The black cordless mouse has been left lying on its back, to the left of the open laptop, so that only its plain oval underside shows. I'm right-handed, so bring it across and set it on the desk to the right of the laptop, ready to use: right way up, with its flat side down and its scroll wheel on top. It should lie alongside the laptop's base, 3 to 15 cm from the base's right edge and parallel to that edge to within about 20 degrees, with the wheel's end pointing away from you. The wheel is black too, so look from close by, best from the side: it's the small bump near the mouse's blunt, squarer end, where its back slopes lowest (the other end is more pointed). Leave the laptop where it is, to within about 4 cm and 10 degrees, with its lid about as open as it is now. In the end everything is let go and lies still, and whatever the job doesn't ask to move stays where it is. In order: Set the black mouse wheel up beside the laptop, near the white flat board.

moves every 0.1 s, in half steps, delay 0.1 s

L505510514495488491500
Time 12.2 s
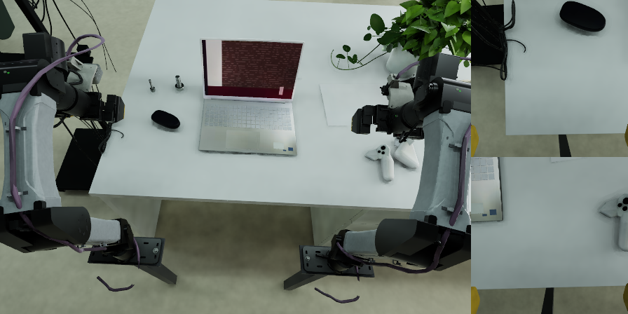C558 R591637358500590544600503495095 L415634365501588548600501496095

L510522526491474484500
L522552566482454473500
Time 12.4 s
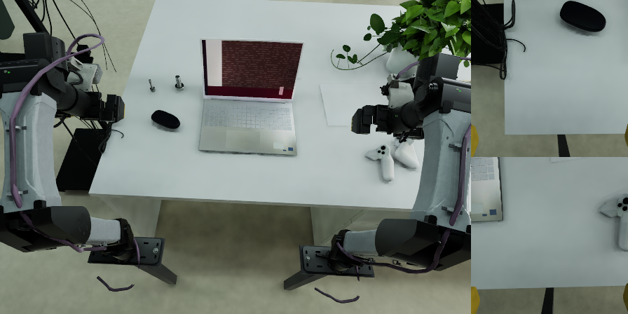C558 R591637358500590544600503495095 L415635366502589545600498500095

L534572598479440468500
L541586624479428468500
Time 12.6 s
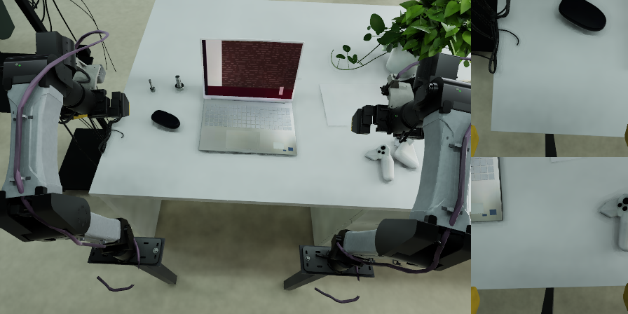C558 R591637358500590544600503495095 L418642371504593537599491512095

L541590635483422469500
L538586638487420477500
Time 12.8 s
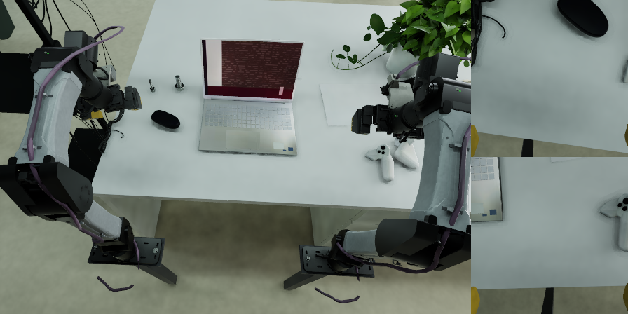C558 R591637358500590544600503495095 L422651381505596529595486529095

L538584638488418478500
L537590634490418482500
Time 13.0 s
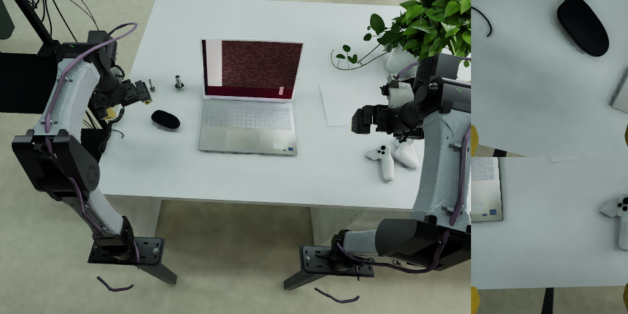C558 R591637358500590544600503495095 L425659392505597524587484547095

L537598628487418485500
L532596605487424488500
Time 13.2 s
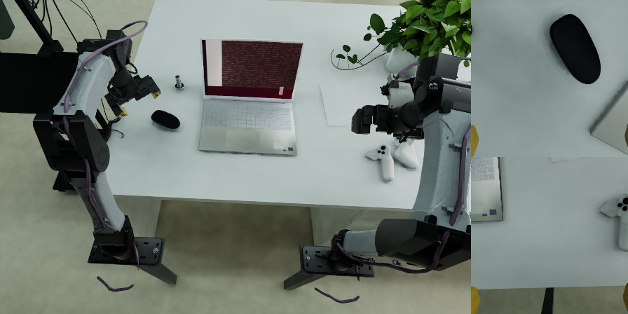C558 R591637358500590544600503495095 L428668403504598520576483563095

L528592588486430491500
L517572552488444495500
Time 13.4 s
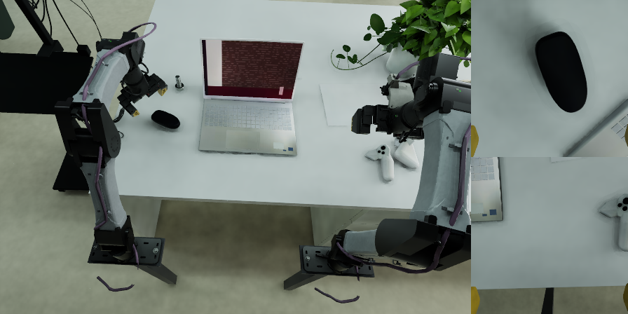C558 R591637358500590544600503495095 L431677411504598517564484575095

L508554530490456498500
L502528509494470500500
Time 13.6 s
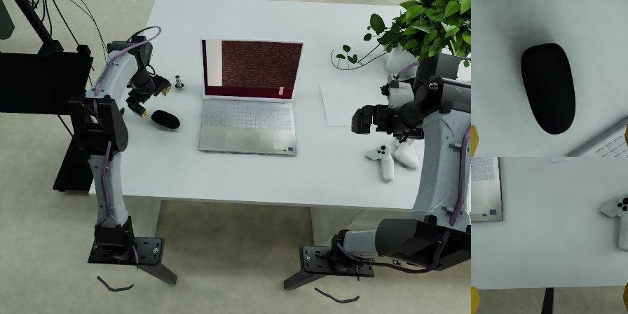C558 R591637358500590544600503495095 L432682414504599515554486583095

L500510503496482501500
L500502503499490501500
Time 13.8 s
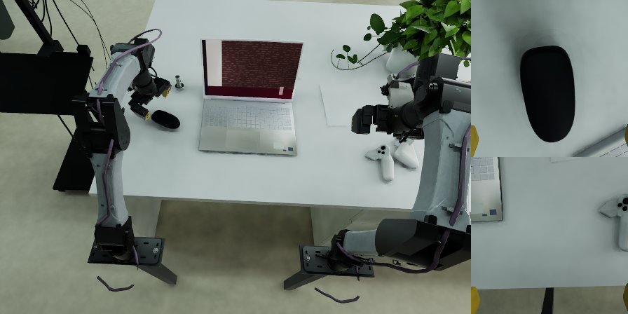C558 R591637358500590544600503495095 L432683415503599514550486586095

hold
L500506497
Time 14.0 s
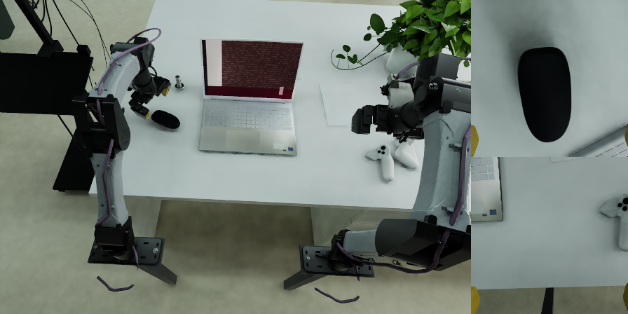C558 R591637358500590544600503495095 L432683415503599515548485586095

L500506497
L500506497
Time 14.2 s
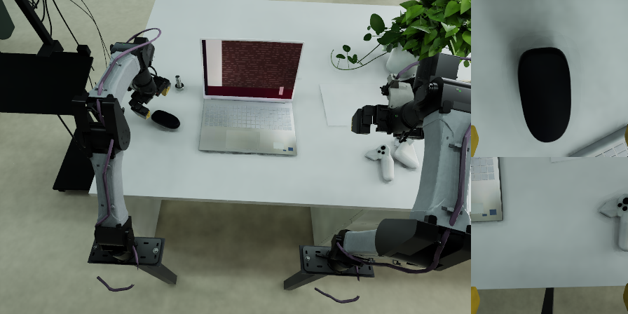C558 R591637358500590544600503495095 L432683415503599515548486587095

L502506496
L502504496
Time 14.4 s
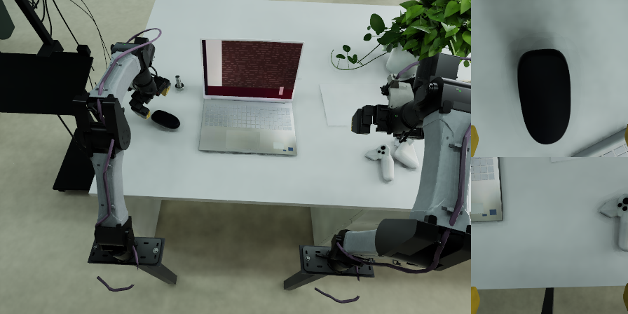C558 R591637358500590544600503495095 L432684415502599515547486587095

hold
hold
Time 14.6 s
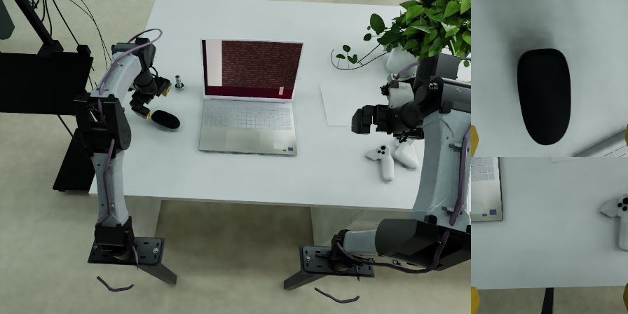C558 R591637358500590544600503495095 L432684415502599514547486587095

hold
hold
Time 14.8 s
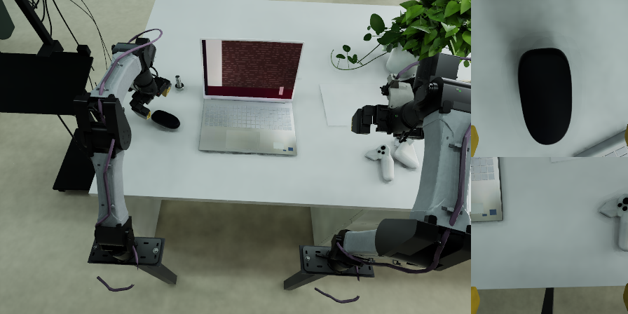C558 R591637358500590544600503495095 L432684415502599514547487587095

hold
L500504503493500501500
L500510503486498502500
L499522501479496503500
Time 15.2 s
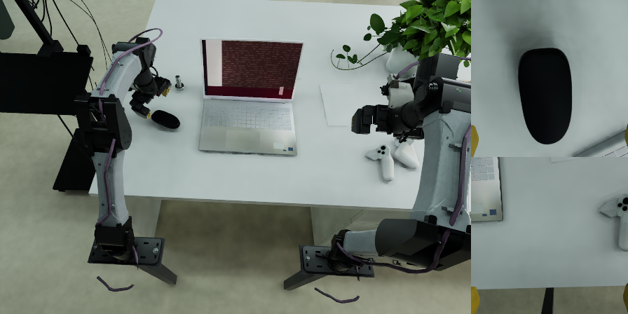C558 R591637358500590544600503495095 L432684417502599513547488587095

L499534490471496504500
L500550479473496503500
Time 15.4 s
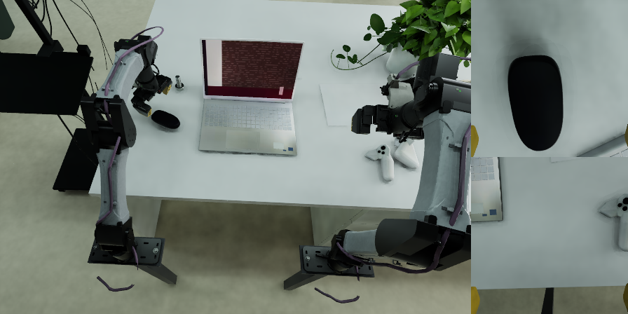C558 R591637358500590544600503495095 L432686419501600509547491588095

L499562474476496503500
L499570472482498500500
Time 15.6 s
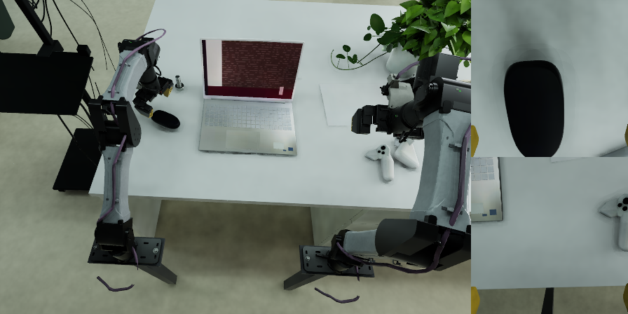C558 R591637358500590544600503495095 L432690418500600503546497589095

L499576484490498501500
L499574493
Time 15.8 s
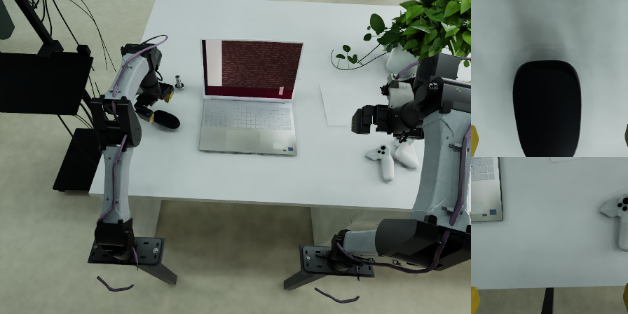C558 R591637358500590544600503495095 L432697415500600497546503589095

L500554506
L501526516510500499488
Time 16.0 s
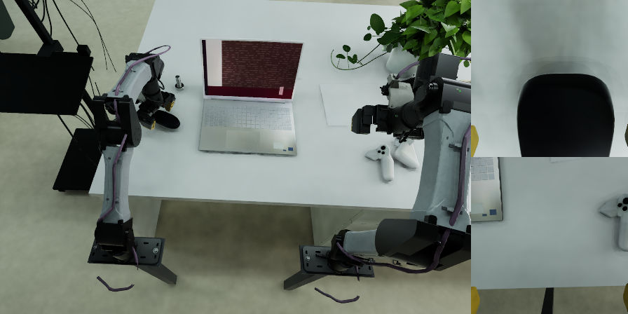C558 R591637358500590544600503495095 L432703414500600495545505589095

L502510514510500499488
L502496511507500499493
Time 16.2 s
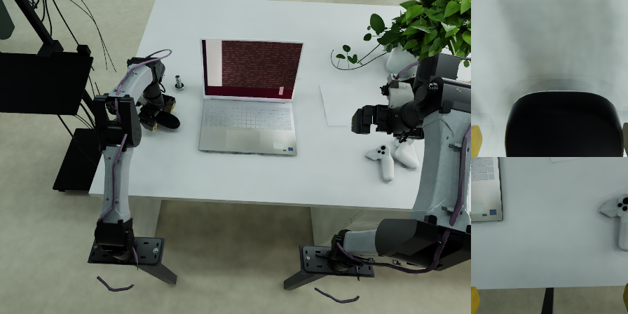C558 R591637358500590544600503495095 L432705415500600496545503589083

L500494506
L500492500
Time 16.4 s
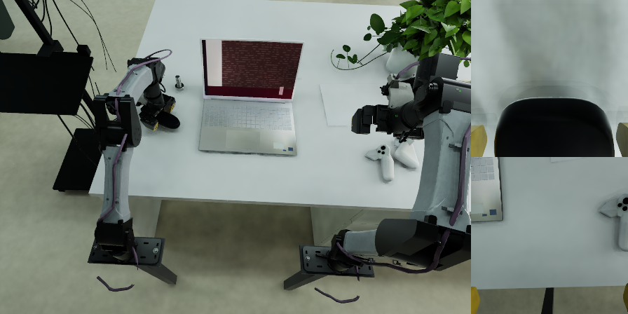C558 R591637358500590544600503495095 L432706416500600497545503589083

L500492500
L500492500
L500492500
L500492500
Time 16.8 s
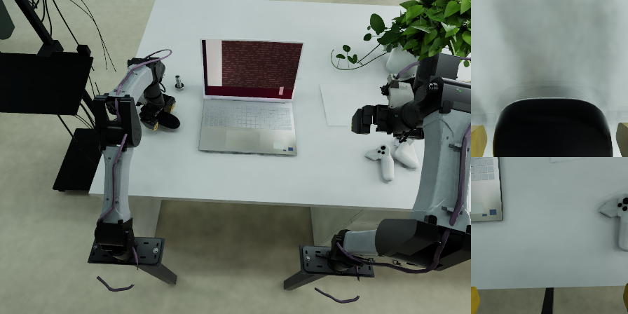C558 R591637358500590544600503495095 L432706416500600498545502589083

L500492500
L500492500
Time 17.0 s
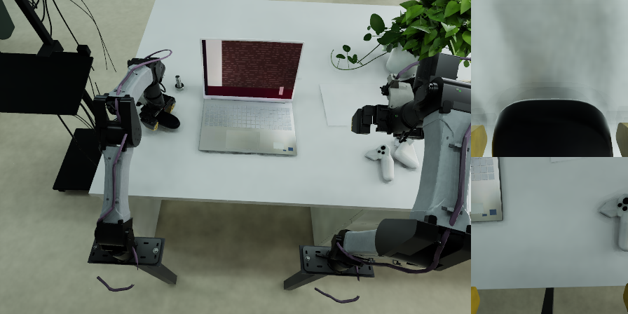C558 R591637358500590544600503495095 L432706416500600497545502589083

L500490500
L500490500
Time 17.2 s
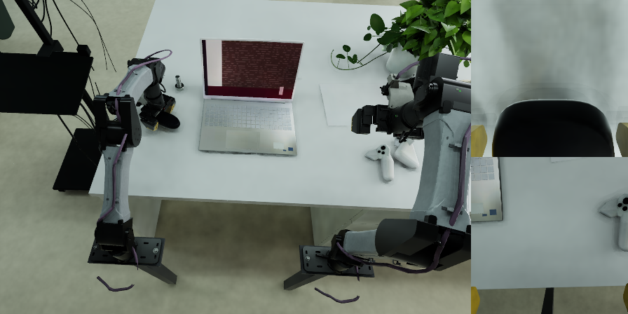C558 R591637358500590544600503495095 L432706416500600497545503589083

L501490501
L500488503
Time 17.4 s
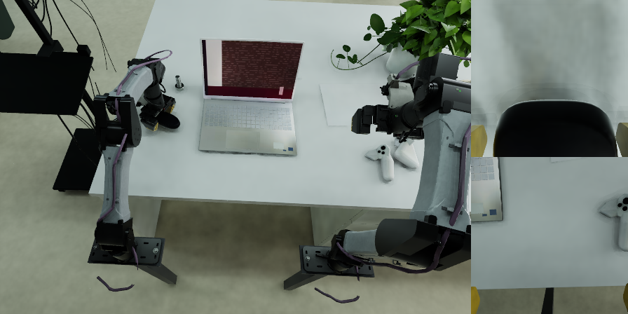C558 R591637358500590544600503495095 L432706415500600497545503589083

L500490503
L501494501
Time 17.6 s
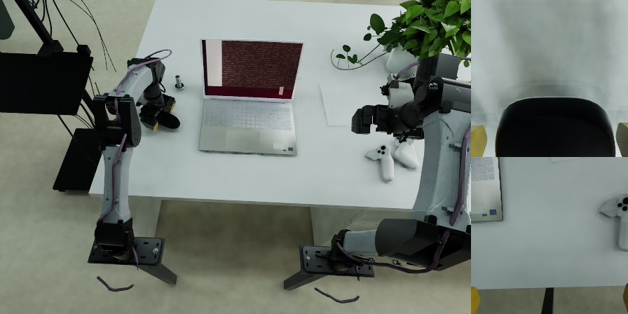C558 R591637358500590544600503495095 L432705416500600498545502589083

hold
hold
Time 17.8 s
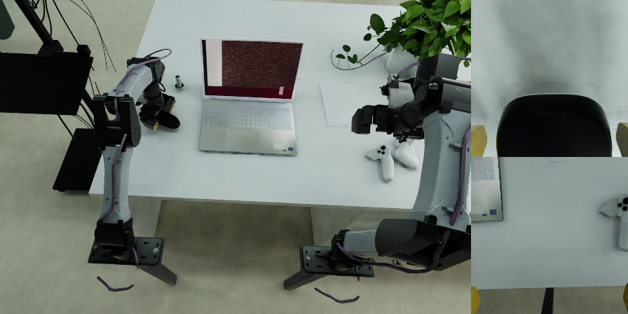C558 R591637358500590544600503495095 L432705416500600498545502589083

hold
hold
L500500500500500500460
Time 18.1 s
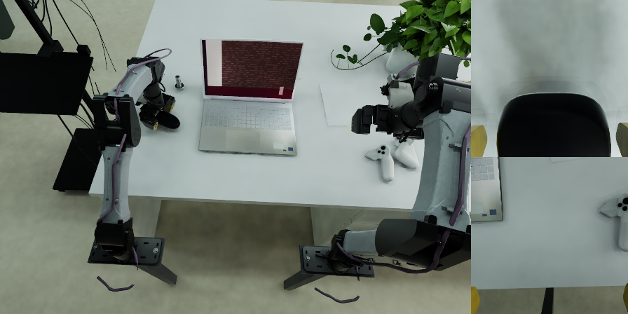C558 R591637358500590544600503495095 L432705416500600498545502589083

L500500500500500500460
L500500500500500500478
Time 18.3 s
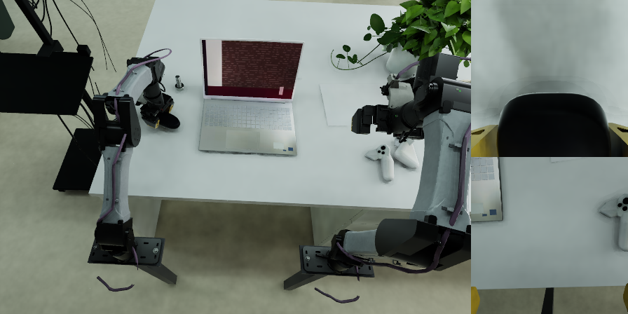C558 R591637358500590544600503495095 L432705416500600498545502589056

L500500500500500500487
L500500500500500500487
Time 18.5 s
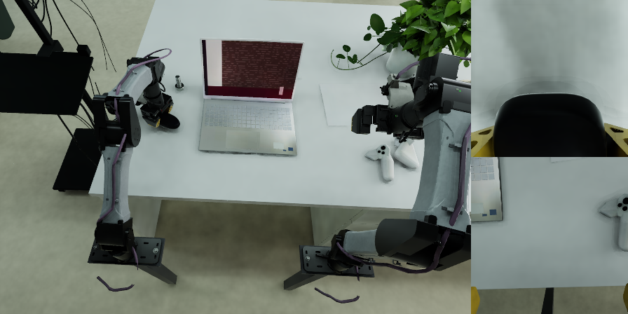C558 R591637358500590544600503495095 L432705416500600498545502589056

L500500500500500500487
R491504502509504510500 L503474497
R484506503520510522500 L507446496
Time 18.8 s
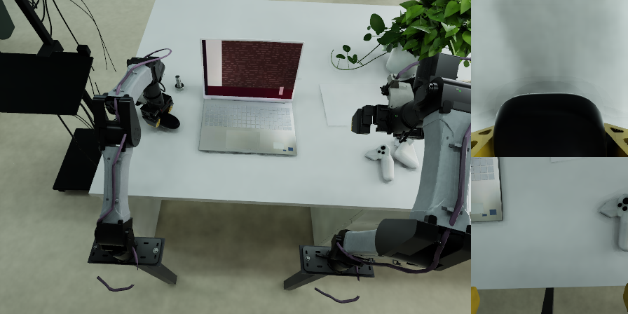C558 R591637358500590544600503495095 L432705416500600498545502589056

R457514506532514541500 L531402483521500484490
R434512511544518558500 L554368470541500471490
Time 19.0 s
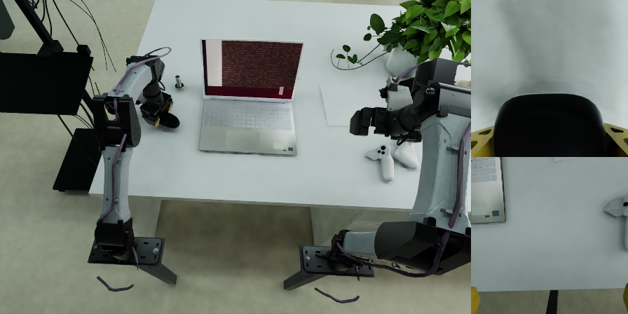C558 R589640357495588547599510491095 L432700416500600500545500589056

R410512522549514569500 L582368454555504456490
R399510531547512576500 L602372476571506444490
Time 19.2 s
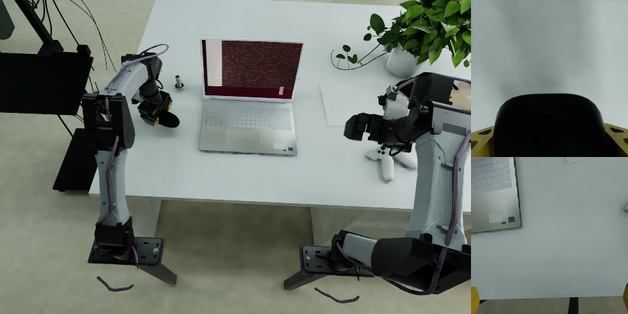C558 R584644356486582556596525488095 L436689406507599507545490589056

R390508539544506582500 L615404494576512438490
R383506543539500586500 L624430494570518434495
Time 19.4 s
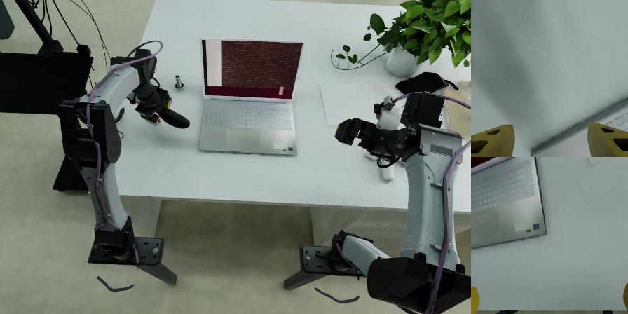C558 R576649357474573563590543487095 L443679401520595525544468584043

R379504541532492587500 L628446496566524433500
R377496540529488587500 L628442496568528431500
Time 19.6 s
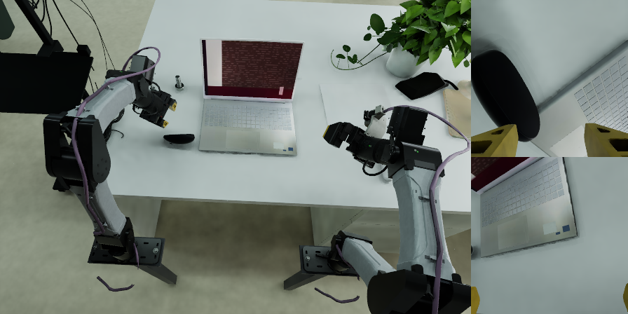C558 R567654359460563566579561490095 L451678397535587536542451577043

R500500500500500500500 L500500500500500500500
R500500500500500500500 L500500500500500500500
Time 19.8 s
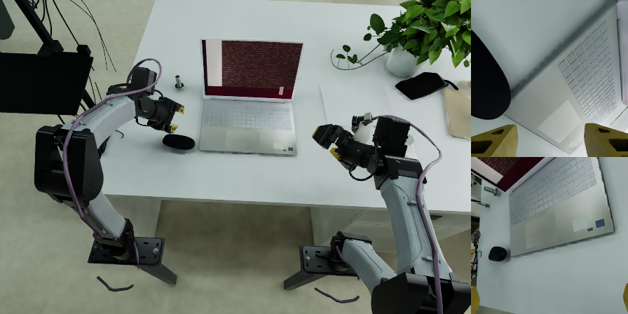C558 R560658360450557565570571492095 L458676393545579541539441571043

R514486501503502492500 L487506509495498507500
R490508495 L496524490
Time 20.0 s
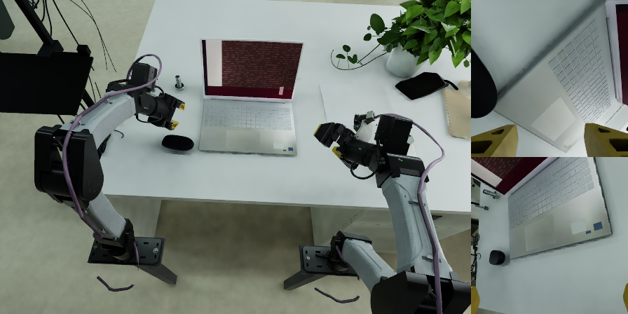C558 R564655361454558568573568491094 L456675395542581541540443572043

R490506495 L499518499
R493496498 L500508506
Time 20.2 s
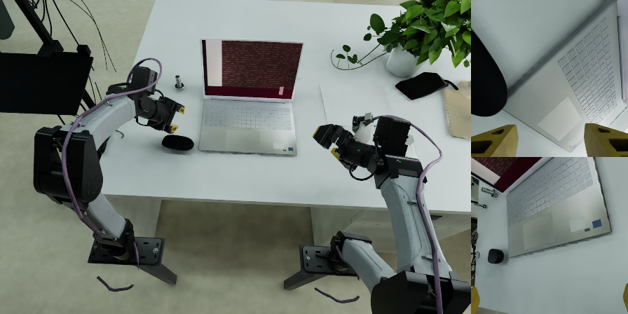C558 R564657360454559567573568490094 L456676394542582540540444573043

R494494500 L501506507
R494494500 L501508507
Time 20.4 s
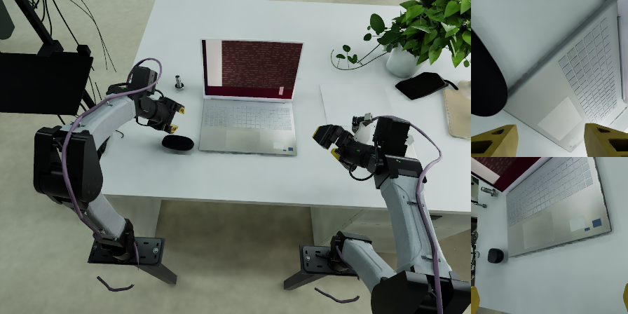C558 R563657360454559567573568491094 L456676394542582540540444573043

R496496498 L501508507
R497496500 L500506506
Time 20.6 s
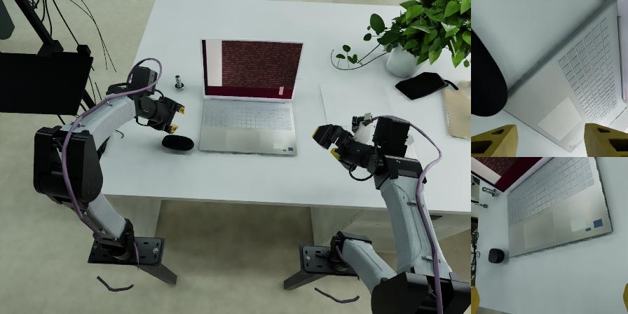C558 R563656360454558567573568491094 L456676394542582540540444573043

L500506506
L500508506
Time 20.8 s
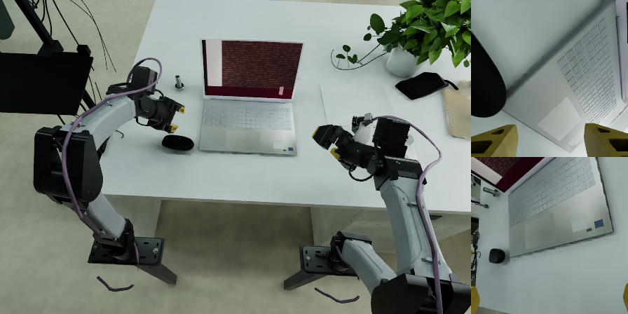C558 R563656360454558567573568492094 L456676394542581540540443572043

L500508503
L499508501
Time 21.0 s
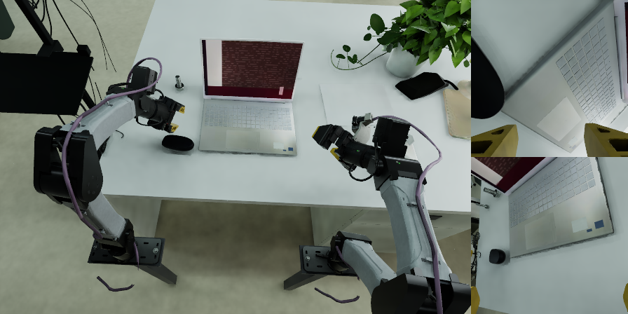C558 R563656360454558567573568492094 L456676395542581541540443572043

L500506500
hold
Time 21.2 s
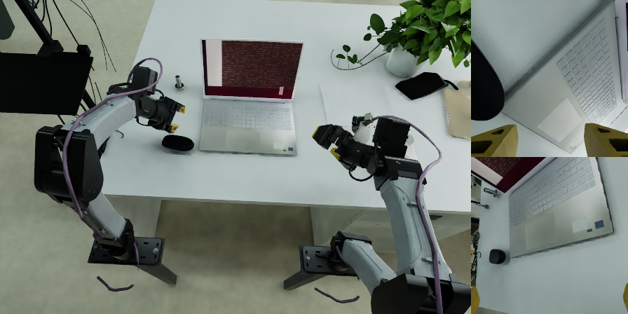C558 R563656360454558567573568492094 L456677395542581540541443572043

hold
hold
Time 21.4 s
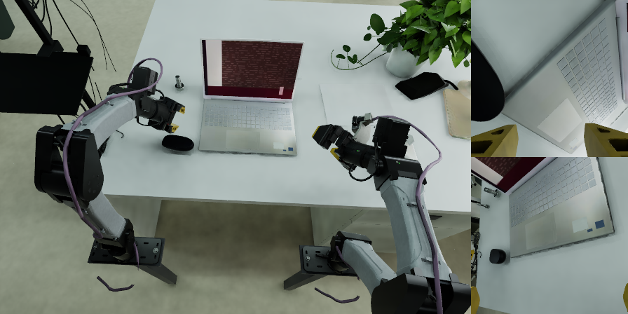C558 R563656360453557567572568492094 L456677395542581540541444572043

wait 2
L495504497490492504540
L490506495478486509540
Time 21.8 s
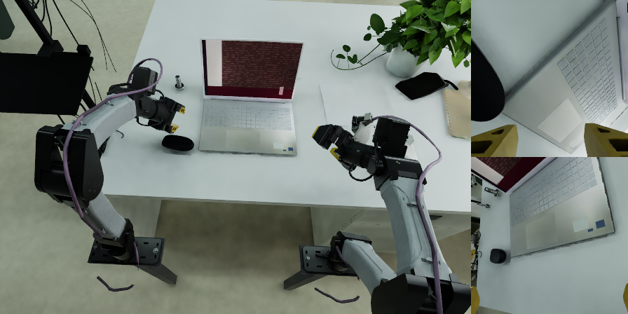C558 R563656360453557567572568492094 L456677395542581540541444572061

L478512487462476521534
L470510481452470530513
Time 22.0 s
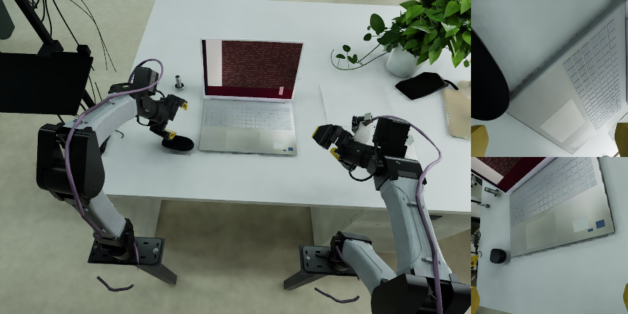C558 R563656360453557567572568492094 L455679395539585535539450578088

L459516469444466539507
L456526454439464546500
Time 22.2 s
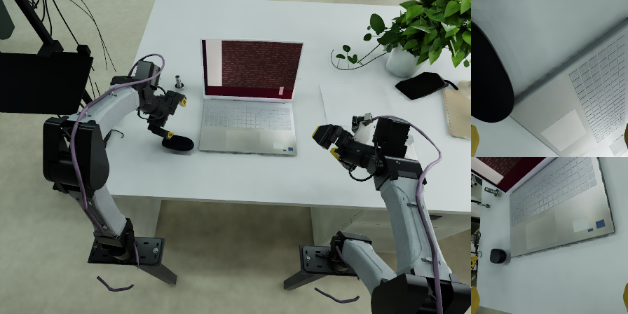C558 R563656360453557567572568492094 L453679396531591529535461585094

L456532445441468548500
L458528444445470547500
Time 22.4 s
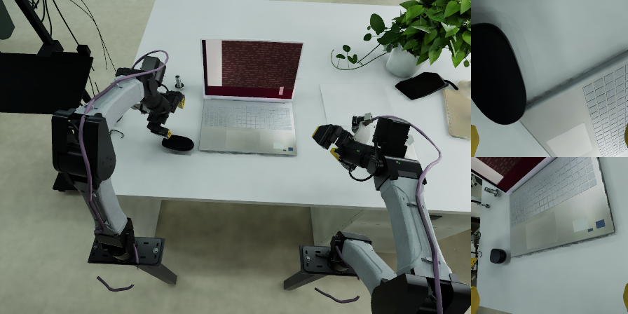C558 R563656360453557567572568492094 L451682395520596518532476592094

L463518450458478540500
L471508459467482535500
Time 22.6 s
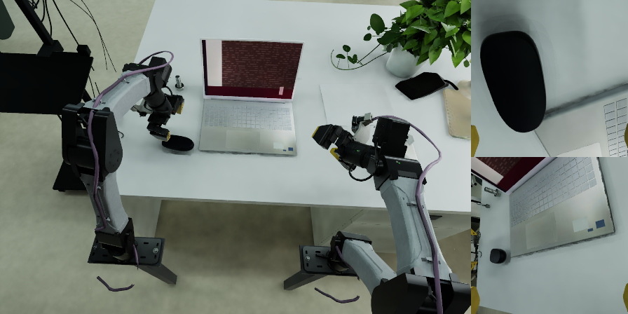C558 R563656360453557567572569492094 L449684394514599510529486595094

L479498465477488526500
L486494472485492519500
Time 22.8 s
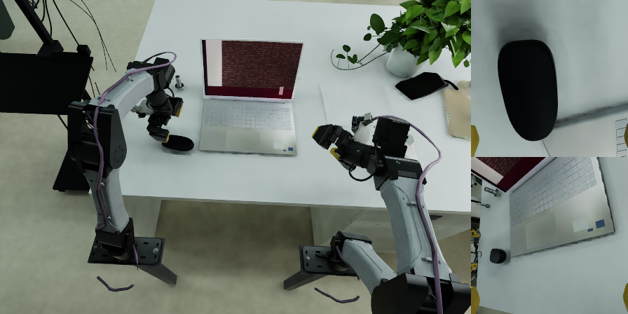C558 R563656360453557567572569492094 L448685392506600503525495597094

L490492477491496514500
L491490481494498511500
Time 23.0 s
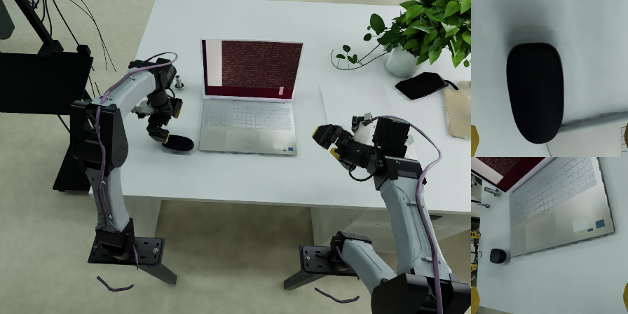C558 R563656360453557567572569492094 L447685391505600502524497597094

L494490484495498510500
L494490484495500510500
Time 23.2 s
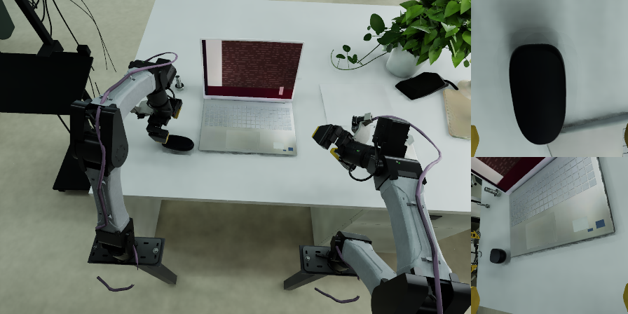C558 R563656360453557567572569492094 L447685391504600501524498597094

L496490487497500508500
L498492491497500505500
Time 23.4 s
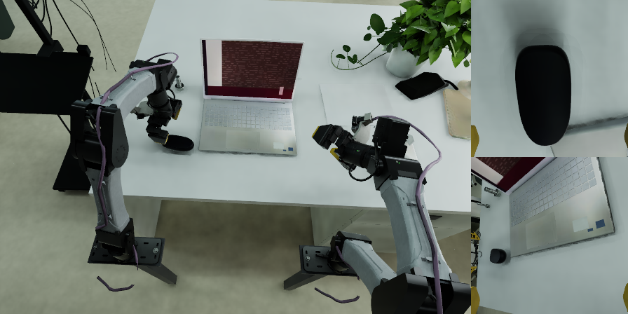C558 R563656360453557567572569492094 L447685390502600500524500597094

L497494497
L497496500
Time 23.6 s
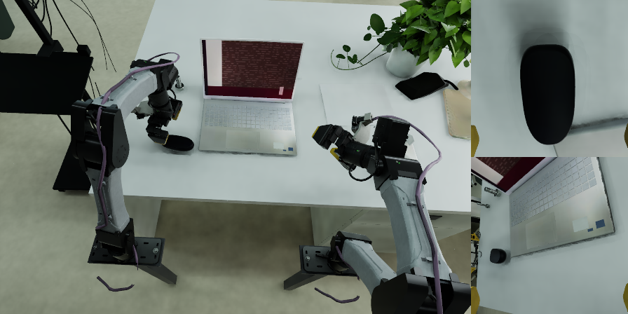C558 R563656360453557567572569492094 L447684389500600499524501597094

hold
hold
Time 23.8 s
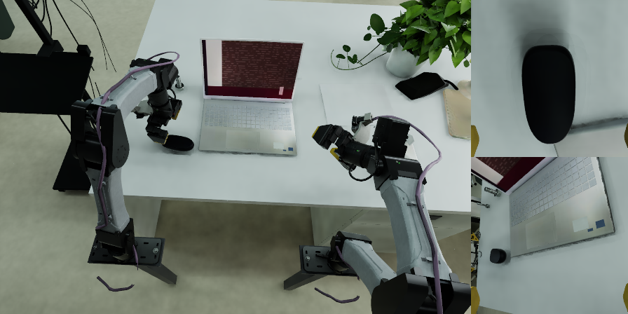C558 R563656360453557567572569492094 L446684389500600499524501597094

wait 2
L500532500
L500562497
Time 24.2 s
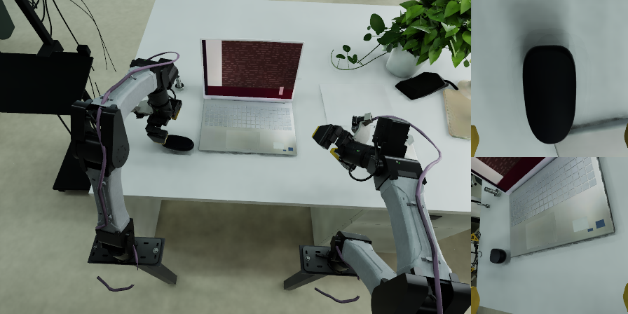C558 R563656360453557567572569492094 L446684389500600499524501597094

L499592496
L500604500
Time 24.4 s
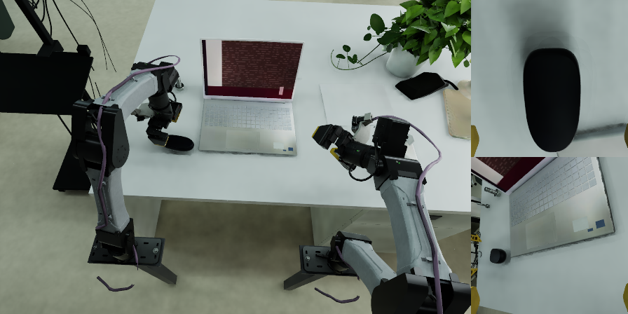C558 R563656360453557567572569492094 L446691387499600497524504597094

L504590510506500497500
L503576516509500498500
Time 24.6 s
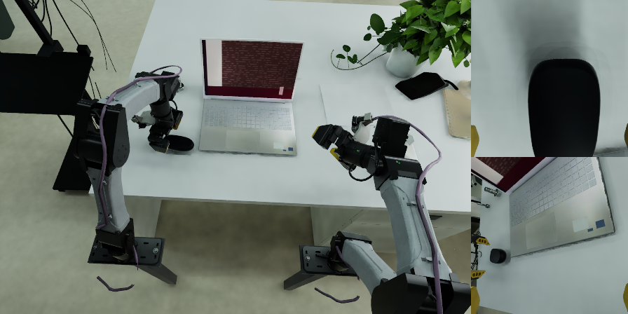C558 R563656360453557567572569492094 L446698386499600496524505597094

L505550517509500498488
L505534514509500498488
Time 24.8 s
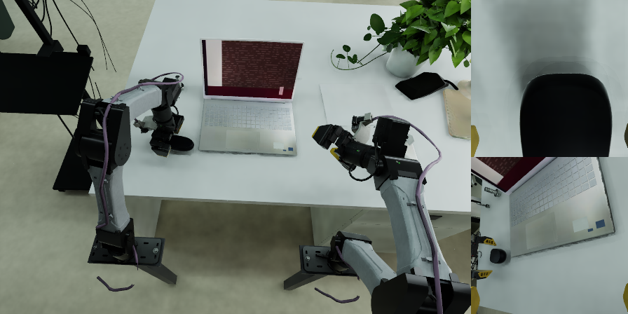C558 R563656360453557567572569492094 L446702387499600497524503597089

L504522510504500499493
L500518503
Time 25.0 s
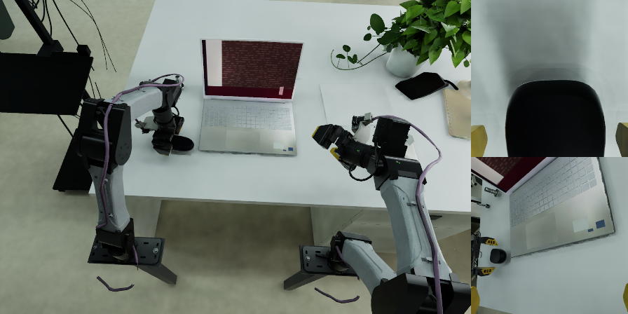C558 R563656360453557567572568492094 L446703388500600499524501597083

L500514500
L499512499
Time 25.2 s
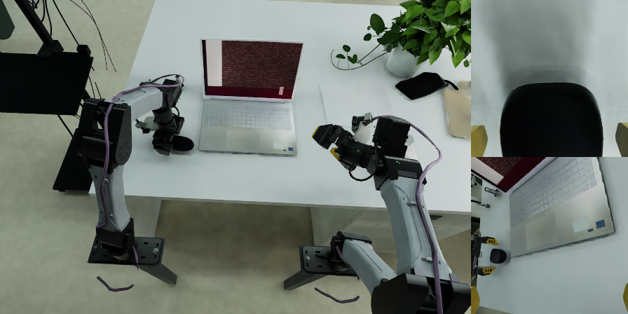C558 R563656360453557567572568492094 L446703388500600499524501597083

L500512497
L499512499
L500512497
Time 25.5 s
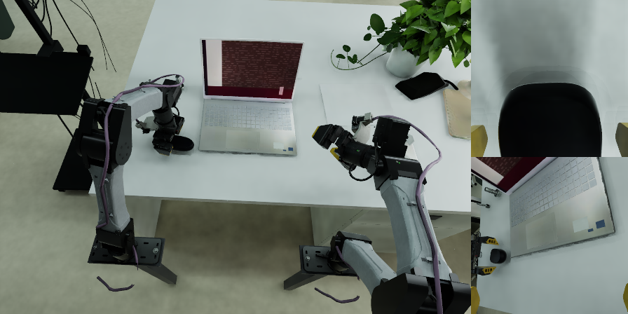C558 R563656360453557567572568492094 L446704389500600500524500597083

L499510496
L500506497
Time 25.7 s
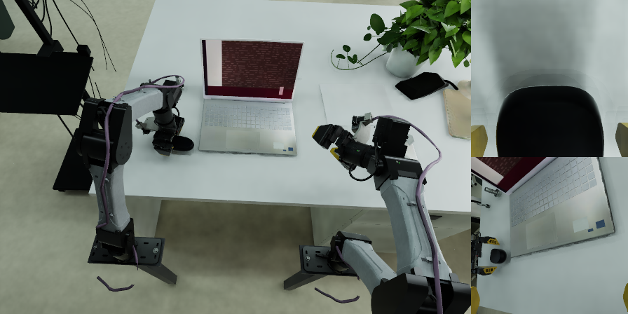C558 R563656360453557567572569492094 L446705388500600499524501597083

hold
hold
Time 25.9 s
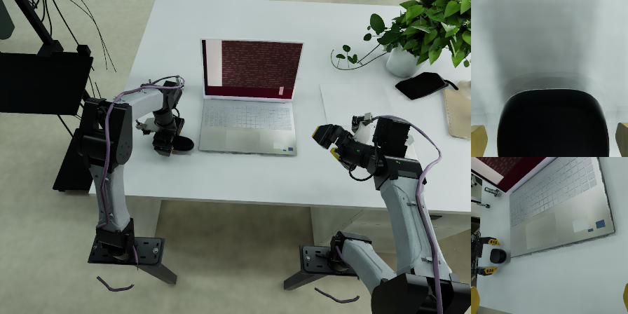C558 R563656360453557567572569492094 L446705388500600499524501597083

hold
hold
L500500500500500500460
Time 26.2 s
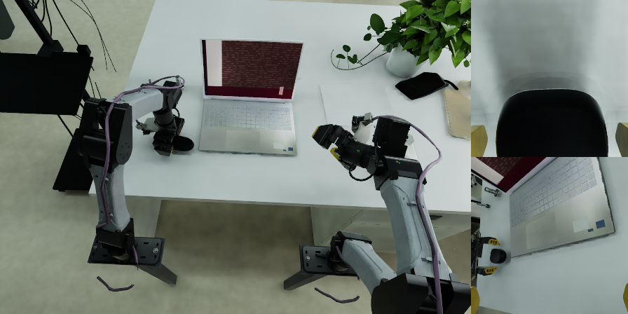C558 R563656360453557567572569492094 L446705388500600499524501597083

L500500500500500500460
L500500500500500500479
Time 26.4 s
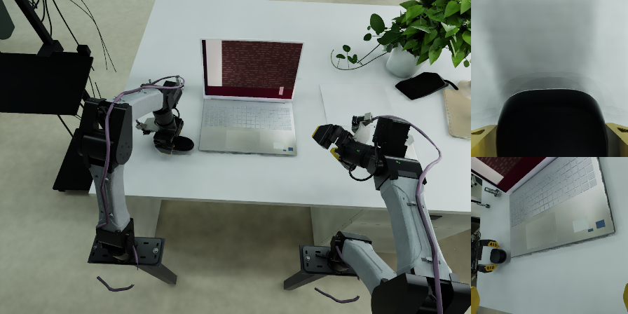C558 R563656360453557567572569492094 L446705388500600499524501597056

L499498499500500500487
L499498499500500500487
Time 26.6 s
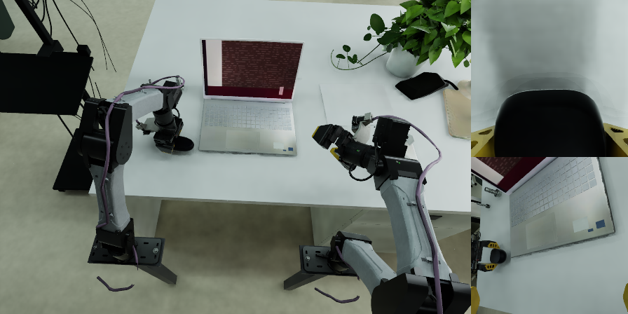C558 R563656360453557567572569492094 L446705388500600499524501597056

L499498499500500500487
R494502500501498507500 L501474499
R490502501502498514500 L504450499
R476506503506496527500 L521404497516502485490
R464512505507494534500 L538364501536506468490
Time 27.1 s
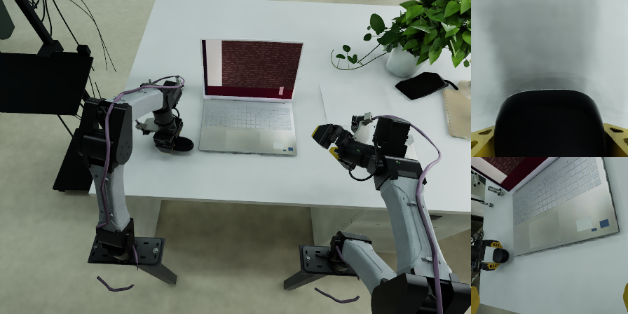C558 R561655360450554567570572494094 L446703388500600498524502597056

R452516506505492541500 L562346501555512451490
R446506508507490544500 L578350503564518440490
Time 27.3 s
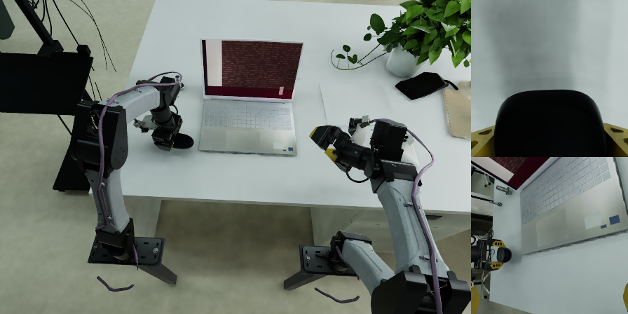C558 R559658360445550566563577494094 L448692386508599509524490597056

R437500511510486544500 L593380508567526434490
R436498512509486546500 L603402516569532433490
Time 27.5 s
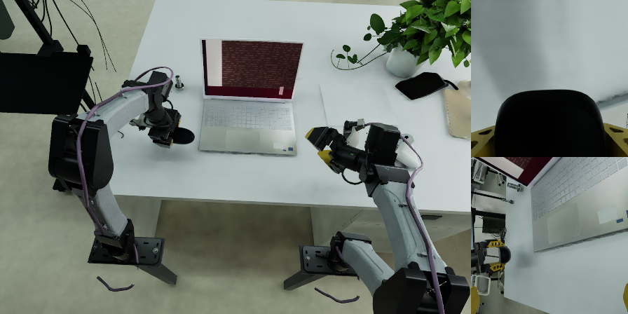C558 R555660361438544565555584496094 L452684384521595522525473593056

R433498515506484546500 L611412522573536432490
R433498515506482546500 L616402528577540431490
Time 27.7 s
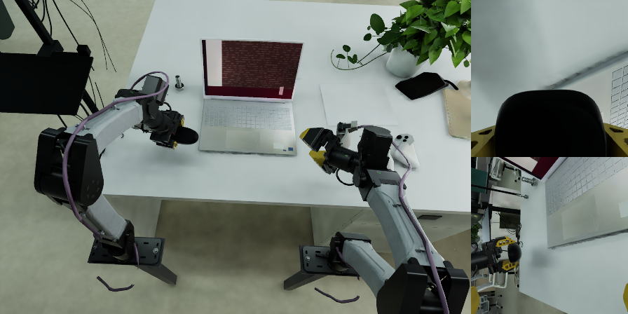C558 R549661361431537562546589499094 L458683382535589530525460588056

R433496515505480544500 L619394531585544430490
R431494513503480543500 L622386531590548430490
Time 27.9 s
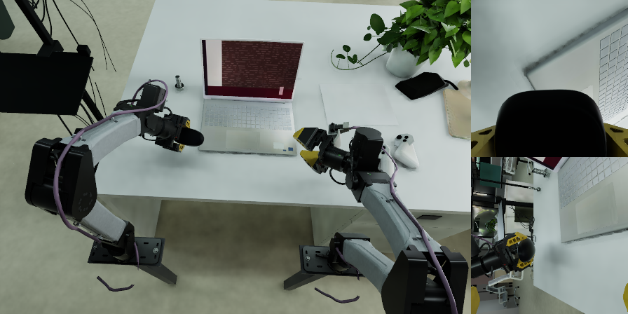C558 R544663363425530558536593499094 L465682381549578538525445580056

R430488512503478543500 L625382528593552430490
R429488510503476540500 L626376524594554432490
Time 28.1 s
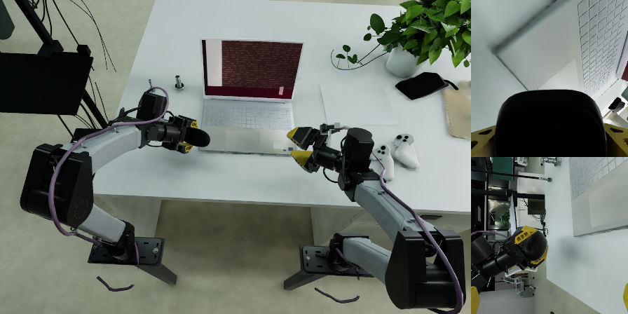C558 R538664364419524553527596499094 L472681381563565543524432569056

R430486509502474538500 L628372523599556433490
R429484507501472537500 L627378515597558435490
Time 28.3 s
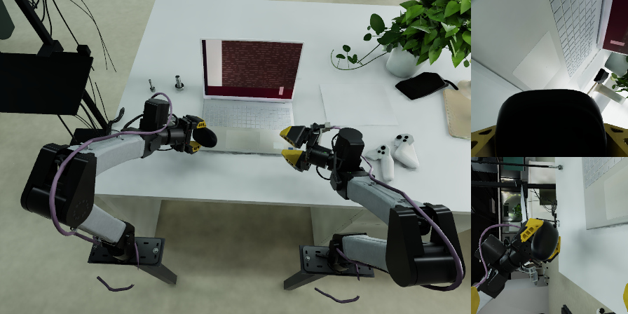C558 R533665366414518547519598498094 L480678382575548545520418554056

R436480504501474534500 L619388507592556441490
R442474504503474530500 L609386499589552447490
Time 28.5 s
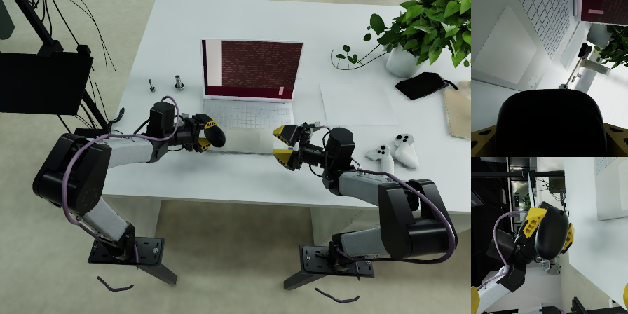C558 R527668366409513540511599494094 L489678384585533541516410540056

R456464505509480525500 L588386494580544455490
R467462505510484520500 L571388493572536460490
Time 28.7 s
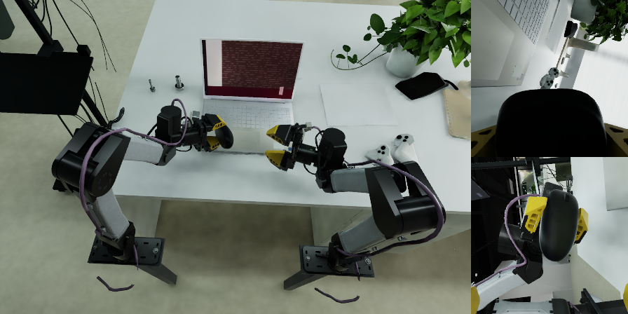C558 R523667367407507535506600494094 L496677383591521535511405528056

R480470499509492513500 L545392497558524469490
R490478495505496509500 L527402497548516476490
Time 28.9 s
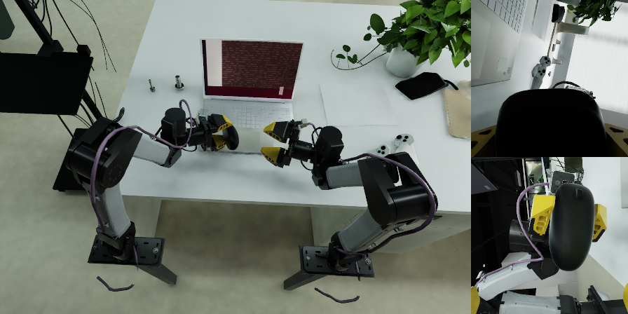C558 R521665368405503532502600496094 L500674384594513532507402518056

R496486496504498504500 L514416495538512482490
R499490496 L511428498532510485490
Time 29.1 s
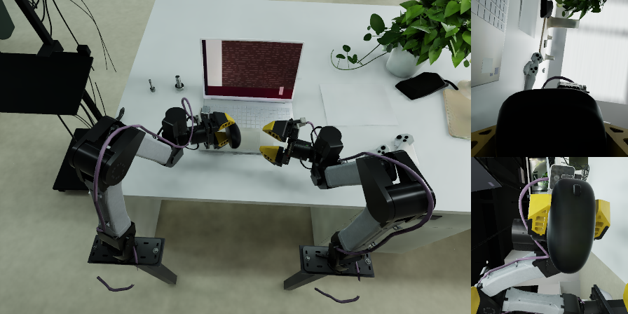C558 R521664368405502532501600497094 L501672384595509531505401514056

R499492496 L510434496528510486490
R500494497 L509436498526508487490
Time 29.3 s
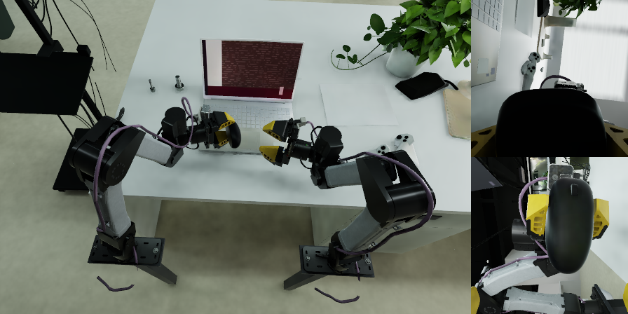C558 R521664368405502532501600497094 L501671383595508531504401513056

R500494497 L509446498523506490490
L506460497517504492490
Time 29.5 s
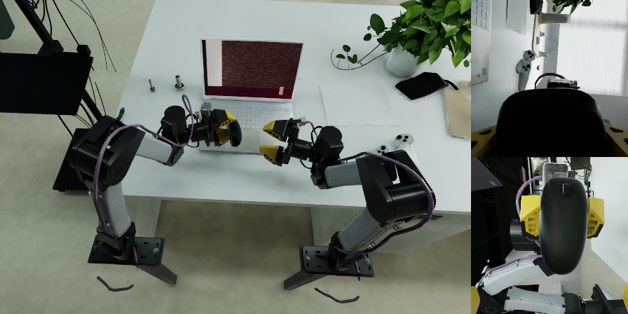C558 R521663368405501532500600498094 L502667384596504529502400507056

L503472497513502494490
L500480497507502496490
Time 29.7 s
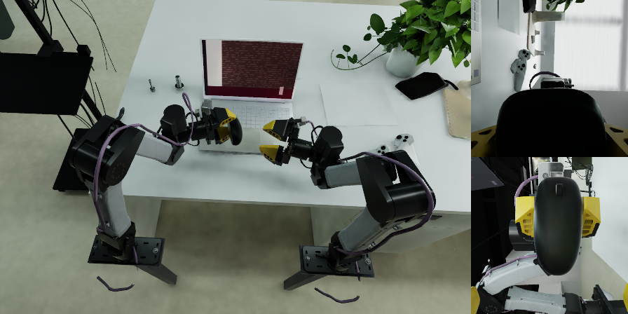C558 R521663368405501532500600498094 L502665383596501528500400504056

L500488500
L500494500
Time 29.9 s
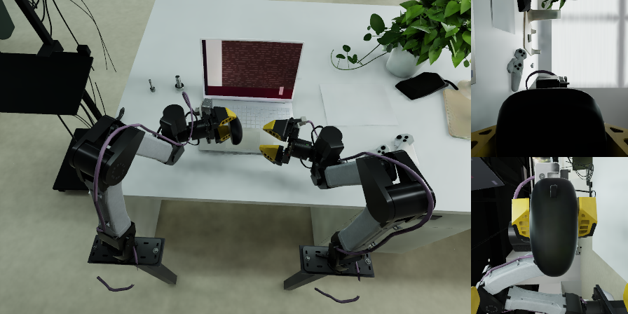C558 R521663368405501532500600498094 L502664383596500527499400502056

L499494501
L499496501
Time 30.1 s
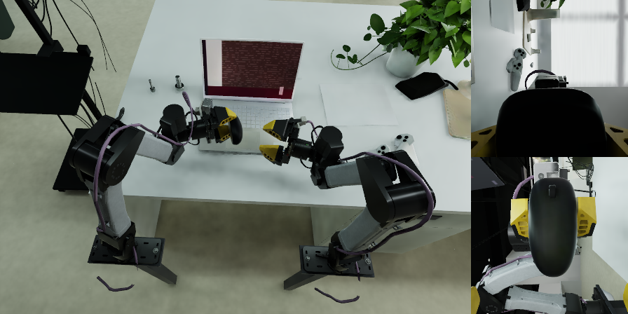C558 R521663368405501532500600498094 L502664383596500527499400502056

L499496501
hold
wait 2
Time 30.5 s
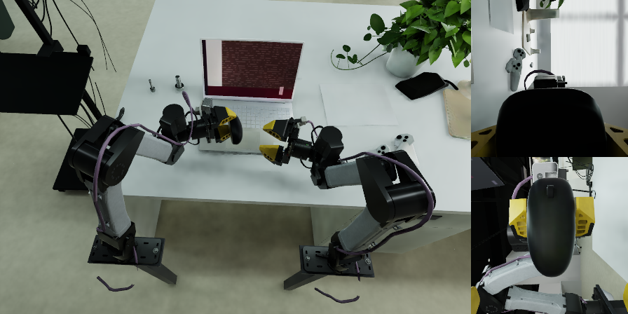C558 R521663368405501532500600498094 L502663383596500527499400502056

hold
L499504501
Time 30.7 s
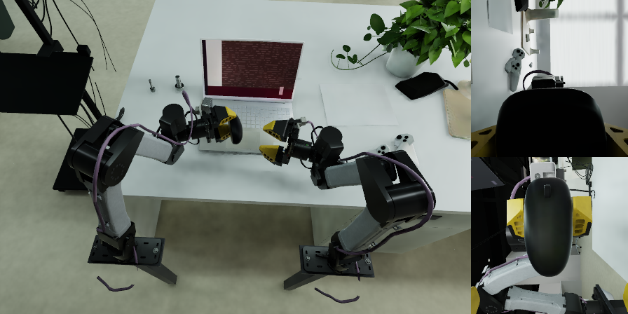C558 R521663367405501532500600498094 L502663383596499527499400501056

L499504501
L499504501
R468498507
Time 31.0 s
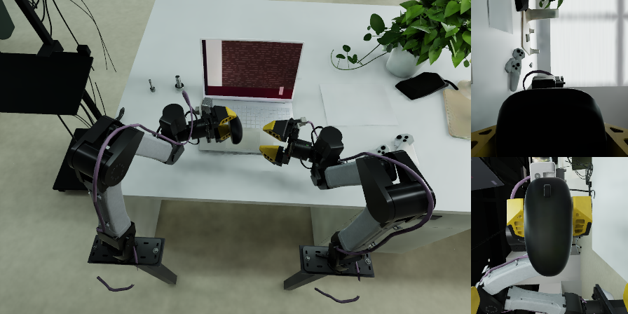C558 R521663367405501532500600498094 L502663383596500527499400502056

R438496515500502500500
R412494525
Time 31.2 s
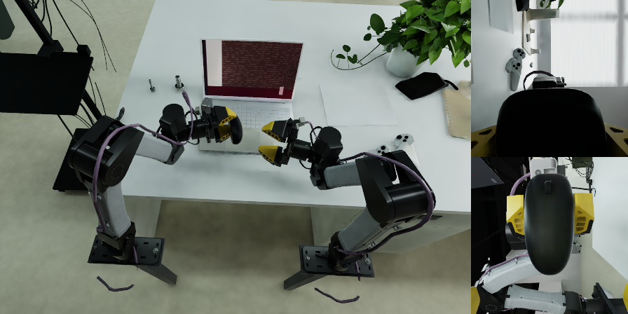C558 R517662365404501529500600498094 L502664383596500527499400502056

R407496546500510500500
R426508553497514497500
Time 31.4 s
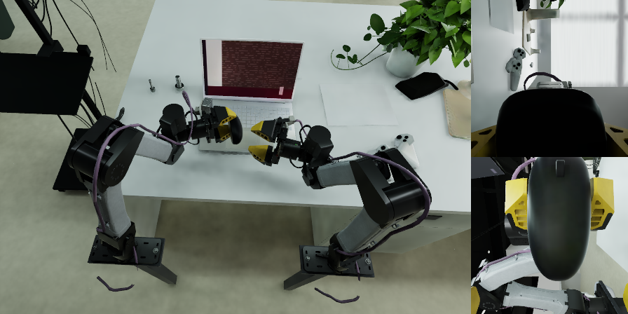C558 R508660366404499527499600501094 L502664383596500527499400502056

R443514551495514497500
R469516544495512497487
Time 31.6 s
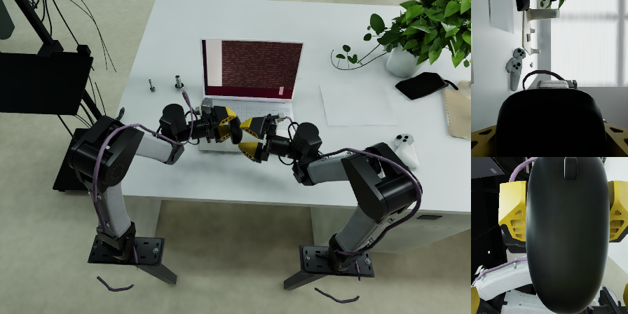C558 R502660368404499528499600500094 L502664383596500527499400502056

R481516536497510497487
R490516528497508497493
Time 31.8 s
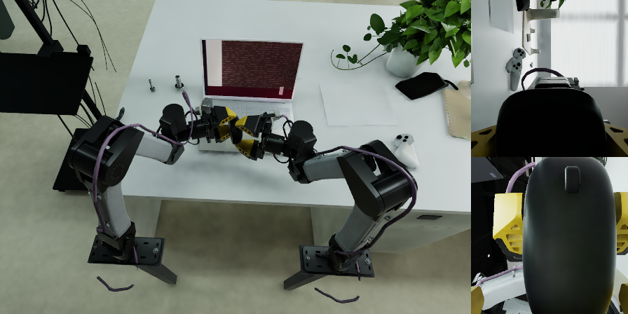C558 R501660370404499530499600500082 L502664383596500527499400502056

R493514522497506497500
R495512521497506497500
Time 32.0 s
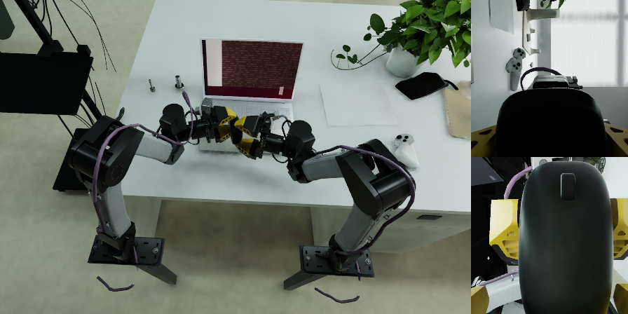C558 R501661370405500530500600499082 L502664383596500527499400502056

R496512520497506497500
R496512520
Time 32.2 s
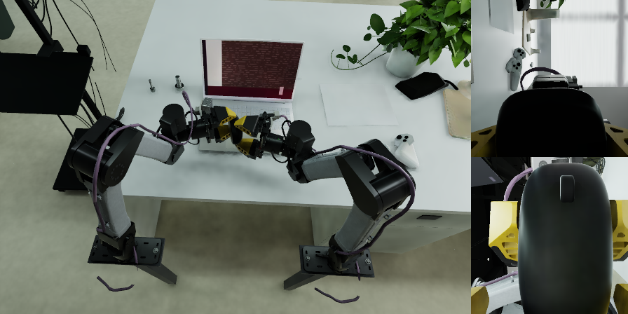C558 R501661371405500531500600499082 L502664383596500527499400502056

R496510517
R496510514
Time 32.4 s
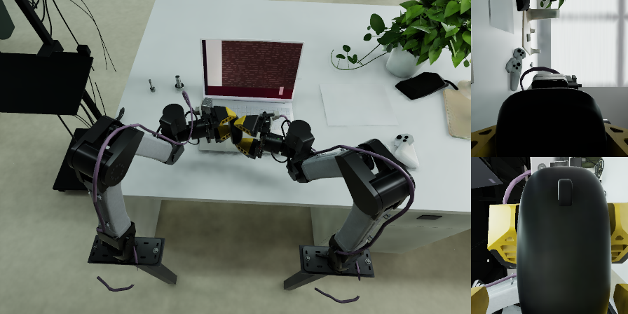C558 R500661372405500532500600499082 L502664383596500527499400502056

R500508508
R498506504
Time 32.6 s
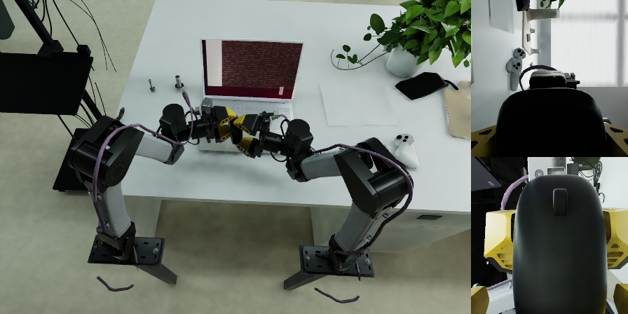C558 R500662373406501533501600498082 L502664383596500527499400502056

hold
hold
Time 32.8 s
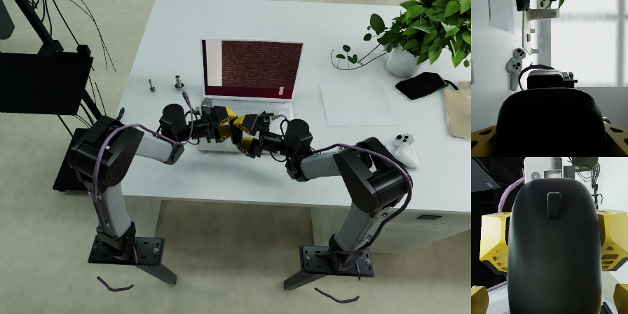C558 R500662373406502533501600498082 L502664383596500527499400502056

hold
hold
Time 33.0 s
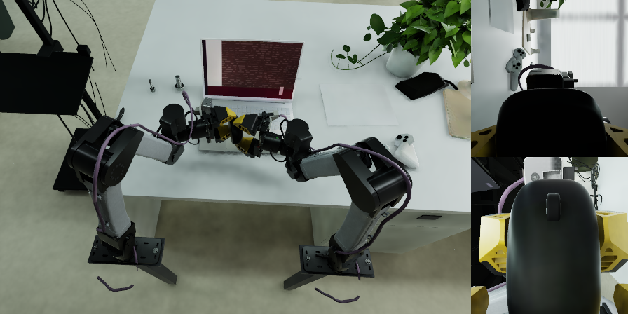C558 R500662373406502533501600498082 L502664383596500527499400502056

R500498500500498500460
R500498500500498500460
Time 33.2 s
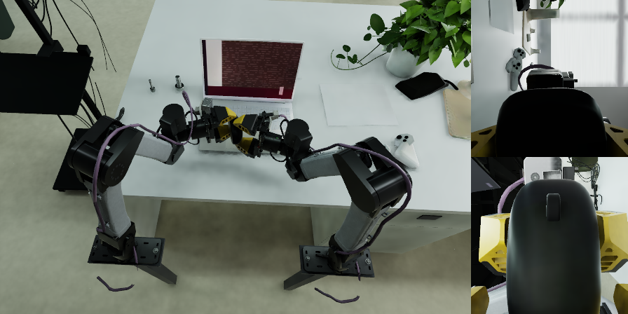C558 R500662373406502533501600498072 L502664383596500527499400502056

R501500499500498500479
R501496499501498501487
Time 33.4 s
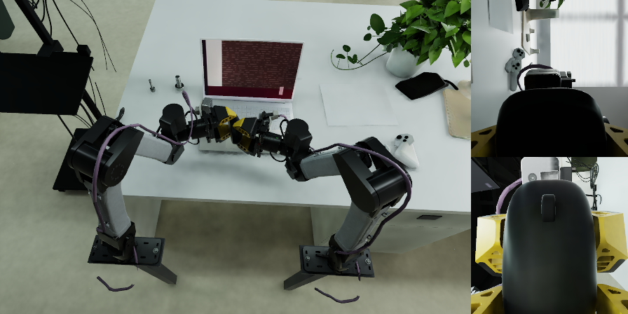C558 R500663373406502533501600498055 L502663383596500527499400502056

R501496499501500501487
R501496501501500501487
L500504500500500500540
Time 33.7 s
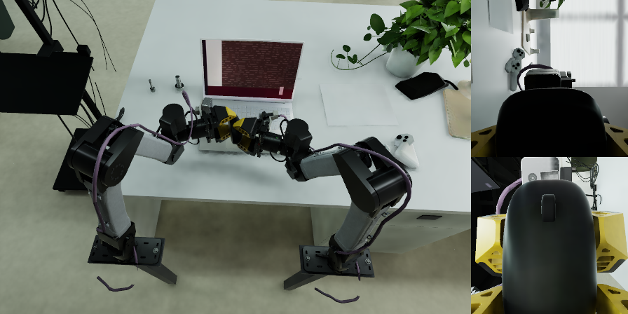C558 R500663373406502533501600498055 L502663383596500527499400502056

L499504499501500501540
R501496501 L497504500501500501526
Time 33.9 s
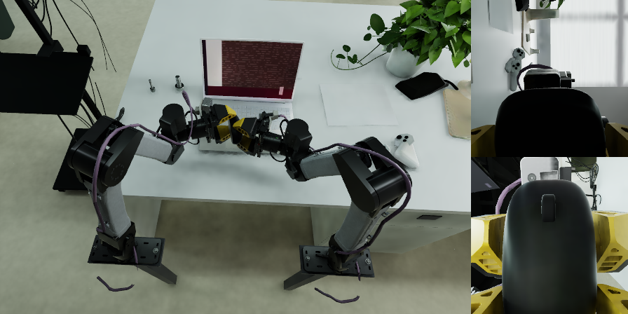C558 R500663373406502533502600497055 L502663383596500527499400502093

R501494499 L496504498
R527494506 L482504495
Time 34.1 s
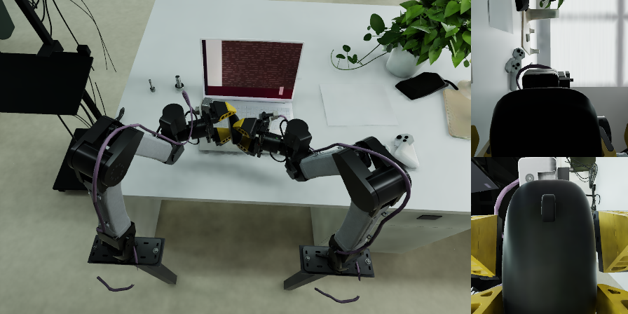C558 R500663373406502533502600497055 L502663383596500527499400502094

R553494511 L468504488
R603498526508510491490 L440504481
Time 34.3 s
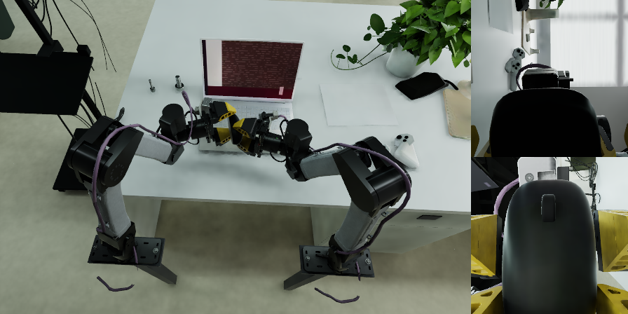C558 R502663374405502532501600497055 L501663382596500528499400502094

R640504533512522481490 L421504477
R651512528518532463490 L415504474
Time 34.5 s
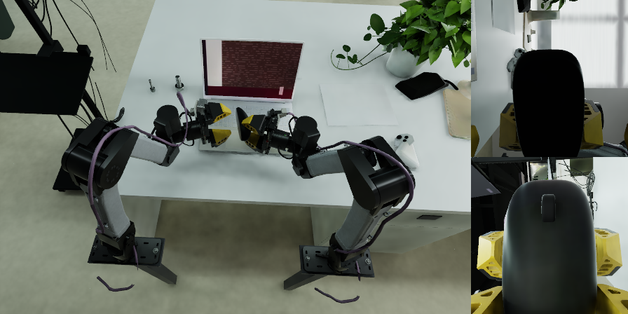C558 R513664379408504539504600498055 L494664381596500529500400503094

R645516524521538449490 L419502470
R629532518519536434490 L436502471501506499500
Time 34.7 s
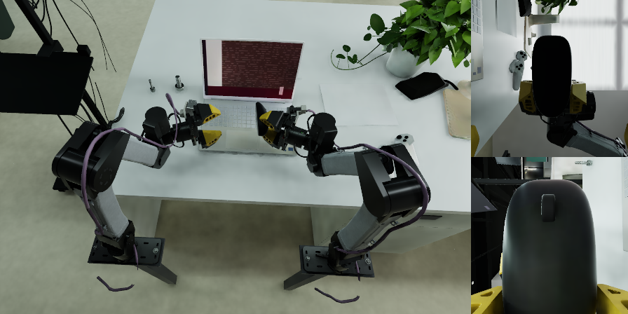C558 R526661383414509550514599505055 L487663380595500531499400503094

R623554521511538426490 L448502472501508499500
R618568523502536418490 L472504477501508499500
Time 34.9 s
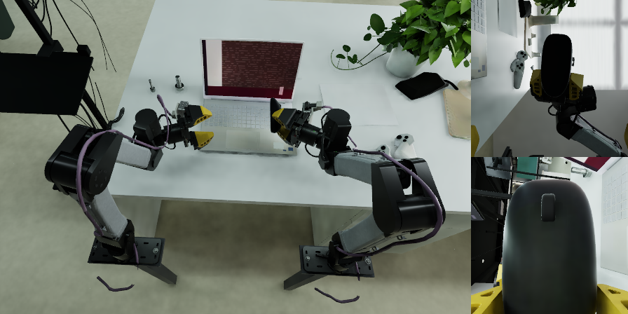C558 R535663384421519558529595509055 L482663379595500530499400502094

R616564528499534412490 L487504485500508500500
R612558523497526409490 L498504489499506501500
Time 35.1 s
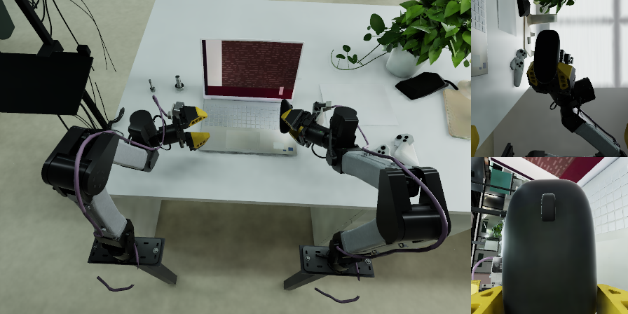C558 R544667388432533566548588505055 L481663378596499529499400501094

R614556519494520406490 L498506491
R612562515487514404490 L497506494
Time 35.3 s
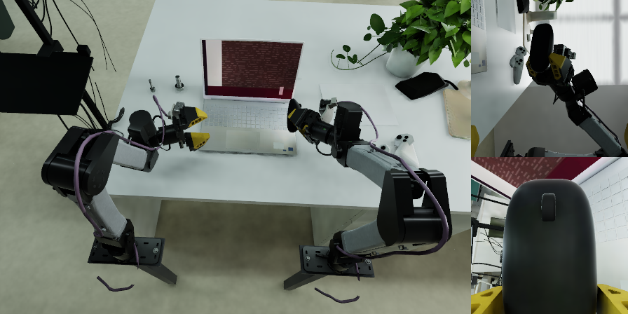C558 R551670391445546570566575502055 L481662377596499528499400500094

R610566512480508405490 L496510496
R606580510470502406490 L497510497
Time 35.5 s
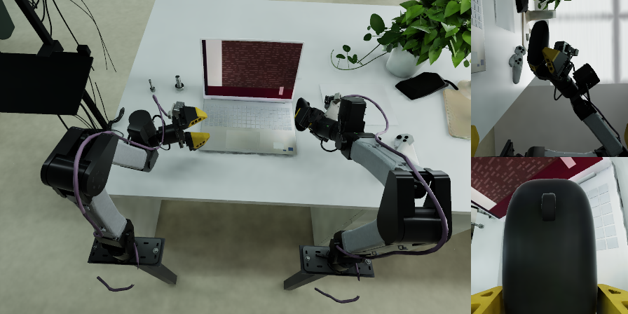C558 R559672394459557571581559500055 L481662377596499528499400500094

R606590504461498406490 L496510498
R603600499454490410490 L499508499
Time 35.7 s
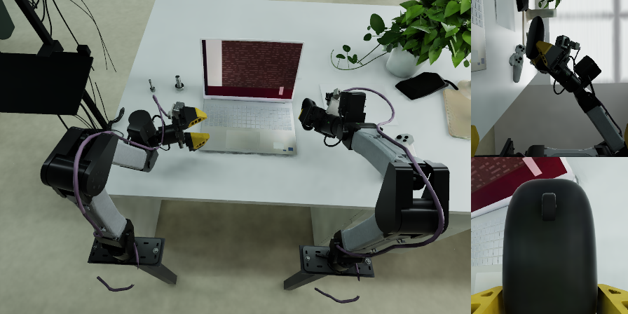C558 R565677397473569567592540496055 L481663377596499527499400501094

R602604494451486412490 L499506501
R586616488458486433490
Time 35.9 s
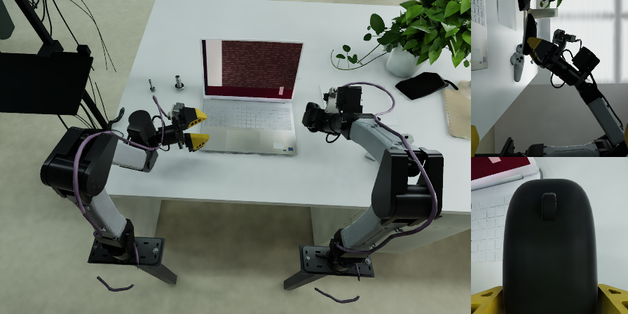C558 R572684400486579559598520496055 L481663377596500527499400502094

R569624481466490453490
R547606477476494470490
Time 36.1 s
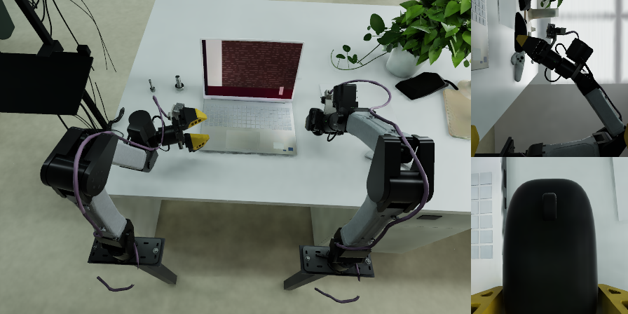C558 R577693400495586552600507499055 L481663377596500527499400502094

R529582479485496484490
R517556482493498490490
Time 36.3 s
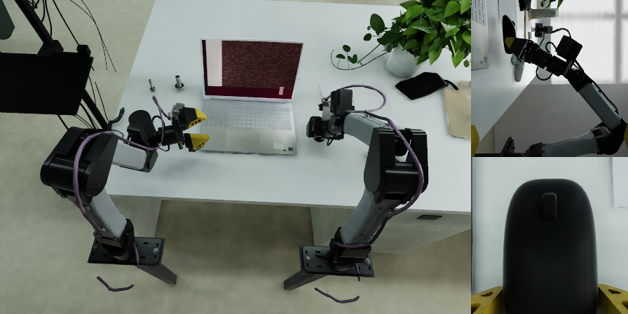C558 R579701398498588547600502500055 L481663377596500527499400502094

R512538487497500494490
R512528489
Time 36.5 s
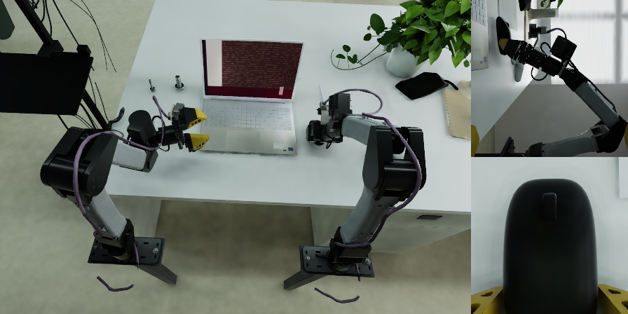C558 R579703398499588548600501501055 L481663377596500527499400502094

R511526488
R511524485495502497490
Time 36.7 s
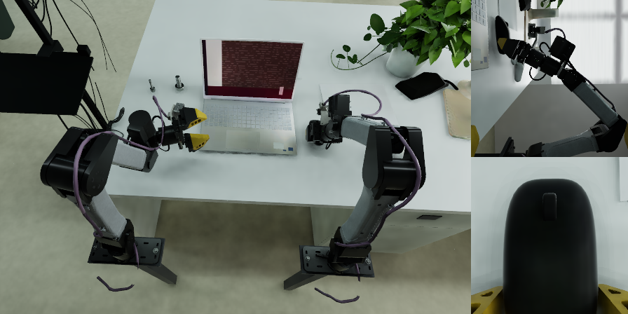C558 R579703399499587549600500501055 L481663377596500527499400502094

R510524481492502497490
R510522478492502497490
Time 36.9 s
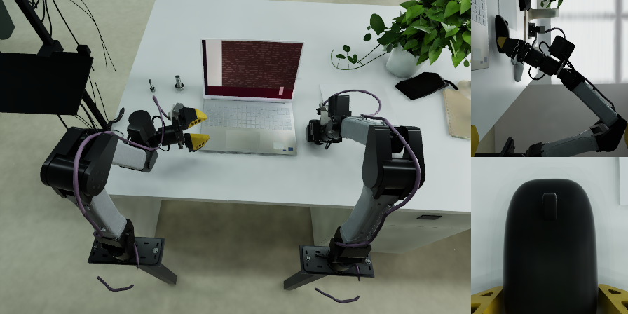C558 R579703400499587550600500501055 L481663377596500527499400502094

R510522478492502497490
R510522478490502498490
R510520478490504498490
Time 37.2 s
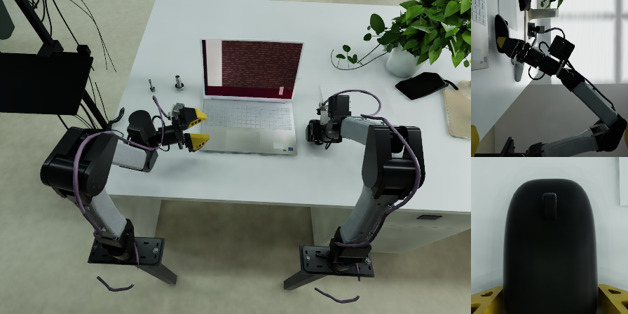C558 R579704399499587549600500501055 L481663377596500527499400502094

R508518479492502500490
R505514482493502498490
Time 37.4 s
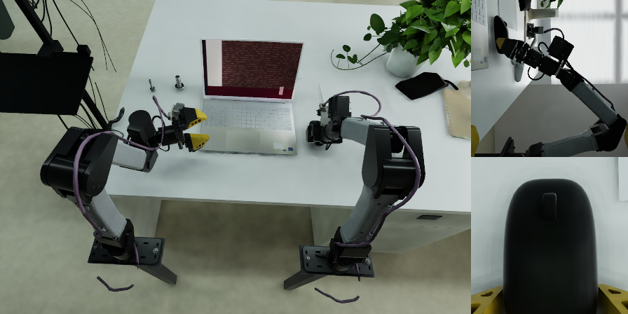C558 R580705399500588548600499501055 L481663377596500527499400502094

R502510487
R499504493
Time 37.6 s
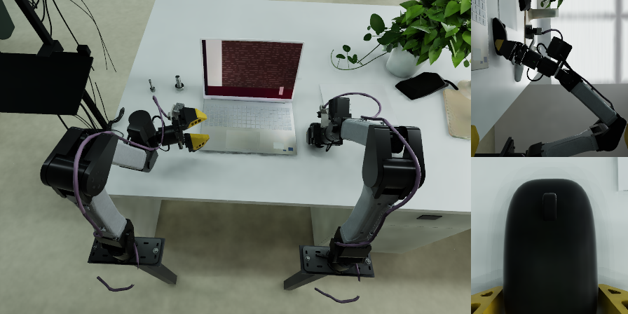C558 R581706397501588547600499500055 L481663377596500527499400502094

hold
hold
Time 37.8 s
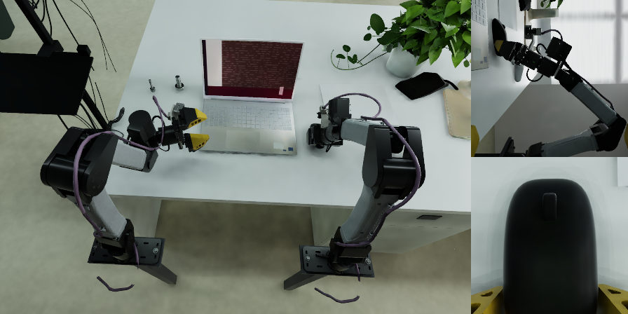C558 R581706397501588547600499500055 L481663377596500527499400502094

hold
R497498497499500501540
R497496497499500501540
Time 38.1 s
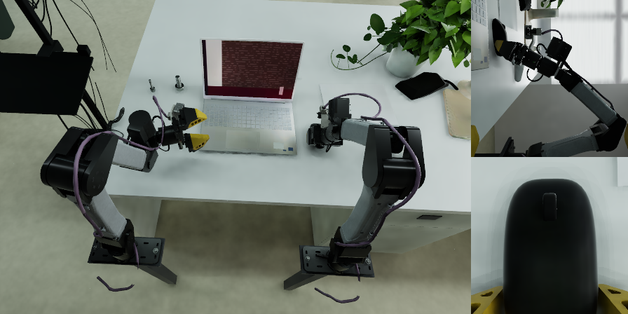C558 R581706397501588547600499500068 L481664377596500527499400502094

R499492496499500501526
R499488499
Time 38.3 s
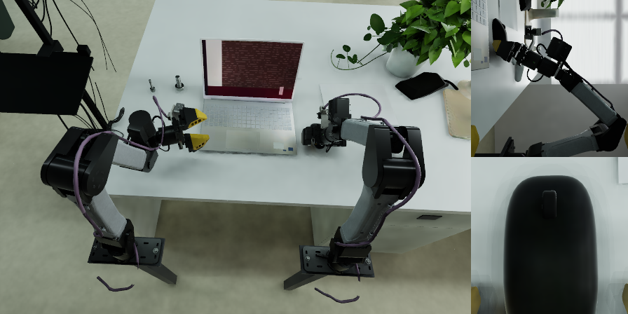C558 R581706396501589546600499500094 L481664377596500527499400502094

R499466496
R499446493
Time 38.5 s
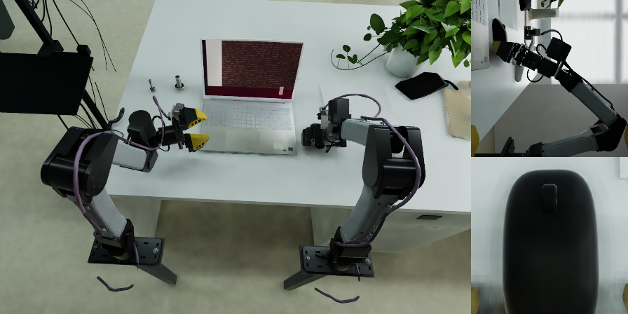C558 R581707395501590544600499500094 L481664377596500527499400502094

R498412489
R499380490508500500500
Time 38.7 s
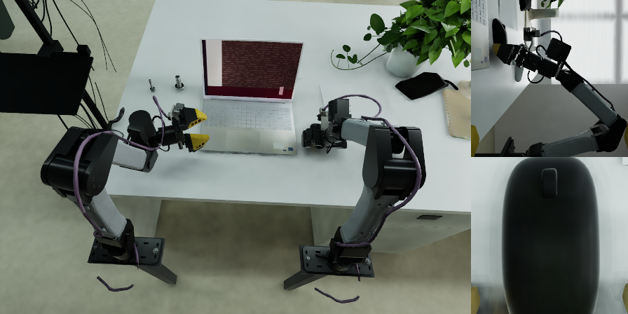C558 R581705393501591542600499500094 L481664377596500527499400502094

R499368493511500501500
R498376489508500500500
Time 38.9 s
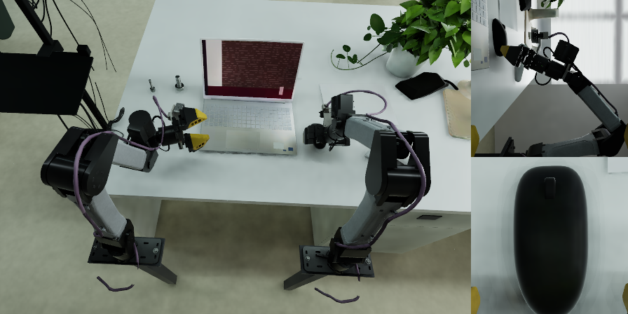C558 R581695393501589545600499500094 L481664377596500527499400502094

R498406483
R500432482
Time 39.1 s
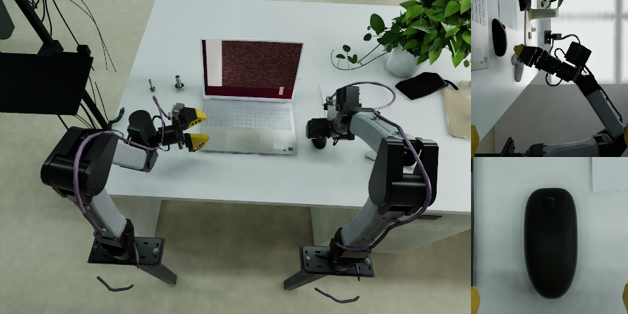C558 R580688393501589546600499500094 L481664377596500527499400502094

R498456486
R499466493
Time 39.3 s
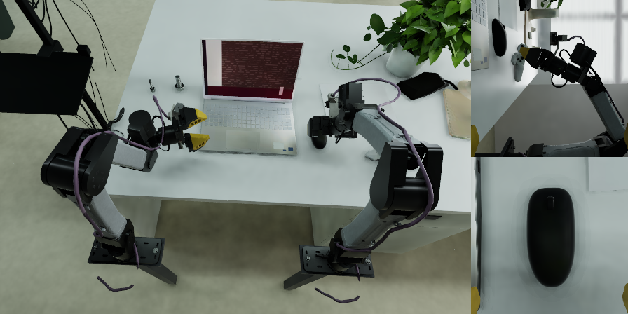C558 R580686391501590544600499500094 L481664377596500527499400502094

R500468500
R500466506508500500500
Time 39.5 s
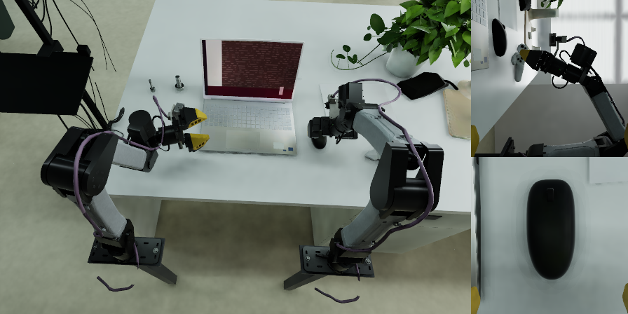C558 R580686390501591542600499500094 L481664377596500527499400502094

R499464511508500500500
R499464511511500501500
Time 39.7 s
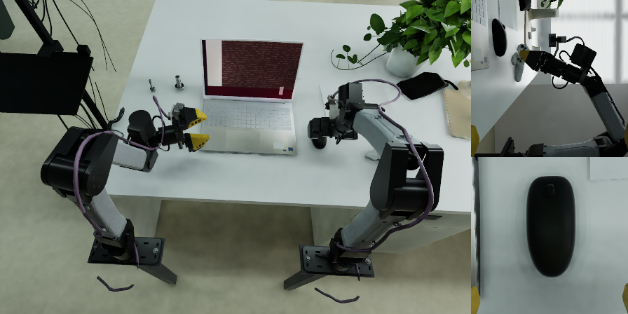C558 R580686390501591542600499500094 L481664377596500527499400502094

R499466511508500500500
R500478506507500502500
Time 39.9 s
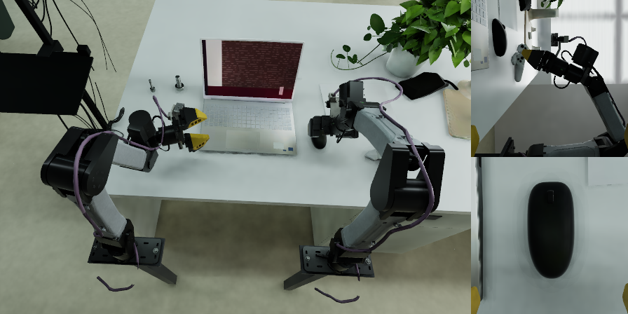C558 R580683390501589545600499500094 L481664377596500527499400502094

R498490504
hold
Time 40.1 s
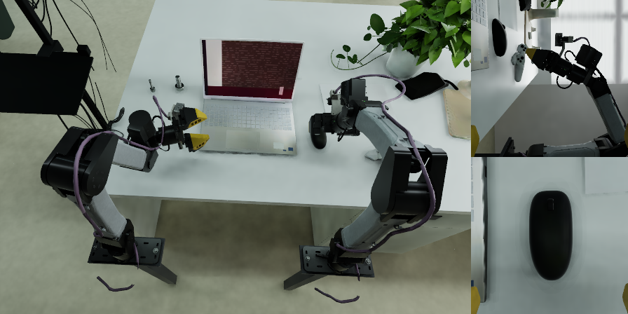C558 R580681391501589546600499500094 L481664377596500527499400502094

R500504500
R501504499
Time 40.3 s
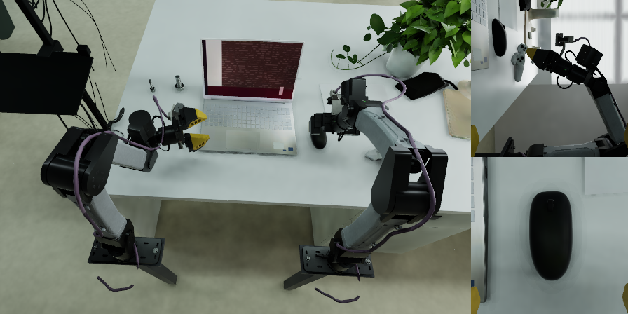C558 R580681391501589546600499500094 L481664377596500527499400502094

R501504499
R501504499
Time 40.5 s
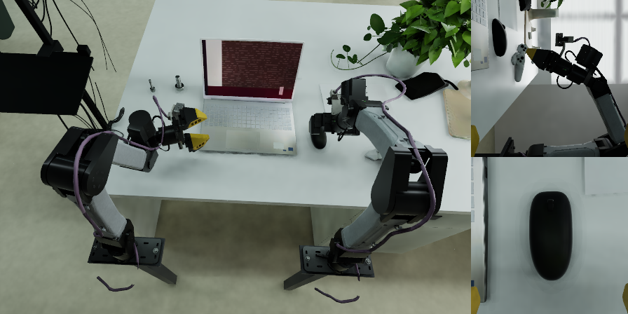C558 R580681391501589546600499500094 L481664377596500527499400502094

R500504500
R500504500
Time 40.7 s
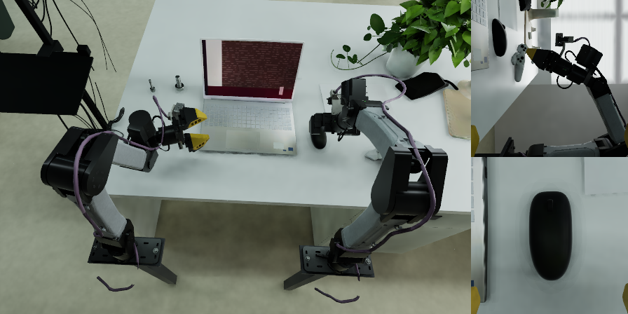C558 R581681391501589546600499500094 L481664377596500527499400502094

R500504500
R500504500
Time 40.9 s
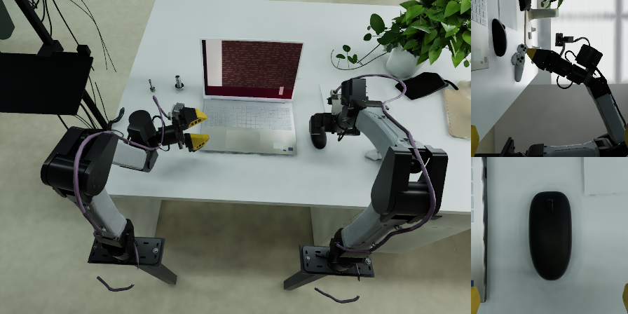C558 R581681391501589546600499500094 L481664377596500527499400502094

R500504500
R500504500
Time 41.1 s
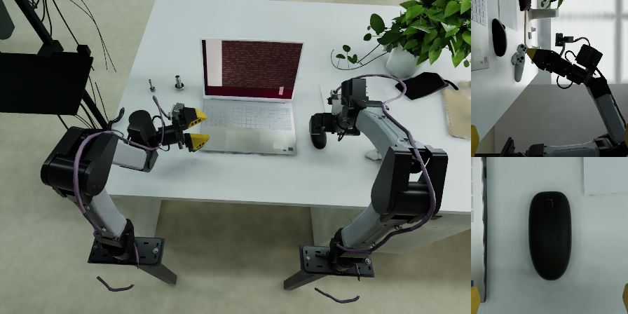C558 R581681391501589546600499500094 L481664377596500527499400502094

R499504499
R499504499
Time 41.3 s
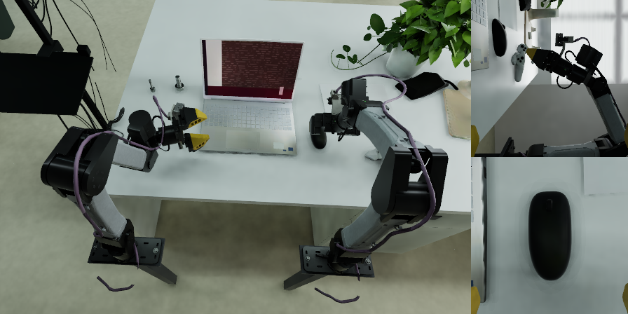C558 R581681391501589546600499500094 L481664377596500527499400502094

R499504499
hold
R500504500
done
